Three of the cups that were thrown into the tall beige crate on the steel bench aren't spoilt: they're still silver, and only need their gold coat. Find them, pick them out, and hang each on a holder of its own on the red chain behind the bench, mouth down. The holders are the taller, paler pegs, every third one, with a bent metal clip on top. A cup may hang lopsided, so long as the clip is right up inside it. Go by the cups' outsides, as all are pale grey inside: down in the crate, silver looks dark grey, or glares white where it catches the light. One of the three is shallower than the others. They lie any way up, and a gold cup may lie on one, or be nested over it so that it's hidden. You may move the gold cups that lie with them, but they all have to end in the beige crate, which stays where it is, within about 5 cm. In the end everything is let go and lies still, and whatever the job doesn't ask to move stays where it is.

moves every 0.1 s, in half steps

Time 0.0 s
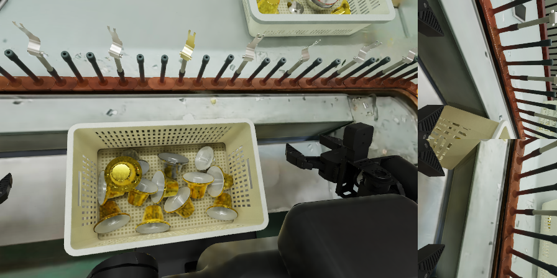C573 R601662289485581557596498528108e664634206 L409668268534557575591498460108e455643173

L516486500497508510460
L532472500492516517460
L552454504491520523460
L564444506491522523460e482460464
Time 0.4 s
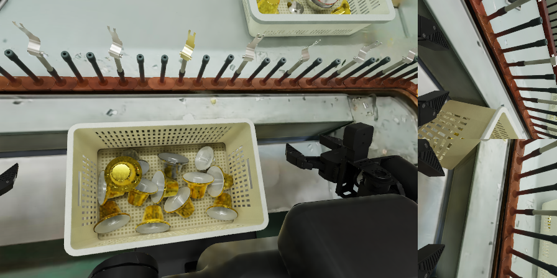C573 R601662289485581557596498528108e664634206 L417661269535564568586507450066e454640170

L574440507489526523463e472450466
L574444507487526525473
L575450513489528525486
L573456515489530525495
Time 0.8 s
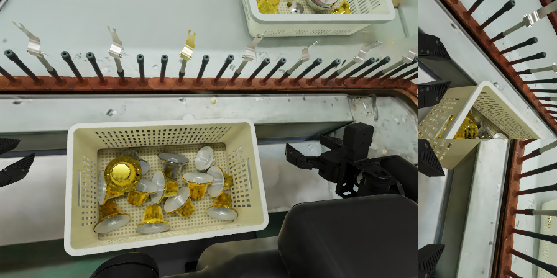C573 R601662289485581557596498528108e664634206 L432650271535575556573515434035e447631167

L571466515489530523500e449444504
L569472512489528521500e447440508
L542486505492518513500
L542492505493520511500
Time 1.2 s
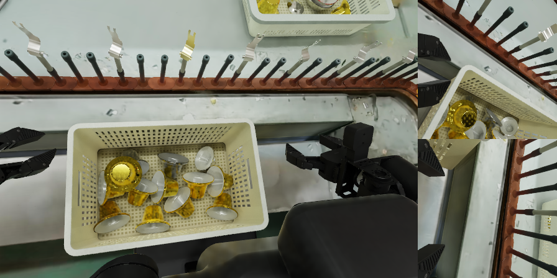C573 R601662289485581557596498528108e664634206 L444645274534583545559519421035e438622169

L555492509490526515500
L571498509490532517500
L572506505488534517500e453444539
L570518501488534515500e455442541
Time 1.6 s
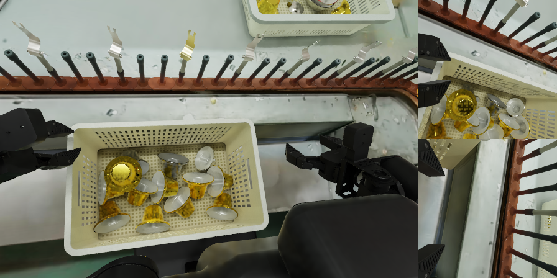C573 R601662289485581557596498528108e664634206 L457645276532589531538518409035e429613176

L567524496488532515500
L543518493491520509500
L541522495493518507500
L553534494491524507500
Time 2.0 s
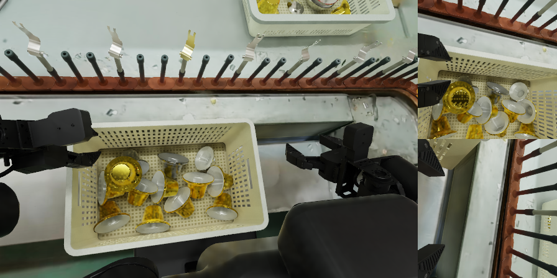C573 R601662289485581557596498528108e664634206 L467650275530593521521515403035e424607184

L549530492491522507500
L548532490491520505500
L556540491491524505500
L556542487491524505500
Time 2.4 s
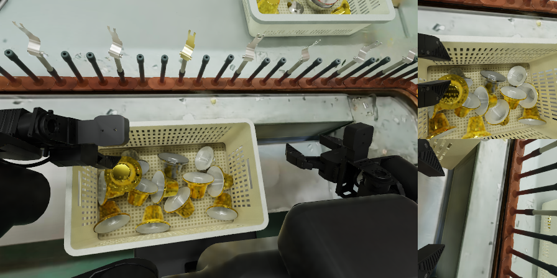C573 R601662289485581557596498528108e664634206 L478657274528595511504510401035e420600195

L554540486491522505500
L558542489491522505500
L558544489491524505500
L533528490494514503500
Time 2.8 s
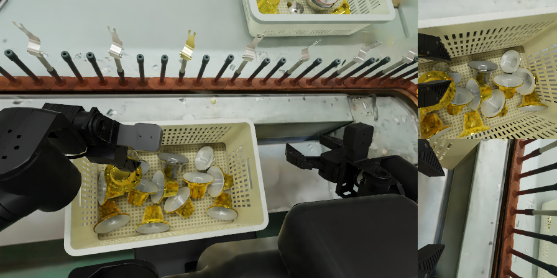C573 R601662289485581557596498528108e664634206 L489665273526596502489505401035e418592210

L533526494496512502500
L551534498496516502500
L553536494496518503500
L533526496498512502500
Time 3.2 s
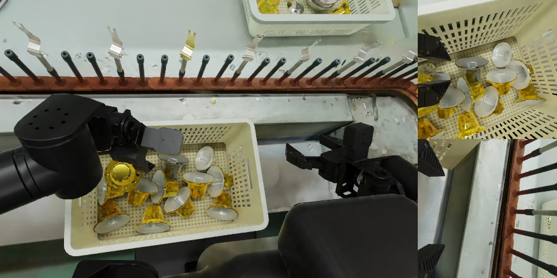C573 R601662289485581557596498528108e664634206 L498671272525597498479504402035e419586224

L525524497498506500500
L524524501
L522522501500502502500
L518518500
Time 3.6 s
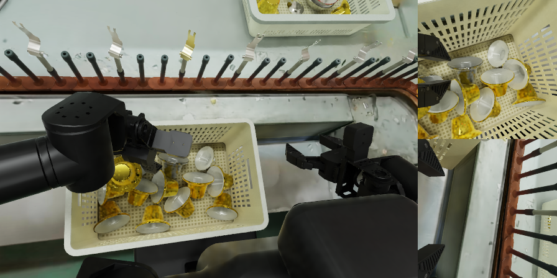C573 R601662289485581557596498528108e664634206 L503675273525597497477503403035e421584231

L514514500500504500500
L510512499
L510510501
L510508499
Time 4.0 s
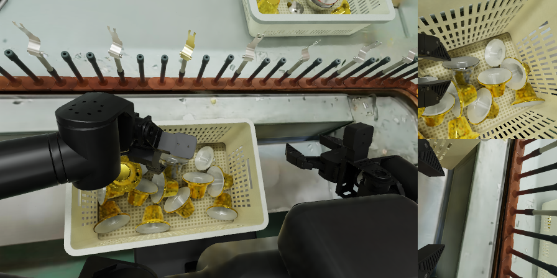C573 R601662289485581557596498528108e664634206 L506677273525597497475503403035e423584235

L508508501
L506508501
L506508501
L504506500
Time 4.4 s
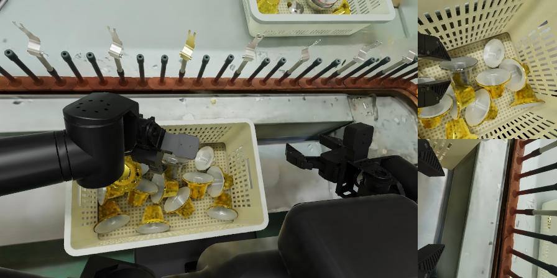C573 R601662289485581557596498528108e664634206 L507679273525597497475503403035e424584237

L502502500
hold
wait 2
L502526500500502500500
L504550498
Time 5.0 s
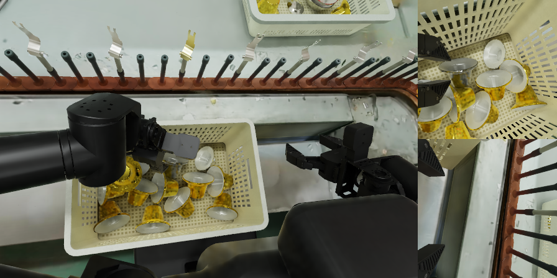C573 R601662289485581557596498528108e664634206 L507682273525597498475504403035e424585239

L505560491
L509558491
L509546493
L507536493
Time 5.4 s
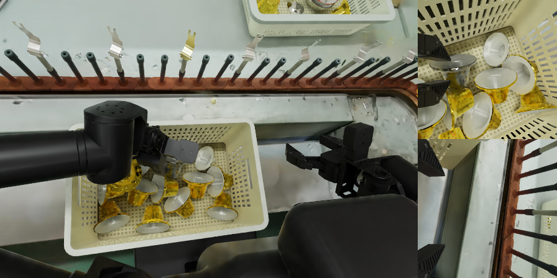C573 R601662289485581557596498528108e664634206 L509692273525597497475504403035e427588244

L506524497
L504518497
L502510498500502498465
L502504498500502498465
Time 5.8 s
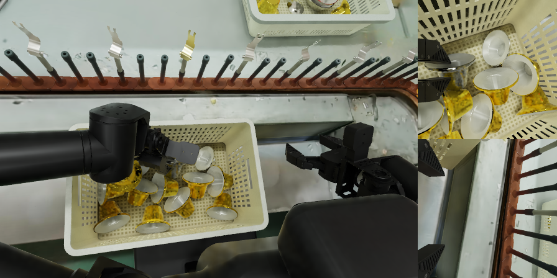C573 R601662289485581557596498528108e664634206 L510695272526597497474504404016e427590245

L500502498498500500476
L498502498500498500491
L498502498500500500492
L498500498500500500492
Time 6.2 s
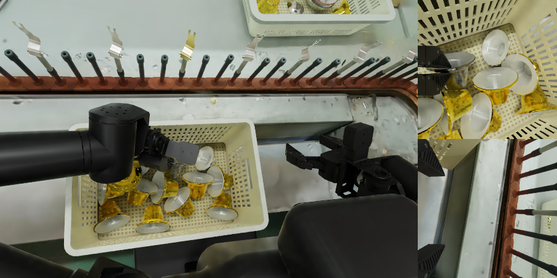C573 R601662289485581557596498528108e664634206 L510695272526597497474504404009e427589245

L498484498
L498466498
L502444504502500500493
L503430506502500500493
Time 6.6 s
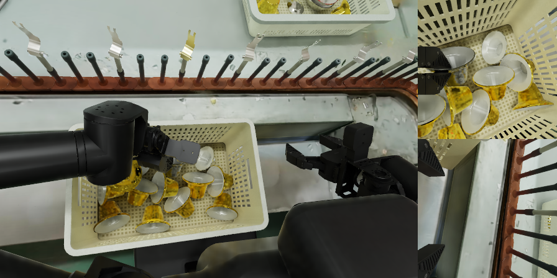C573 R601662289485581557596498528108e664634206 L509688271525597496474502403007e426587243

L505408507502502498493
L503394506
L503432510
L503476508
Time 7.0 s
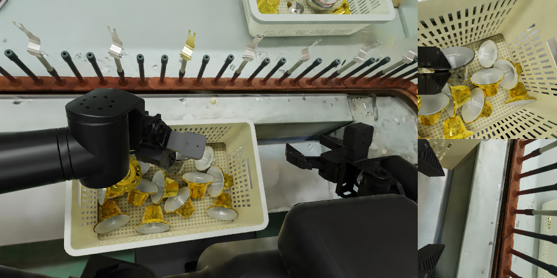C573 R601662289485581557596498528108e664634206 L510673272526597496474503404007e424582238

L500496500
hold
L502496500
L502496500
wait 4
L505476493503484494493
L512452483503468488493
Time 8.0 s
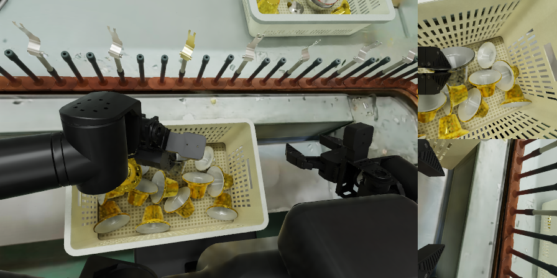C573 R601662289485581557596498528108e664634206 L511670270529596499483504402007e423583235

L517434480508466485493
L517428480508468485493
L510426485508468483494
L505426495508468483494
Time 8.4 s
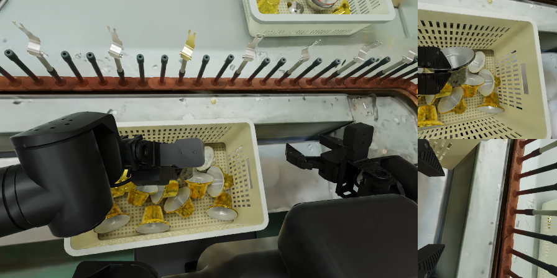C573 R601662289485581557596498528108e664634206 L513656265539591510509507401007e419584220

L496430503506468481493
L488432515506468481494
L483434520504466480494
L479436526505468478494
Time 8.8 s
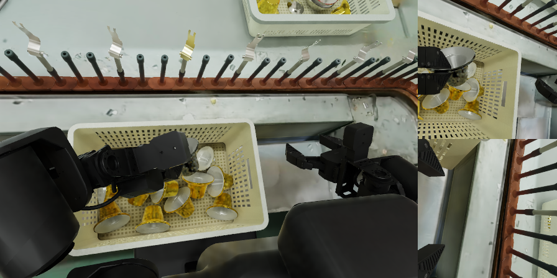C573 R601662289485581557596498528108e664634206 L511642266549585522533506406007e418590205

L474438533503468476493
L472440533501468476494
L467440538501468476494
L465442540499470474494
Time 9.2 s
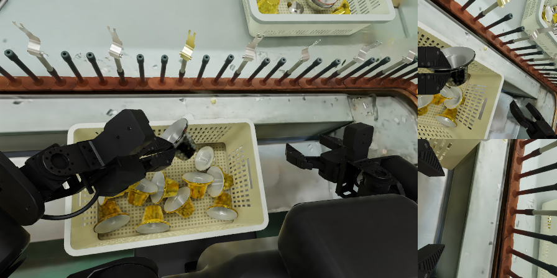C573 R601662289485581557596498528108e664634206 L506630272557575533553497415007e419598193

L465444540499470472494
L463446542497470471493
L463448542497472471494
L463450542495474471494
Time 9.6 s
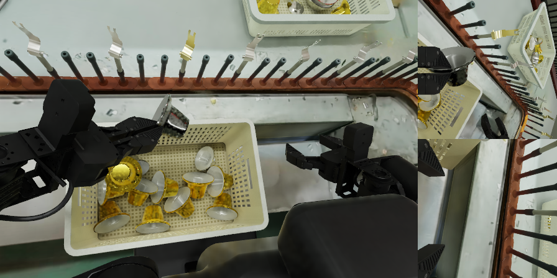C573 R601662289485581557596498528108e664634206 L499619280564563544567483428007e422602187

L465452540496474469494
L463454542496474469494
L463458538494476467494
L465458536494478467494
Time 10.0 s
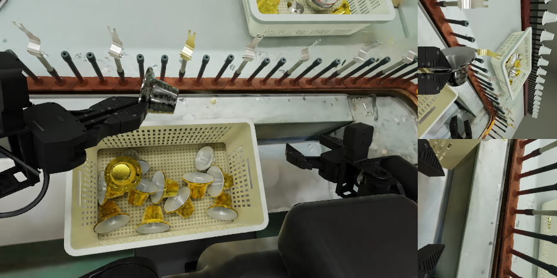C573 R601662289485581557596498528108e664634206 L493609288568550553572464441007e423603184

L468462534492480467494
L470462535492480467493
L470466535492480465494
L470468533492482465494
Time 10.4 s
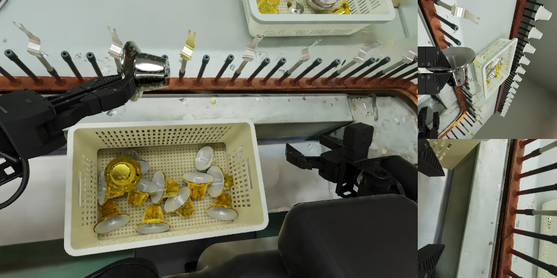C573 R601662289485581557596498528108e664634206 L487600294571535561568444452007e424604181

L470472531490484465494
L472474529490484465494
L473478527490486465494
L475480527492488463494
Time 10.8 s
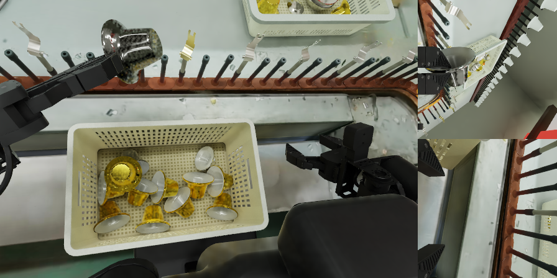C573 R601662289485581557596498528108e664634206 L483593300572519566554425462007e425604179

L475482527492488463494
L477486525490490463494
L477490525490492463494
L475494525490492463494
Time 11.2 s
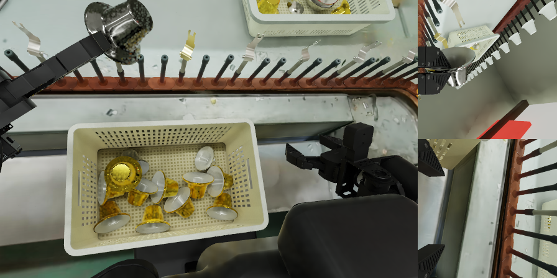C573 R601662289485581557596498528108e664634206 L479589304571503570533411470007e425605178

L475502523490494463494
L475506523491496461494
L475514525491496461494
L475522525490498463494
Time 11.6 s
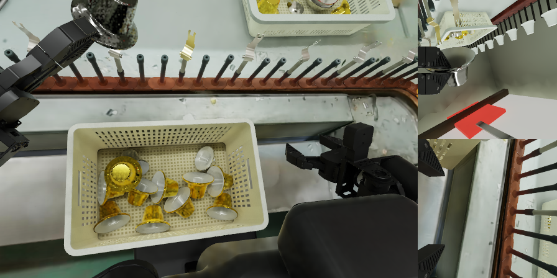C573 R601662289485581557596498528108e664634206 L474589309568486572507403475007e425605179

L475534523490500463494
L475542523490502463494
L481560520490502467494
L486576514487504470494
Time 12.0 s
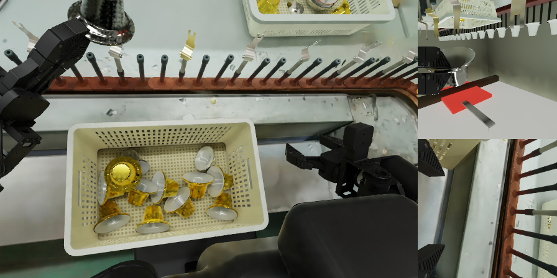C573 R601662289485581557596498528108e664634206 L469597312564472572481404480007e424605183

L493556509490502483494
L497556506495500495494
L500560502
L498568504
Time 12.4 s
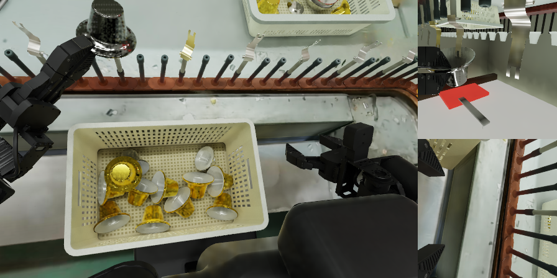C573 R601662289485581557596498528108e664634206 L469608313563470572476405482007e422604186

L498558504
L498536502
L498530502e499506506
L498530502
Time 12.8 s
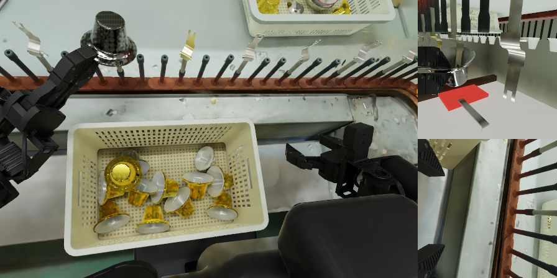C573 R601662289485581557596498528108e664634206 L469615313563471572476405483007e422605189

L500528502
L500522502
L500520502
L498516502
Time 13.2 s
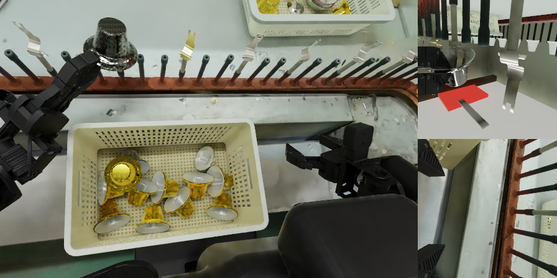C573 R601662289485581557596498528108e664634206 L469619313563471572475405483007e421605190

L498514502
L498514502
L500514502
L500514502
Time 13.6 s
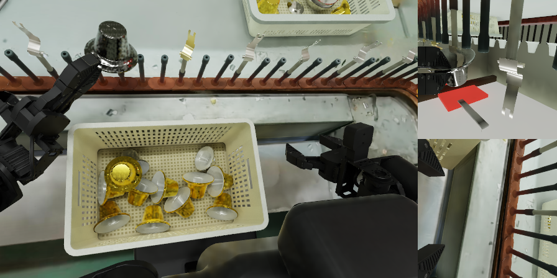C573 R601662289485581557596498528108e664634206 L469621313563471572475405483007e421604191

L500508502
L498504502
L498502502
L498502502
L498502502
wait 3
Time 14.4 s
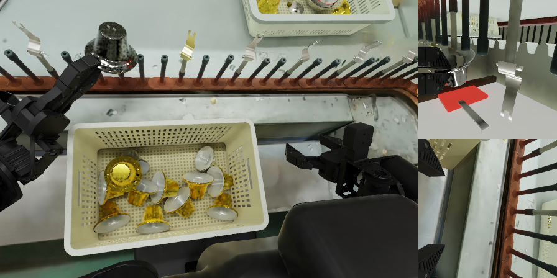C573 R601662289485581557596498528108e664634206 L469622313563471573476404483007e421604192

L500500502500500502536
L500500500500500502536
L500500500500500500529
L500502500500500500511
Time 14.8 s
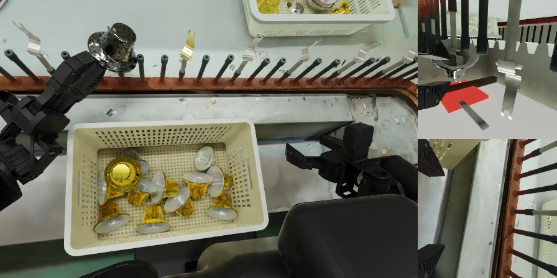C573 R601662289485581557596498528108e664634206 L469622313563472572476404483040e421604192

hold
hold
hold
hold
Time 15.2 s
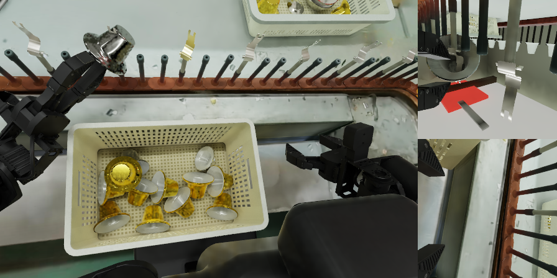C573 R601662289485581557596498528108e664634206 L469622313563472572476404483041e421604191

L486504482
L470508462
L458506447
L459496441
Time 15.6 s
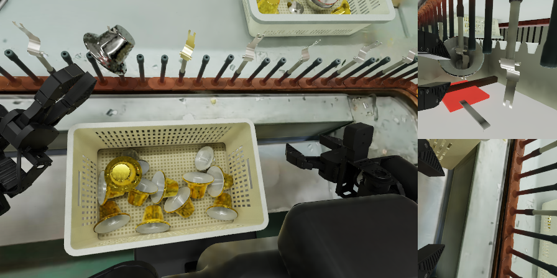C573 R601662289485581557596498528108e664634206 L464622305563472572476404483041e424606184

L464494449
L475494445503496510500
L482492435508496521500
L506500452505498527493
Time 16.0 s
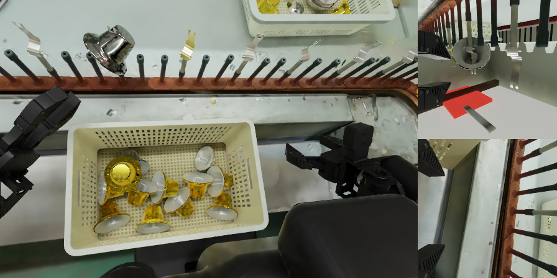C573 R601662289485581557596498528108e664634206 L459622293565477573488403480040e429608172

L529508475502498532493
L544514483502500536495
L544516485500502536500
L544516485500504536500
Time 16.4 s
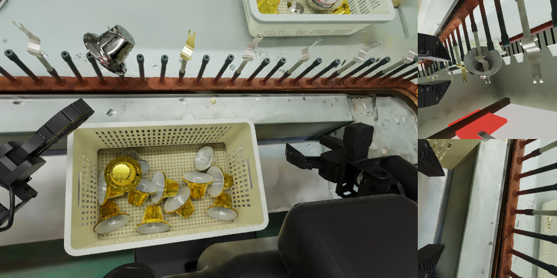C573 R601662289485581557596498528108e664634206 L467626290569496572514403480035e434607165

L544516483500506536500
L544516483500508534500
L544518483500508534500
L544522483500508534500
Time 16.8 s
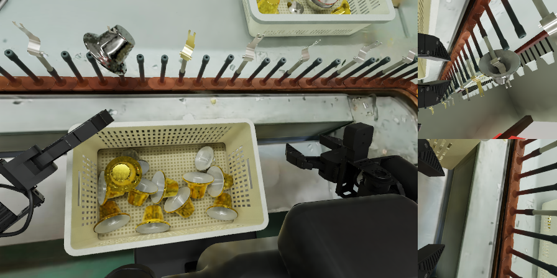C573 R601662289485581557596498528108e664634206 L476631287571515568539410480035e435606162

L547520481500510534500
L547522481500512534500
L547524481500514534500
L549526482498516534500
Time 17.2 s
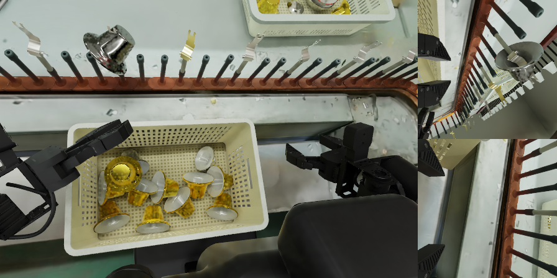C573 R601662289485581557596498528108e664634206 L484636284570534563559423476035e435605162

L551528480498516534500
L551530480500518534500
L551532480500520532500
L553534480498522530500
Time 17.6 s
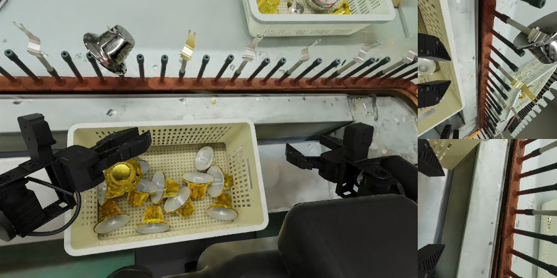C573 R601662289485581557596498528108e664634206 L494643281567551554573439468035e431602166

L553538478498522530500
L553540480498522530500
L555542478498524530500
L557546477498526530500
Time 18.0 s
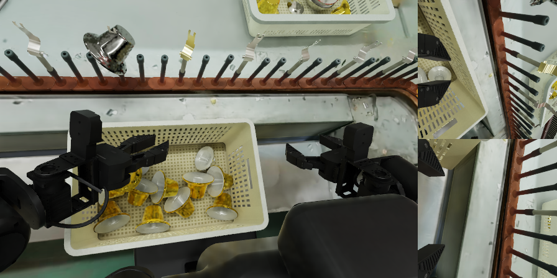C573 R601662289485581557596498528108e664634206 L504652278560567544579457456035e425599178

L559548477497526528500
L559548477497526524500
L557548477497528522500
L537534480498518514500
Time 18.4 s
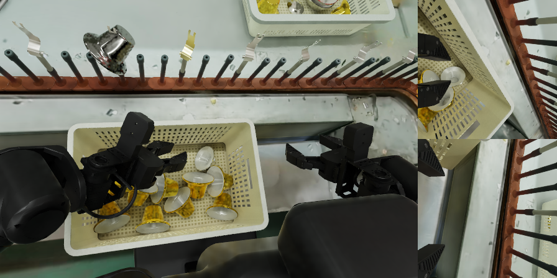C573 R601662289485581557596498528108e664634206 L514661275554577533577471443035e418595199

L536534482498516514500
L547544481500522518500
L543538479499520512500
L539540481503516508500
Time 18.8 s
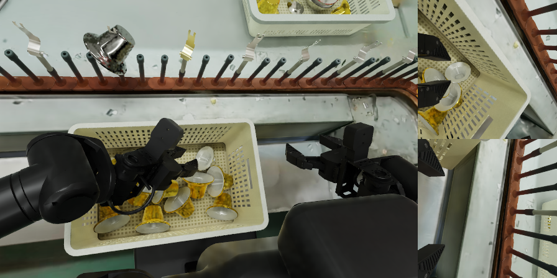C573 R601662289485581557596498528108e664634206 L522668273550582528571480433035e418593216

L545546479507518507500
L548546472505520505500
L533534476504514502500
L522530483504510502500
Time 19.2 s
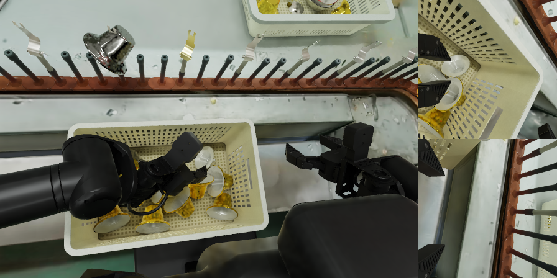C573 R601662289485581557596498528108e664634206 L530676270550582528564487424035e420593228

L518530486503510504500
L516530486502510504500
L511524489502508502500
L509520491502506500500
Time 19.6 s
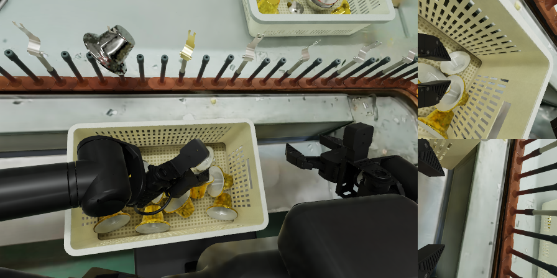C573 R601662289485581557596498528108e664634206 L533681269550582527559491420035e422595234

L507516491502504500500
L507514491
L507512493500504502500
L505510495
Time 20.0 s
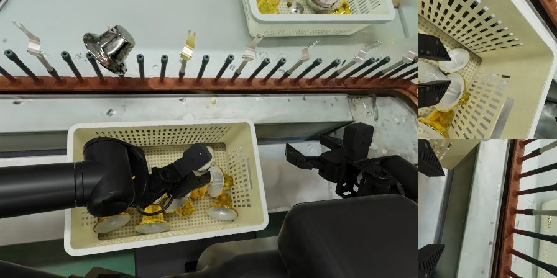C573 R601662289485581557596498528108e664634206 L534683268550582527557492418035e423596236

L503510494502504502500
L505512493
L503510492
L500504496
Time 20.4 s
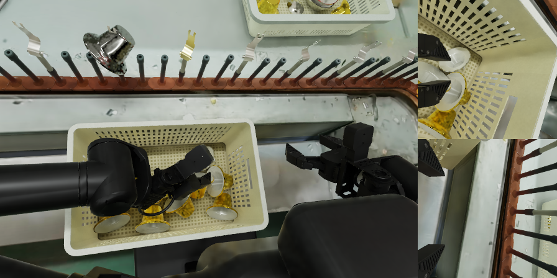C573 R601662289485581557596498528108e664634206 L535684268550582527556494417035e425597239

hold
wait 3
L508518497499494508500
L518534498500486518500
L526548499500492514500
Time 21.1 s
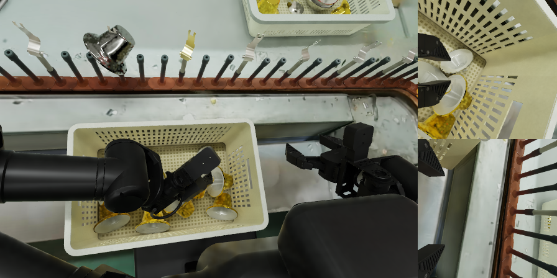C573 R601662289485581557596498528108e664634206 L537689268541586530561499421035e429600246

L526556503501496506500
L515552508
L514544504
L511532507
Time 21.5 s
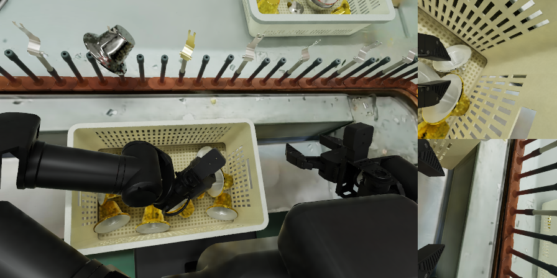C573 R601662289485581557596498528108e664634206 L541698270539587531562500422035e435606253

L510526503
L508518501
L506514501
L502508500498500500465
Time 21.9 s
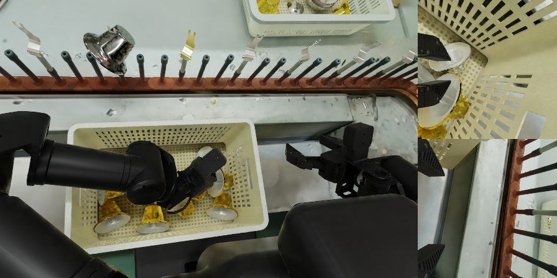C573 R601662289485581557596498528108e664634206 L542702271539587531562500422030e437608255

L500502500498500500465
L500500500500500500476
L500502500500500502492
L500502498500500502493
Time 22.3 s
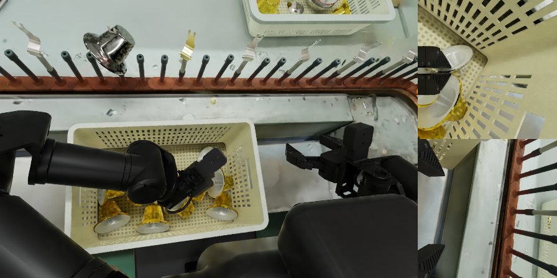C573 R601662289485581557596498528108e664634206 L542702271539587531563500422008e438607255

L498502498500502500493
L494484499
L488468499
L488444499
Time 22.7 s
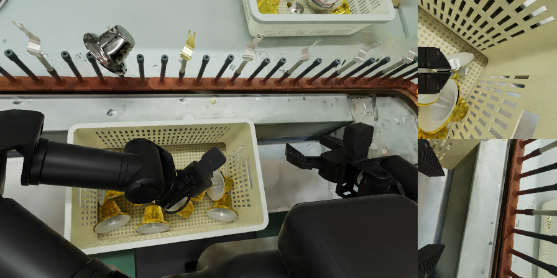C573 R601662289485581557596498528108e664634206 L540698270539587530562499422005e436604254

L490430501502500500495
L487408506
L483392506
L491428509
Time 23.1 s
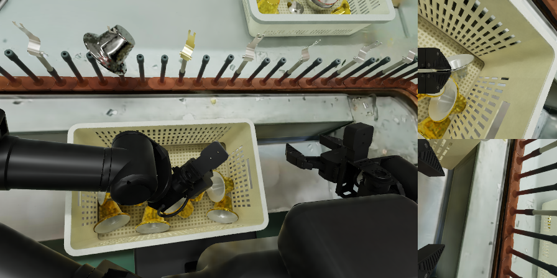C573 R601662289485581557596498528108e664634206 L537681270538588530562499422004e431595250

L501474510506502499496
L502496500
L502496500
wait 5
L488474497496492498496
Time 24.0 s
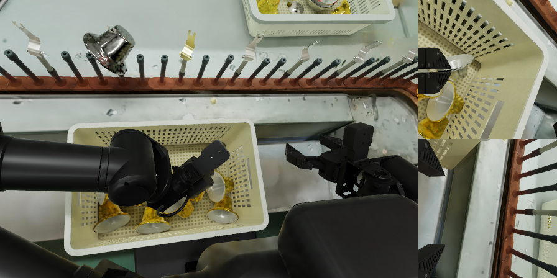C573 R601662289485581557596498528108e664634206 L536679270538587530563499422004e429593247

L477450493493484493496
L460426495495480491496
L449416492493480493496
L442408499493478491496
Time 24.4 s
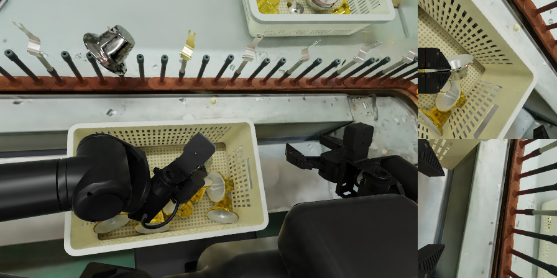C573 R601662289485581557596498528108e664634206 L527664267539588529573490432004e421589230

L435406508495478491496
L429410518495476491496
L428412526495474491496
L423414535497470490496
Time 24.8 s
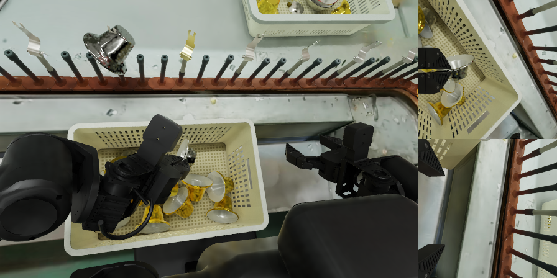C573 R601662289485581557596498528108e664634206 L513647267539587529582480447004e418591206

L421416539497468488496
L423424539504468484496
L425428539510468481496
L427434533511468479496
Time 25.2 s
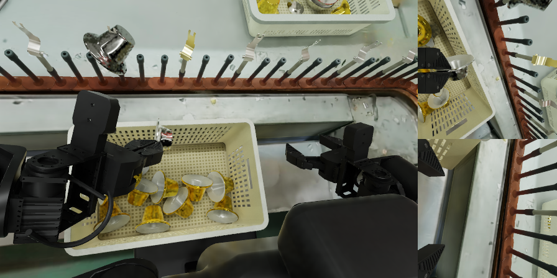C573 R601662289485581557596498528108e664634206 L498631274542581540589471465004e420599191

L429438536513468479496
L434442532513470477496
L436442530513472475496
L434444530513474473496
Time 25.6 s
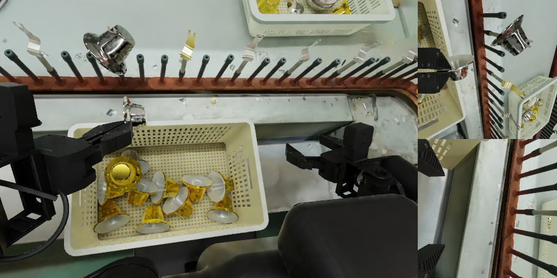C573 R601662289485581557596498528108e664634206 L485619280545570555589458480004e426607179

L436446528513474473496
L436450527514474471496
L439448525516476472496e526524465
L439452525516478472496e526520471
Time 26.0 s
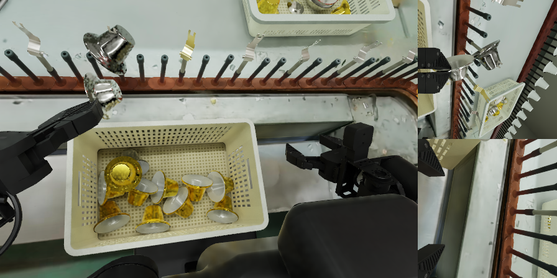C573 R601662289485581557596498528108e664634206 L473609285547554570581442489004e431613173

L439456523514478471496
L439460523514480469496
L443462523514482467496
L443466525514482467496
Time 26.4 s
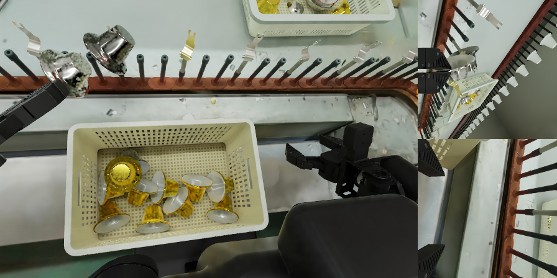C573 R601662289485581557596498528108e664634206 L461600290547535581568427493004e436619170

L445468524516484468496
L447474526516484468496
L448478526516486468496
L452486528516488466496
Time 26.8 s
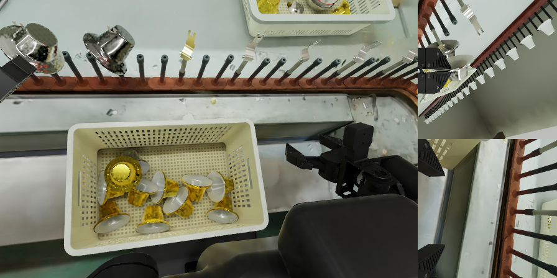C573 R601662289485581557596498528108e664634206 L451595295544514589550414489004e440627170

L452490530516488466496
L456500533516490466496e519532510
L457508535518492466496e518532514
L461526540516494466496
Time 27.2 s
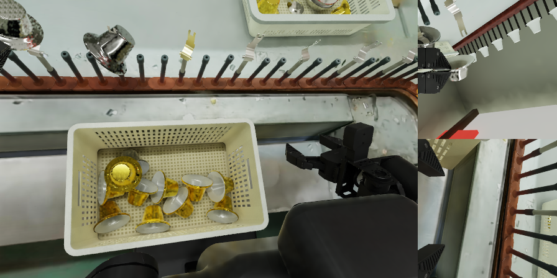C573 R601662289485581557596498528108e664634206 L442594302539492592529407479004e445634173

L465534542516494466496
L471546541516496466496
L477556538518498464496
L487568523511498475496
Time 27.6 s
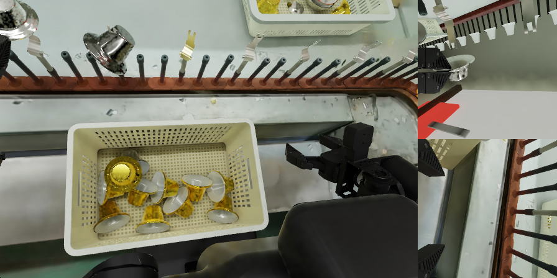C573 R601662289485581557596498528108e664634206 L437604309533472590508406468004e451644179

L495568509501500488496
L496556503501500494496
L496546503
L498528502
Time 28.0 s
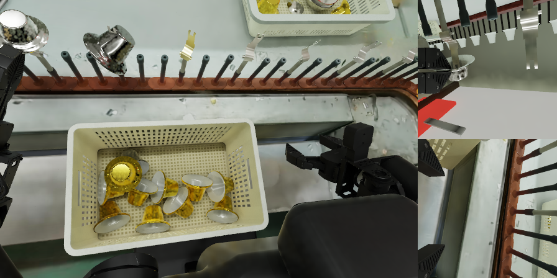C573 R601662289485581557596498528108e664634206 L437614310532470590505406467004e454647180

L498520500
L498524500
L498526500
L498522500
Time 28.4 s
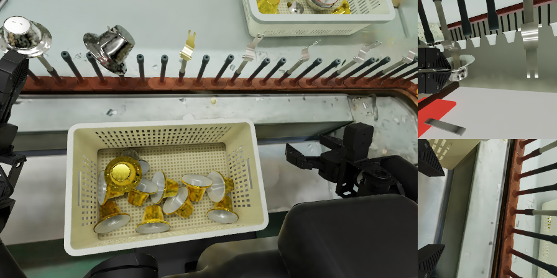C573 R601662289485581557596498528108e664634206 L437618310532470590505406467004e455648181

L498518500
L498516502
L500514502
L500514500
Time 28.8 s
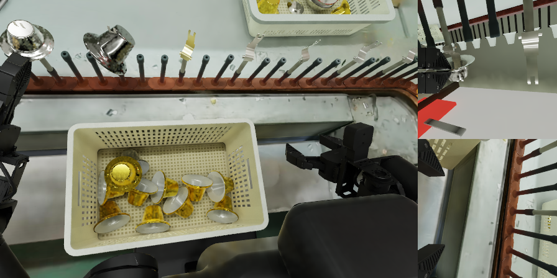C573 R601662289485581557596498528108e664634206 L437621310532470590505406467004e456648181

L498514500
L498512500
L498508500
L500504500
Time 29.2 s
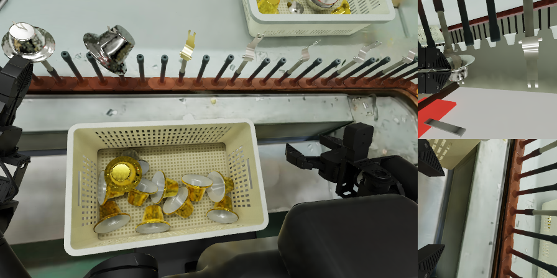C573 R601662289485581557596498528108e664634206 L437622310532470590505406467004e456648181

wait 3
L498502500500500498538
L498502500500500498538
L500502500500500500531
L500500500500500500513
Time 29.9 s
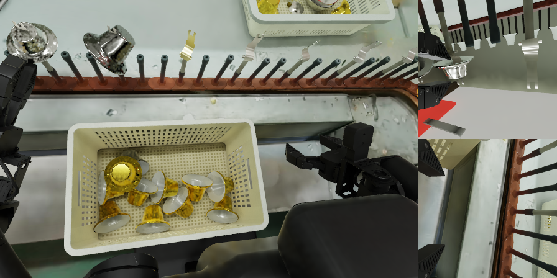C573 R601662289485581557596498528108e664634206 L437623310532470590504406467039e456648181

hold
hold
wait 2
L493504475
L484508452
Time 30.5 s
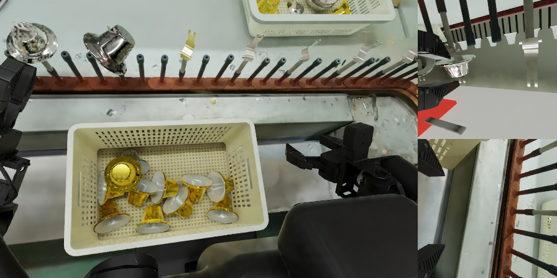C573 R601662289485581557596498528108e664634206 L436623307532469590504406466041e457648179

L478508435
L478500431
L480496433
L490498432491498511500
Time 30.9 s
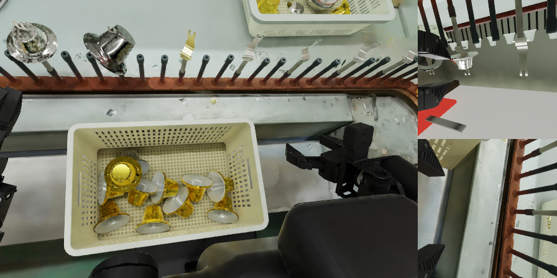C573 R601662289485581557596498528108e664634206 L432622293532471590505405468041e459644170

L499502429483496520500
L502500450488496517500
L516516466485496520540
L530532469478496530540
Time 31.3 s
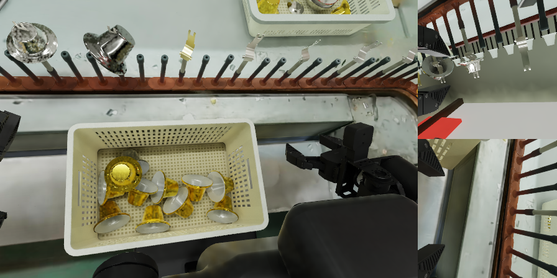C573 R601662289485581557596498528108e664634206 L434625283532486594520404479060e462638161

L532528470476498531532
L533524474476500531514e513460455
L531522478476500533500e507456457
L527520479476500533500
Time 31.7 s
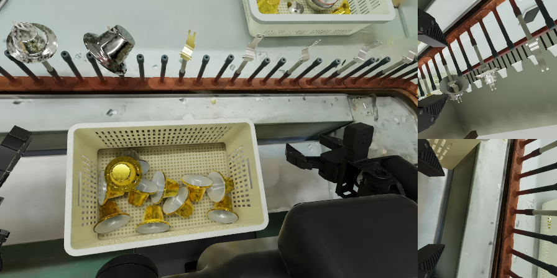C573 R601662289485581557596498528108e664634206 L440630278532510594542409496082e465632153

L526516481476502533500
L526514483476504531500
L530514484476506531500
L530514486476508531500
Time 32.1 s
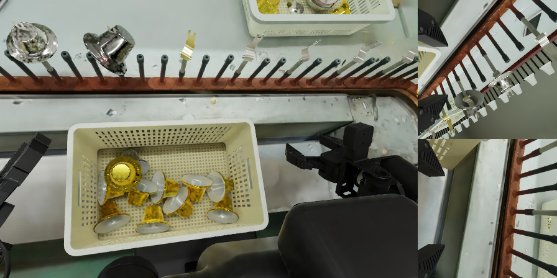C573 R601662289485581557596498528108e664634206 L445634275529533590561422510082e464624148

L534514486476510531500e478442479
L534514486474510531500e474438481
L538516486474512531500
L540516487474514531500
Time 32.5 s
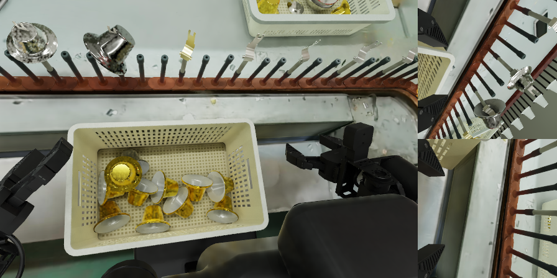C573 R601662289485581557596498528108e664634206 L452637272525555580578439518082e459613145

L544520485474514529500
L544522485475514527500
L546524487473516527500
L548528488473518527500
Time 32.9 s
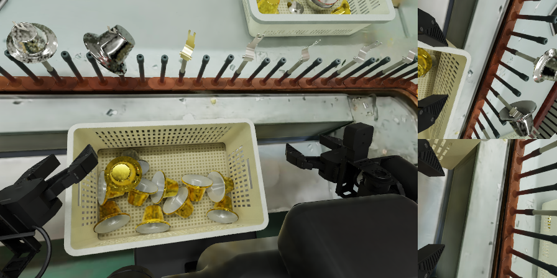C573 R601662289485581557596498528108e664634206 L460642270519574565589460519082e450601147

L550532486473520525500
L550534486473520523500
L548538486471520523500
L546540483471520523500
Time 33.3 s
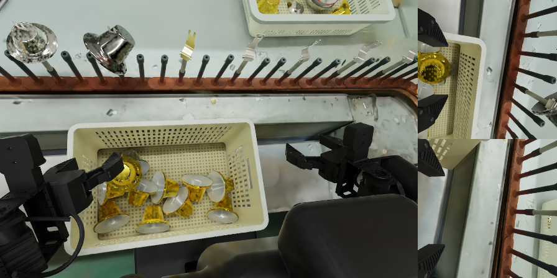C573 R601662289485581557596498528108e664634206 L470649267512588547597480514082e436589159

L542546483471522521500
L540550483472522517500
L532554484472520515500
L520550486476518513500
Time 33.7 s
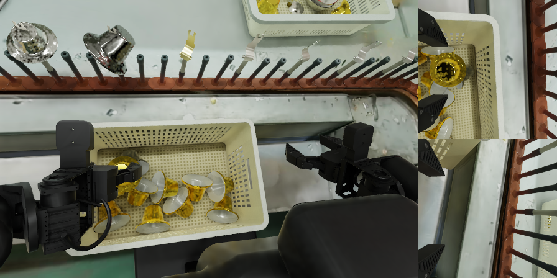C573 R601662289485581557596498528108e664634206 L476659264505596527600494502082e423584179

L513540490481514508500
L507534493483510506500
L503530494487508505500
L505526495490506503500
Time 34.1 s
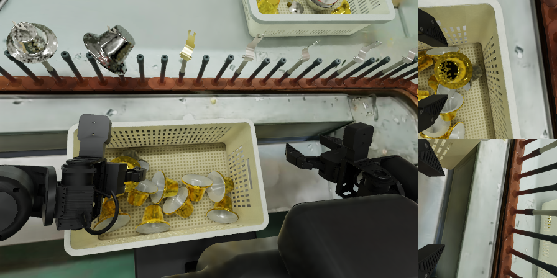C573 R601662289485581557596498528108e664634206 L477665263502599517600498495082e419586192

L500522496492506503500
L502518496494504503500
L500514496494504503500
L504512497494504501500
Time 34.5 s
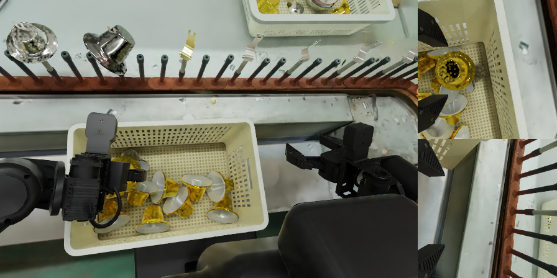C573 R601662289485581557596498528108e664634206 L478668262501599512600500492082e418587197

L502512498
L502514496496504502500
L500512498496504502500
L500508498
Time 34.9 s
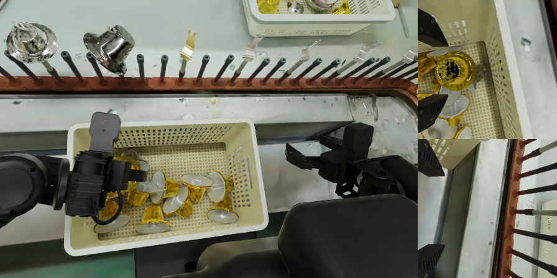C573 R601662289485581557596498528108e664634206 L478670262500599510600501490082e418588199

hold
hold
hold
L502516498512506499500
L502530496527512497500
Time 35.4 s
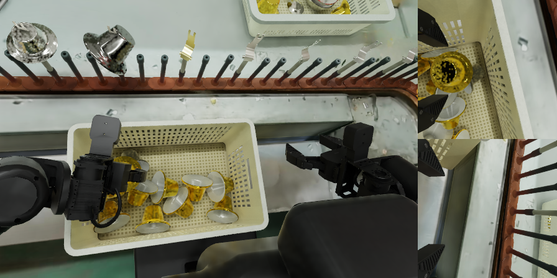C573 R601662289485581557596498528108e664634206 L477673263500598518599502487082e418588197

L505546491517510496500
L509556495506504497500
L508550501
L506538499
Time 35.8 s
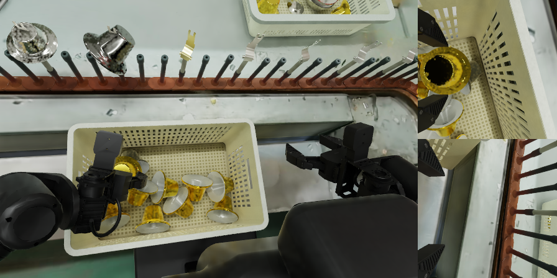C573 R601662289485581557596498528108e664634206 L478682263502597524599502484082e419588193

L502526502
L502520502
L502510502498500500460
L502504500498500500460
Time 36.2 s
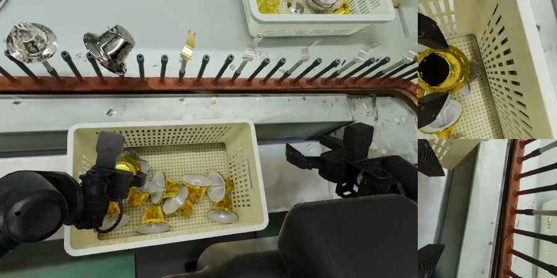C573 R601662289485581557596498528108e664634206 L478686264503597523599501484068e418589196

L500500500500500500460
L500500500500500500460
L500500500500500500460
L500500500500500500460
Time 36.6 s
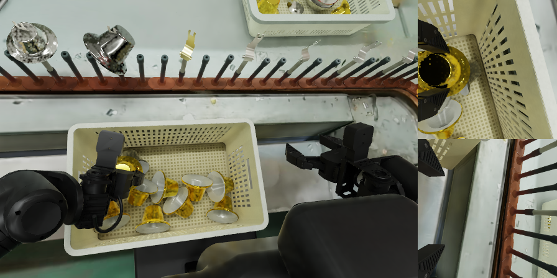C573 R601662289485581557596498528108e664634206 L478686264503597523599501484062e418589196

L500484500
L500466500
L499444506
L499430508
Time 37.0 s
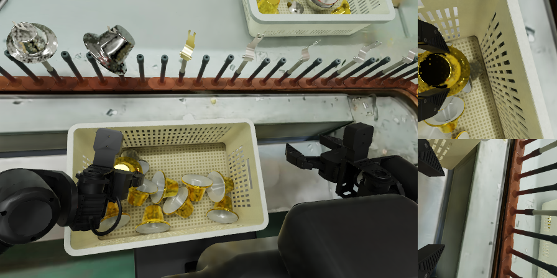C573 R601662289485581557596498528108e664634206 L479678263503598521599500484062e419588194

L499410510
L497396510
L496434514506500503490
L494478513506500503490
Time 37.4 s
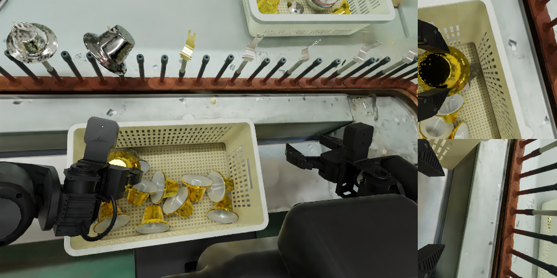C573 R601662289485581557596498528108e664634206 L478664264502597522599501484062e419586191

hold
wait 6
L519492506502508498490
L539482513504514497490
L559494511507520495490
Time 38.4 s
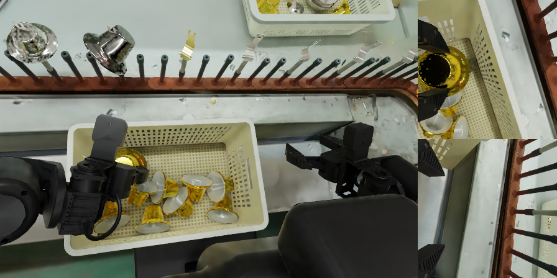C573 R601662289485581557596498528108e664634206 L483661266505597525597500477062e419587195

L568512508509522495490
L562518502505518495490
L561524495503516494490
L567528496505518495490
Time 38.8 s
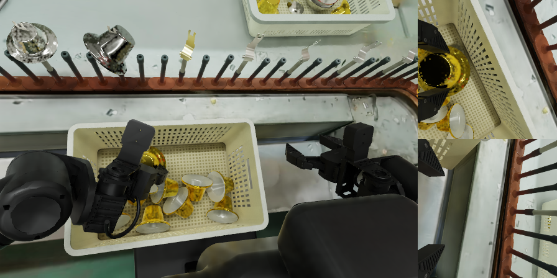C573 R601662289485581557596498528108e664634206 L496665268512595530594500465062e418590204

L570528490505518495490
L567530492504518497490
L569534494502518496490
L567532496502516496490
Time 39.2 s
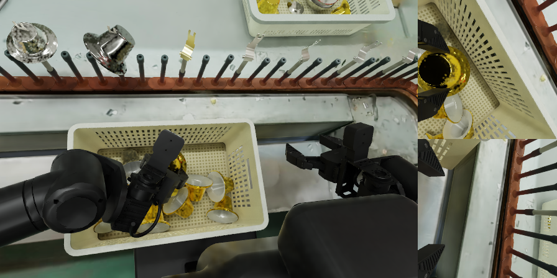C573 R601662289485581557596498528108e664634206 L510670268518593533588499453062e419595217

L554542505504514497490
L547552514504514497490
L541554511502512498490
L518558518502510500490
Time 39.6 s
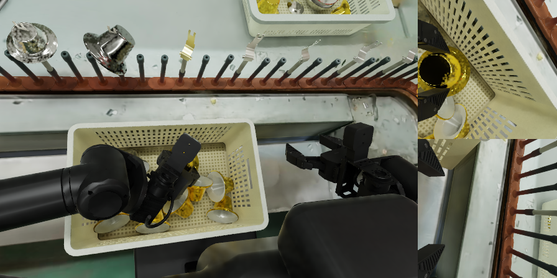C573 R601662289485581557596498528108e664634206 L519680272523591535583501444062e422602228

L499566522500510500490
L489566525500508500490
L490566517500506500490
L489564509
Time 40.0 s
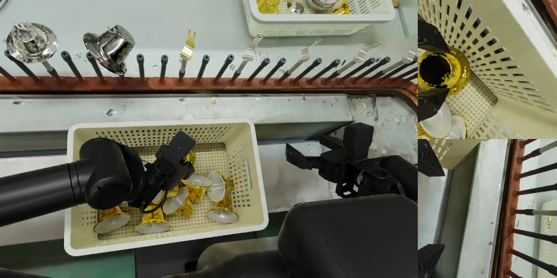C573 R601662289485581557596498528108e664634206 L517692277525590536579502439062e423606229

L492556503498502502490
L494544503
L498526500
L500524498
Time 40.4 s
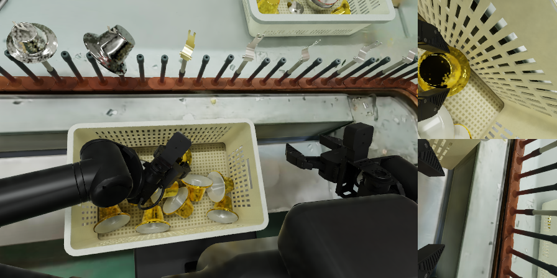C573 R601662289485581557596498528108e664634206 L516699278525590535579502438062e424608230

L502524498
L501524494
L502520496
L502518496
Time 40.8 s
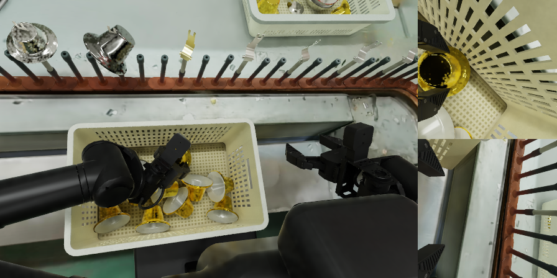C573 R601662289485581557596498528108e664634206 L516703278525590535579502438062e424610231

L502516496
L502514496
L502514496
L502514498
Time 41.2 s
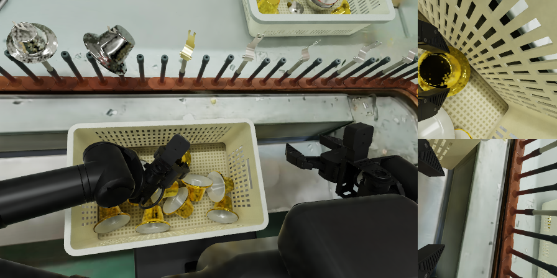C573 R601662289485581557596498528108e664634206 L516705278525590535579502438062e425610231

L502512496
L502506496
L502504496
L502504496
L502504496
L502504496
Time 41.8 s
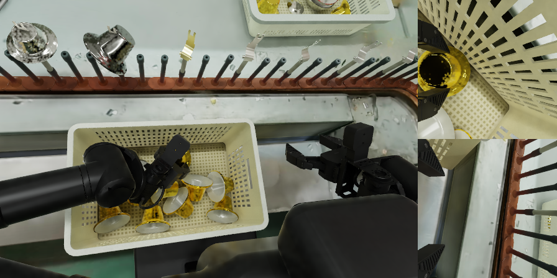C573 R601662289485581557596498528108e664634206 L516706278525590535579502439062e425611231

L500504498
hold
hold
L498502498500502500522
L498502498500502502522
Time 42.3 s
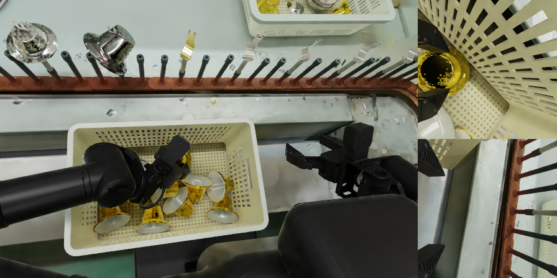C573 R601662289485581557596498528108e664634206 L516707277525590535578502438069e425611231

L498500500500500502519
L502496504500500500508
L502496504
L502496504
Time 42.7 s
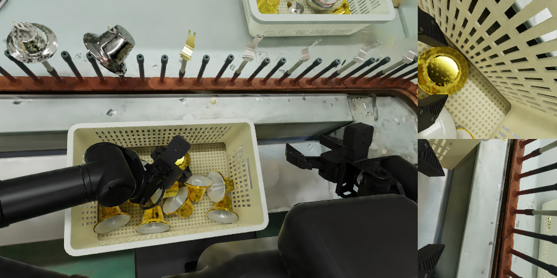C573 R601662289485581557596498528108e664634206 L516707277525591534579502438082e425611231

hold
hold
L495474493
L490452485
L484424484502500498460
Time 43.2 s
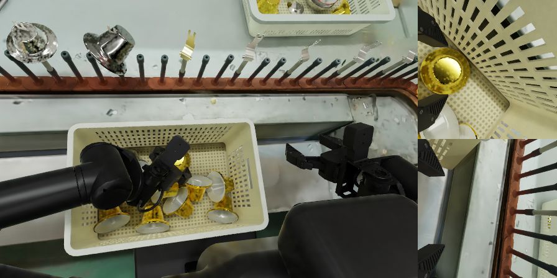C573 R601662289485581557596498528108e664634206 L515700275525591534578502438078e423607228

L484406482502500498460
L464414482505514505460
L444432481511528511478
L435464488512530514490
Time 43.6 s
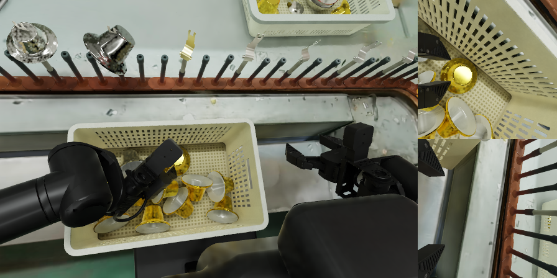C573 R601662289485581557596498528108e664634206 L506685271525591534569508428036e419597216

L441486489510532513500
L449496488508532513500
L459494491508532513500
L465494490503534512500
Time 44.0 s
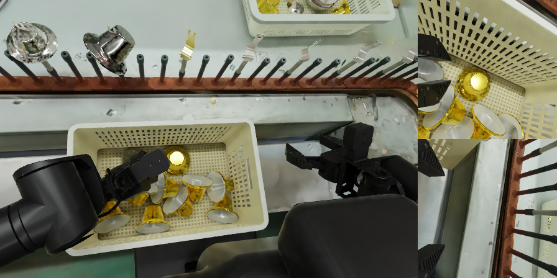C573 R601662289485581557596498528108e664634206 L495684270525591534547520414034e418592204

L469494486499536512500
L467492492499534512500
L469492492497534510500
L468490496495532509500
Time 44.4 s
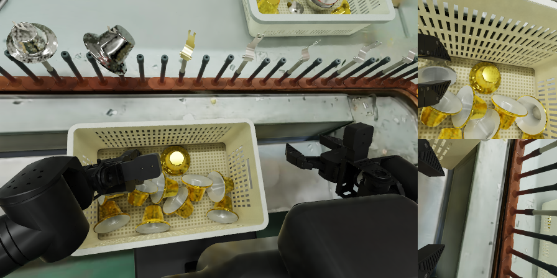C573 R601662289485581557596498528108e664634206 L489682269525593526520522404034e418589198

L470490498495524507500
L476490501497520506500
L484496498498510504500
L489498505496506502500
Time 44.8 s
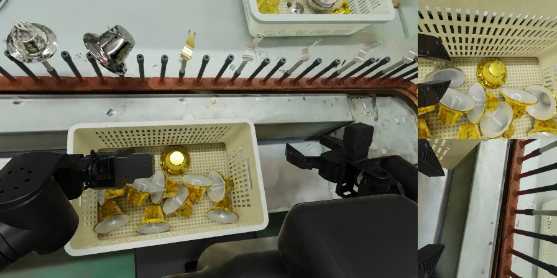C573 R601662289485581557596498528108e664634206 L485680269525595521507520402034e418588197

L491496507492506501500
L493494511494506501500
L495494511496506502500
L495496509496506502500
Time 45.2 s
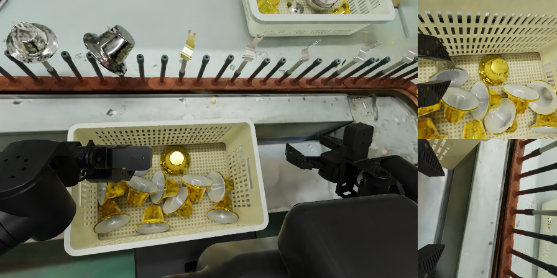C573 R601662289485581557596498528108e664634206 L484679270525596515503515401034e418589199

L495496509496504502500
L495494509496504502500
L497496508
L499498506
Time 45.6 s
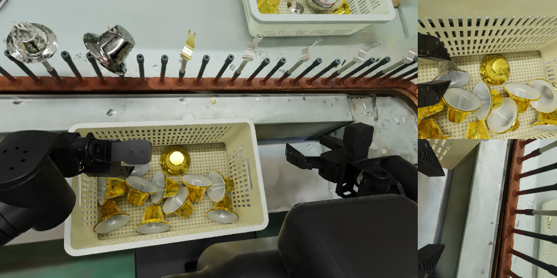C573 R601662289485581557596498528108e664634206 L483678272524596512500512401034e418589202

hold
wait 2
L500522500506492497500
L498546498513482495500
L501560488504486497500
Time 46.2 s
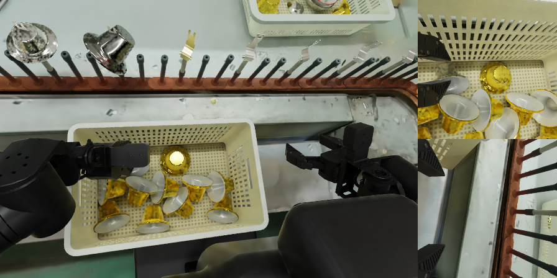C573 R601662289485581557596498528108e664634206 L483684273525595521508519402034e418590201

L509560489
L508548499
L506538499
L504528500
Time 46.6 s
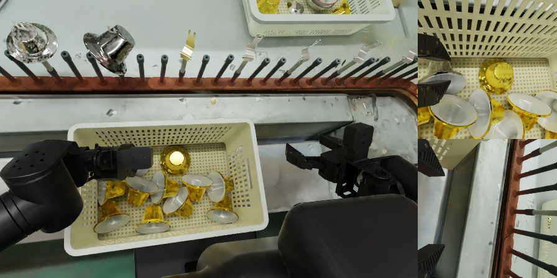C573 R601662289485581557596498528108e664634206 L485692274525595521509519402034e418593205

L504522497
L500512496500498500466
L498506496500498500466
L498504496498500500476
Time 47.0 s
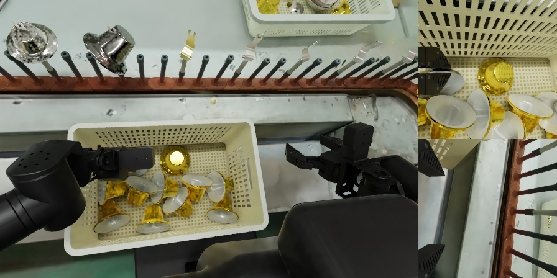C573 R601662289485581557596498528108e664634206 L485694274525594521509519402007e418594206

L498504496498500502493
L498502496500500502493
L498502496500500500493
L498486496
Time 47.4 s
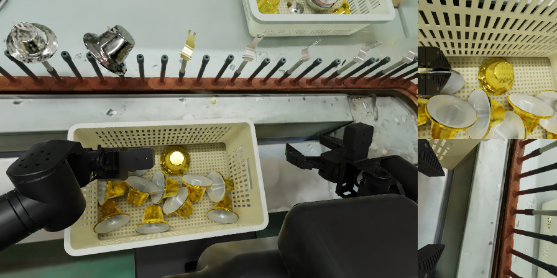C573 R601662289485581557596498528108e664634206 L485694273525595520509519402007e418593206

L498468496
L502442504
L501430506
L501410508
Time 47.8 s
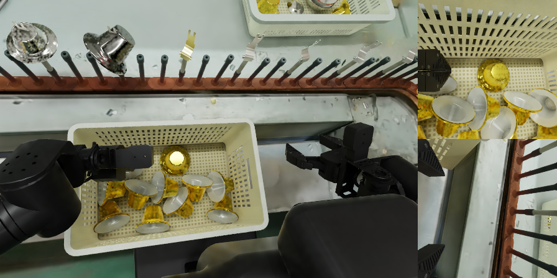C573 R601662289485581557596498528108e664634206 L485683272525595519509517402000e418590202

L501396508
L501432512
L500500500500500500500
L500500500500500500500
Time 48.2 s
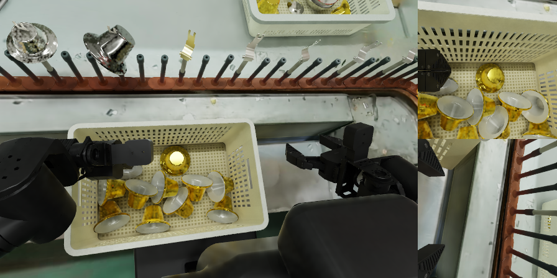C573 R601662289485581557596498528108e664634206 L485673273525595519509517402000e418588198

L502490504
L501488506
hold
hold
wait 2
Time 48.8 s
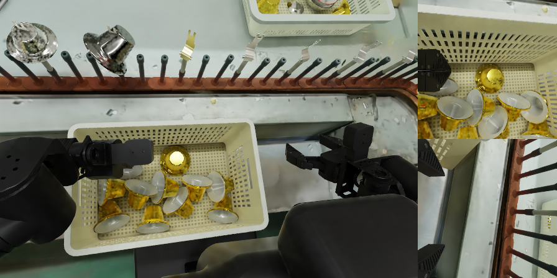C573 R601662289485581557596498528108e664634206 L485672273525595520509518402000e418588199

hold
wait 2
L484518496493508507533
L469536490486518514533
L475558491484516512526
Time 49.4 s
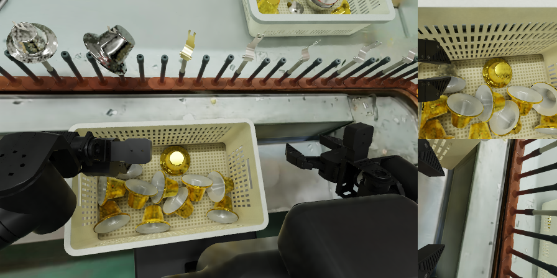C573 R601662289485581557596498528108e664634206 L481677273520597513500514401026e418589202

L485570492487512510510
L493550489491508505500
L503542492
L506548501
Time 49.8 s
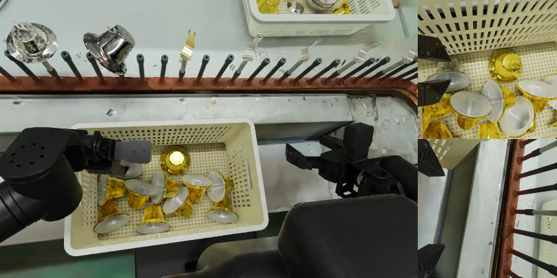C573 R601662289485581557596498528108e664634206 L479687272517598509495510401032e418593207

L508544497
L504534497
L504526500
L504522498
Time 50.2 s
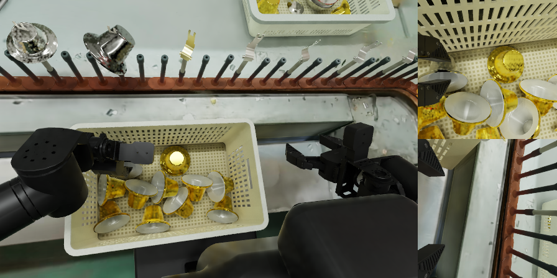C573 R601662289485581557596498528108e664634206 L481693272517598508495509401032e418595210

L502514498500500500468
L500506498500500500468
L500504498498500500478
L500504498498500500494
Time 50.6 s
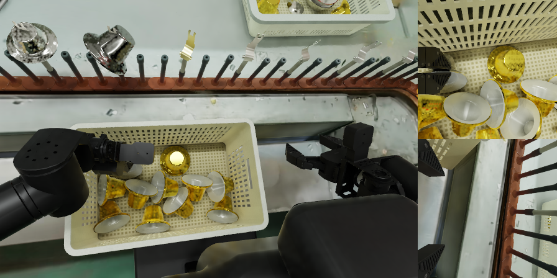C573 R601662289485581557596498528108e664634206 L481693272517598508495509401006e418596211

L502504498500500500494
L502502498500500500494
L500486498
L500468498
L500444504
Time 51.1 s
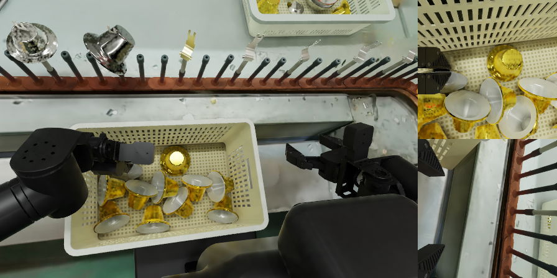C573 R601662289485581557596498528108e664634206 L481690271517598507495508400006e418594209

L501430506
L501410508
L499396508
L499432510
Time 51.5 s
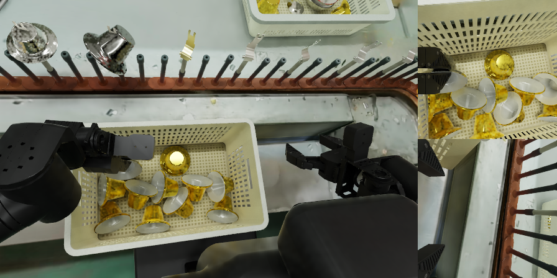C573 R601662289485581557596498528108e664634206 L481673271517598507495508400006e417591205

L499476510
L500496500
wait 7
L508472497504504497494
L515444494511510491494
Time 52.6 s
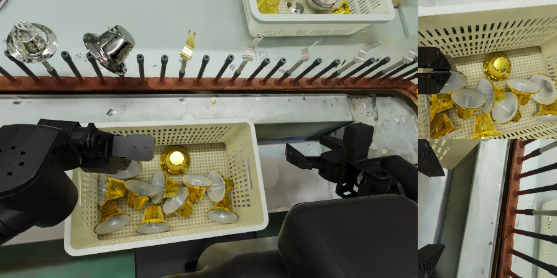C573 R601662289485581557596498528108e664634206 L482668271520598509493511401006e418589201

L527418495522514489494
L535406492524514485494
L542400499528514483494
L543400507532514484494
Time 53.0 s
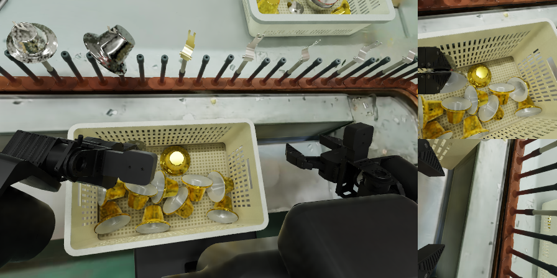C573 R601662289485581557596498528108e664634206 L490649269533592523486529405006e421585187

L546406516534516484494
L546414522534514484494
L543422527534512486494
L543428529534514486494
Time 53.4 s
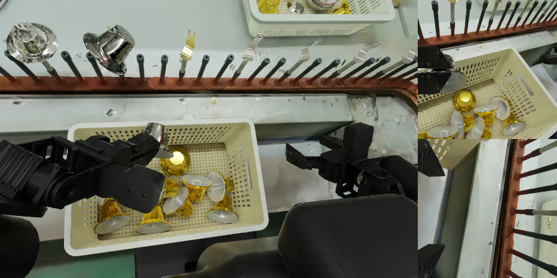C573 R601662289485581557596498528108e664634206 L500631274546579540481553417006e423587179

L545434532534514486494
L544438538534510486494
L544442540534510488494
L546446538534512488494
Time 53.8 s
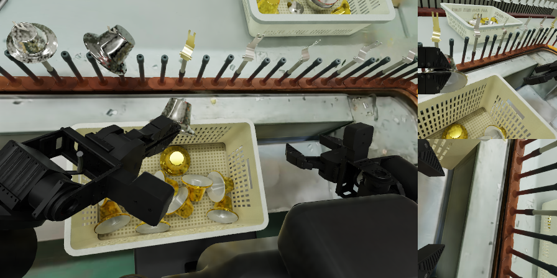C573 R601662289485581557596498528108e664634206 L509618282557562554481574435006e423588180

L546450538534510488494
L544452540534508488494
L546454538536508488494
L546458538535508490494
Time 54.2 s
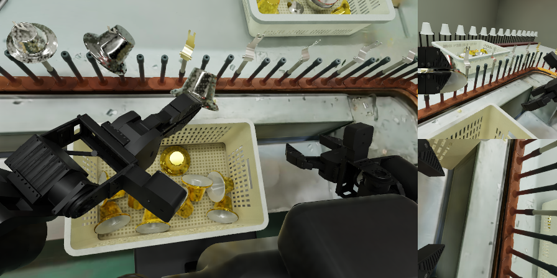C573 R601662289485581557596498528108e664634206 L518607291564540565485590459006e421589186

L548462536533508490494
L548466536531506490494
L546470538533504490494
L548472536533504492494
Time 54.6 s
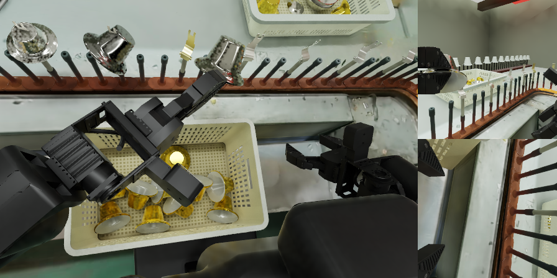C573 R601662289485581557596498528108e664634206 L527598300568517571491599486006e418589198

L548478534531502492494
L548480536533502490494
L550490536533502492494
L548496540531498492494
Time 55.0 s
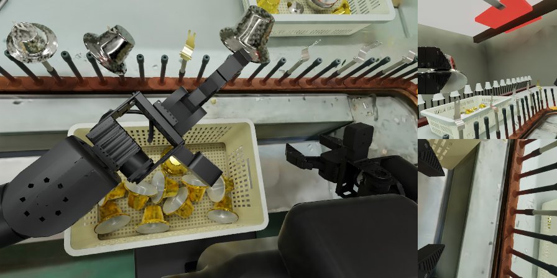C573 R601662289485581557596498528108e664634206 L537592308568492573497599514006e418592216

L549508542529496491494
L553522545531496494494
L533526528515498496494
L520550519
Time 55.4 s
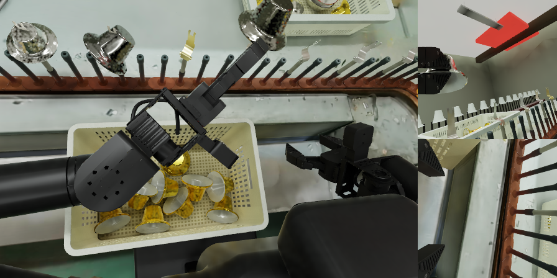C573 R601662289485581557596498528108e664634206 L545594315566477572500595531006e423599235

L518558520
L522576521
L513578512
L504576502
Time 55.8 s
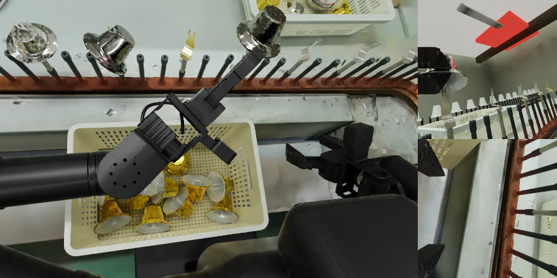C573 R601662289485581557596498528108e664634206 L547607318566476571501595531006e426603240

L502568500
L502556502
L502534500
L502530500
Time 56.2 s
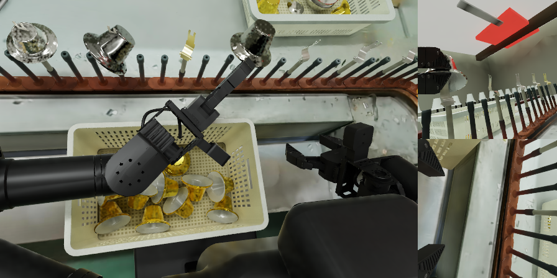C573 R601662289485581557596498528108e664634206 L547616318566477572500595530006e428606241

L502528498
L502530498
L502524498
L502520498
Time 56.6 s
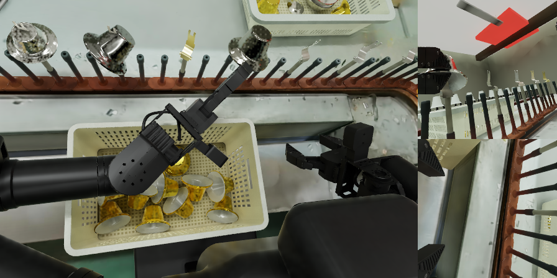C573 R601662289485581557596498528108e664634206 L547620318566477572500595530006e428608241

L502518500
L502514500
L502514498
L502514498
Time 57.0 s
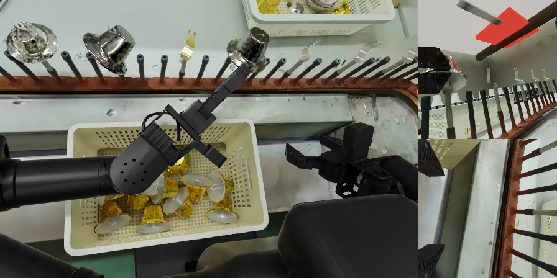C573 R601662289485581557596498528108e664634206 L547622318566477572500595530006e429609241

L504514498
L504510498
L502506498
L502504498
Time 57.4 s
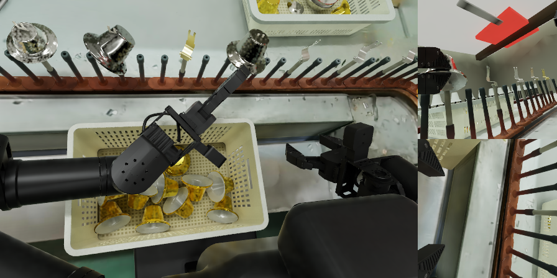C573 R601662289485581557596498528108e664634206 L547623318566477572500595530006e429609242

L502504498
L502504498
L502504498
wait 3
L500502500500500502537
L500502500500500502537
L500498500502500500530
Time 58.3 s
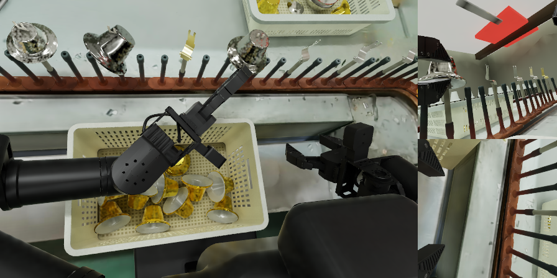C573 R601662289485581557596498528108e664634206 L548624318566477572500595530034e429609242

L500498500502500500512
hold
hold
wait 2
L486502484
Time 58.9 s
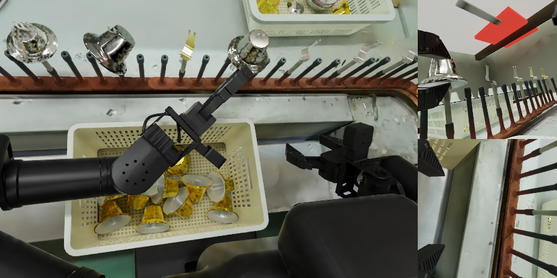C573 R601662289485581557596498528108e664634206 L547624318566477572500595531041e428609241

L472504468
L464504451
L463500441
L475500455
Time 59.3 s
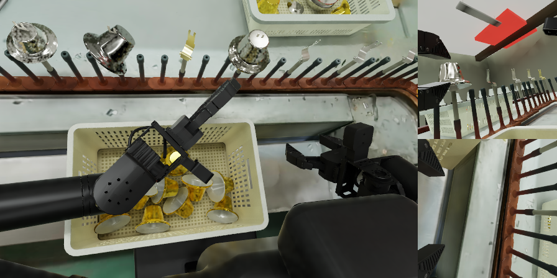C573 R601662289485581557596498528108e664634206 L540624309566477572499595531041e423606231

L485486454
L491474444
L492476447
L516460450498502498540
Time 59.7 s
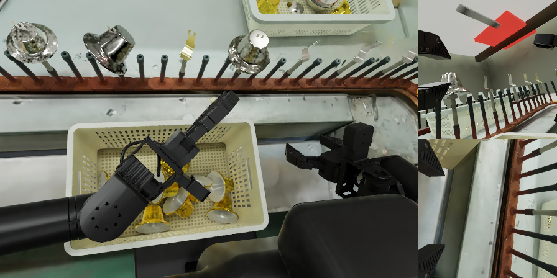C573 R601662289485581557596498528108e664634206 L539619299566477572499595531046e421604223

L539440448498500498540
L530456465498502498540
L512488483496502498538
L500502498498500500527
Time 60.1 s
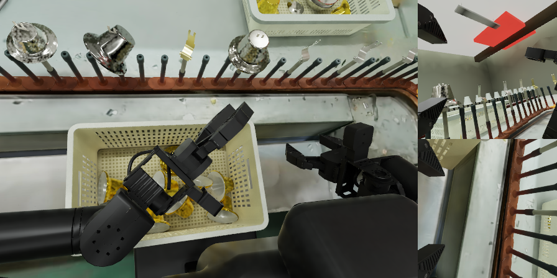C573 R601662289485581557596498528108e664634206 L543612294566477572499595531096e421605224

L500500498500500498516
L500500498500500500506
hold
hold
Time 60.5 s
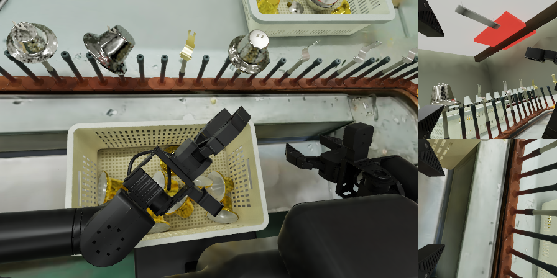C573 R601662289485581557596498528108e664634206 L543612294566477572499595531108e421605224

hold
hold
hold
hold
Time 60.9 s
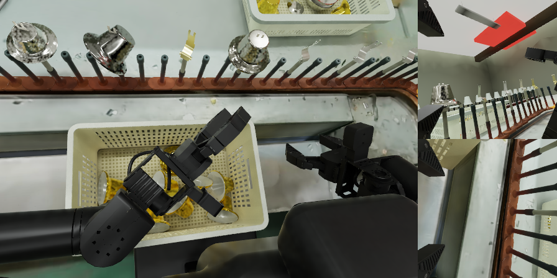C573 R601662289485581557596498528108e664634206 L543612294566477572500595531108e421605223

hold
hold
hold
hold
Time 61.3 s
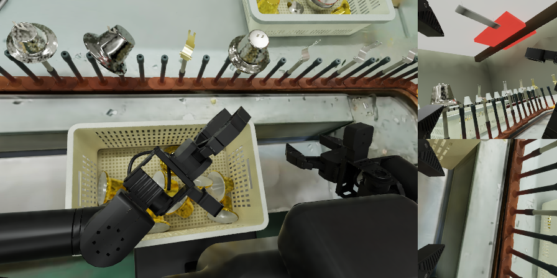C573 R601662289485581557596498528108e664634206 L543612294566477572500595531108e421605223

hold
hold
hold
hold
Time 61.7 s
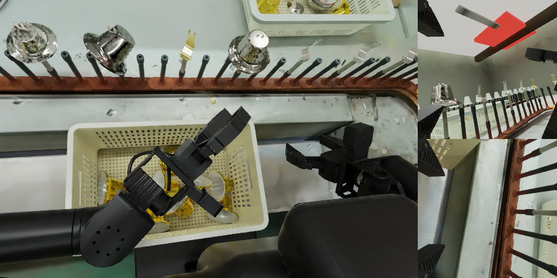C573 R601662289485581557596498528108e664634206 L543612294566477572500595531108e421605223

done
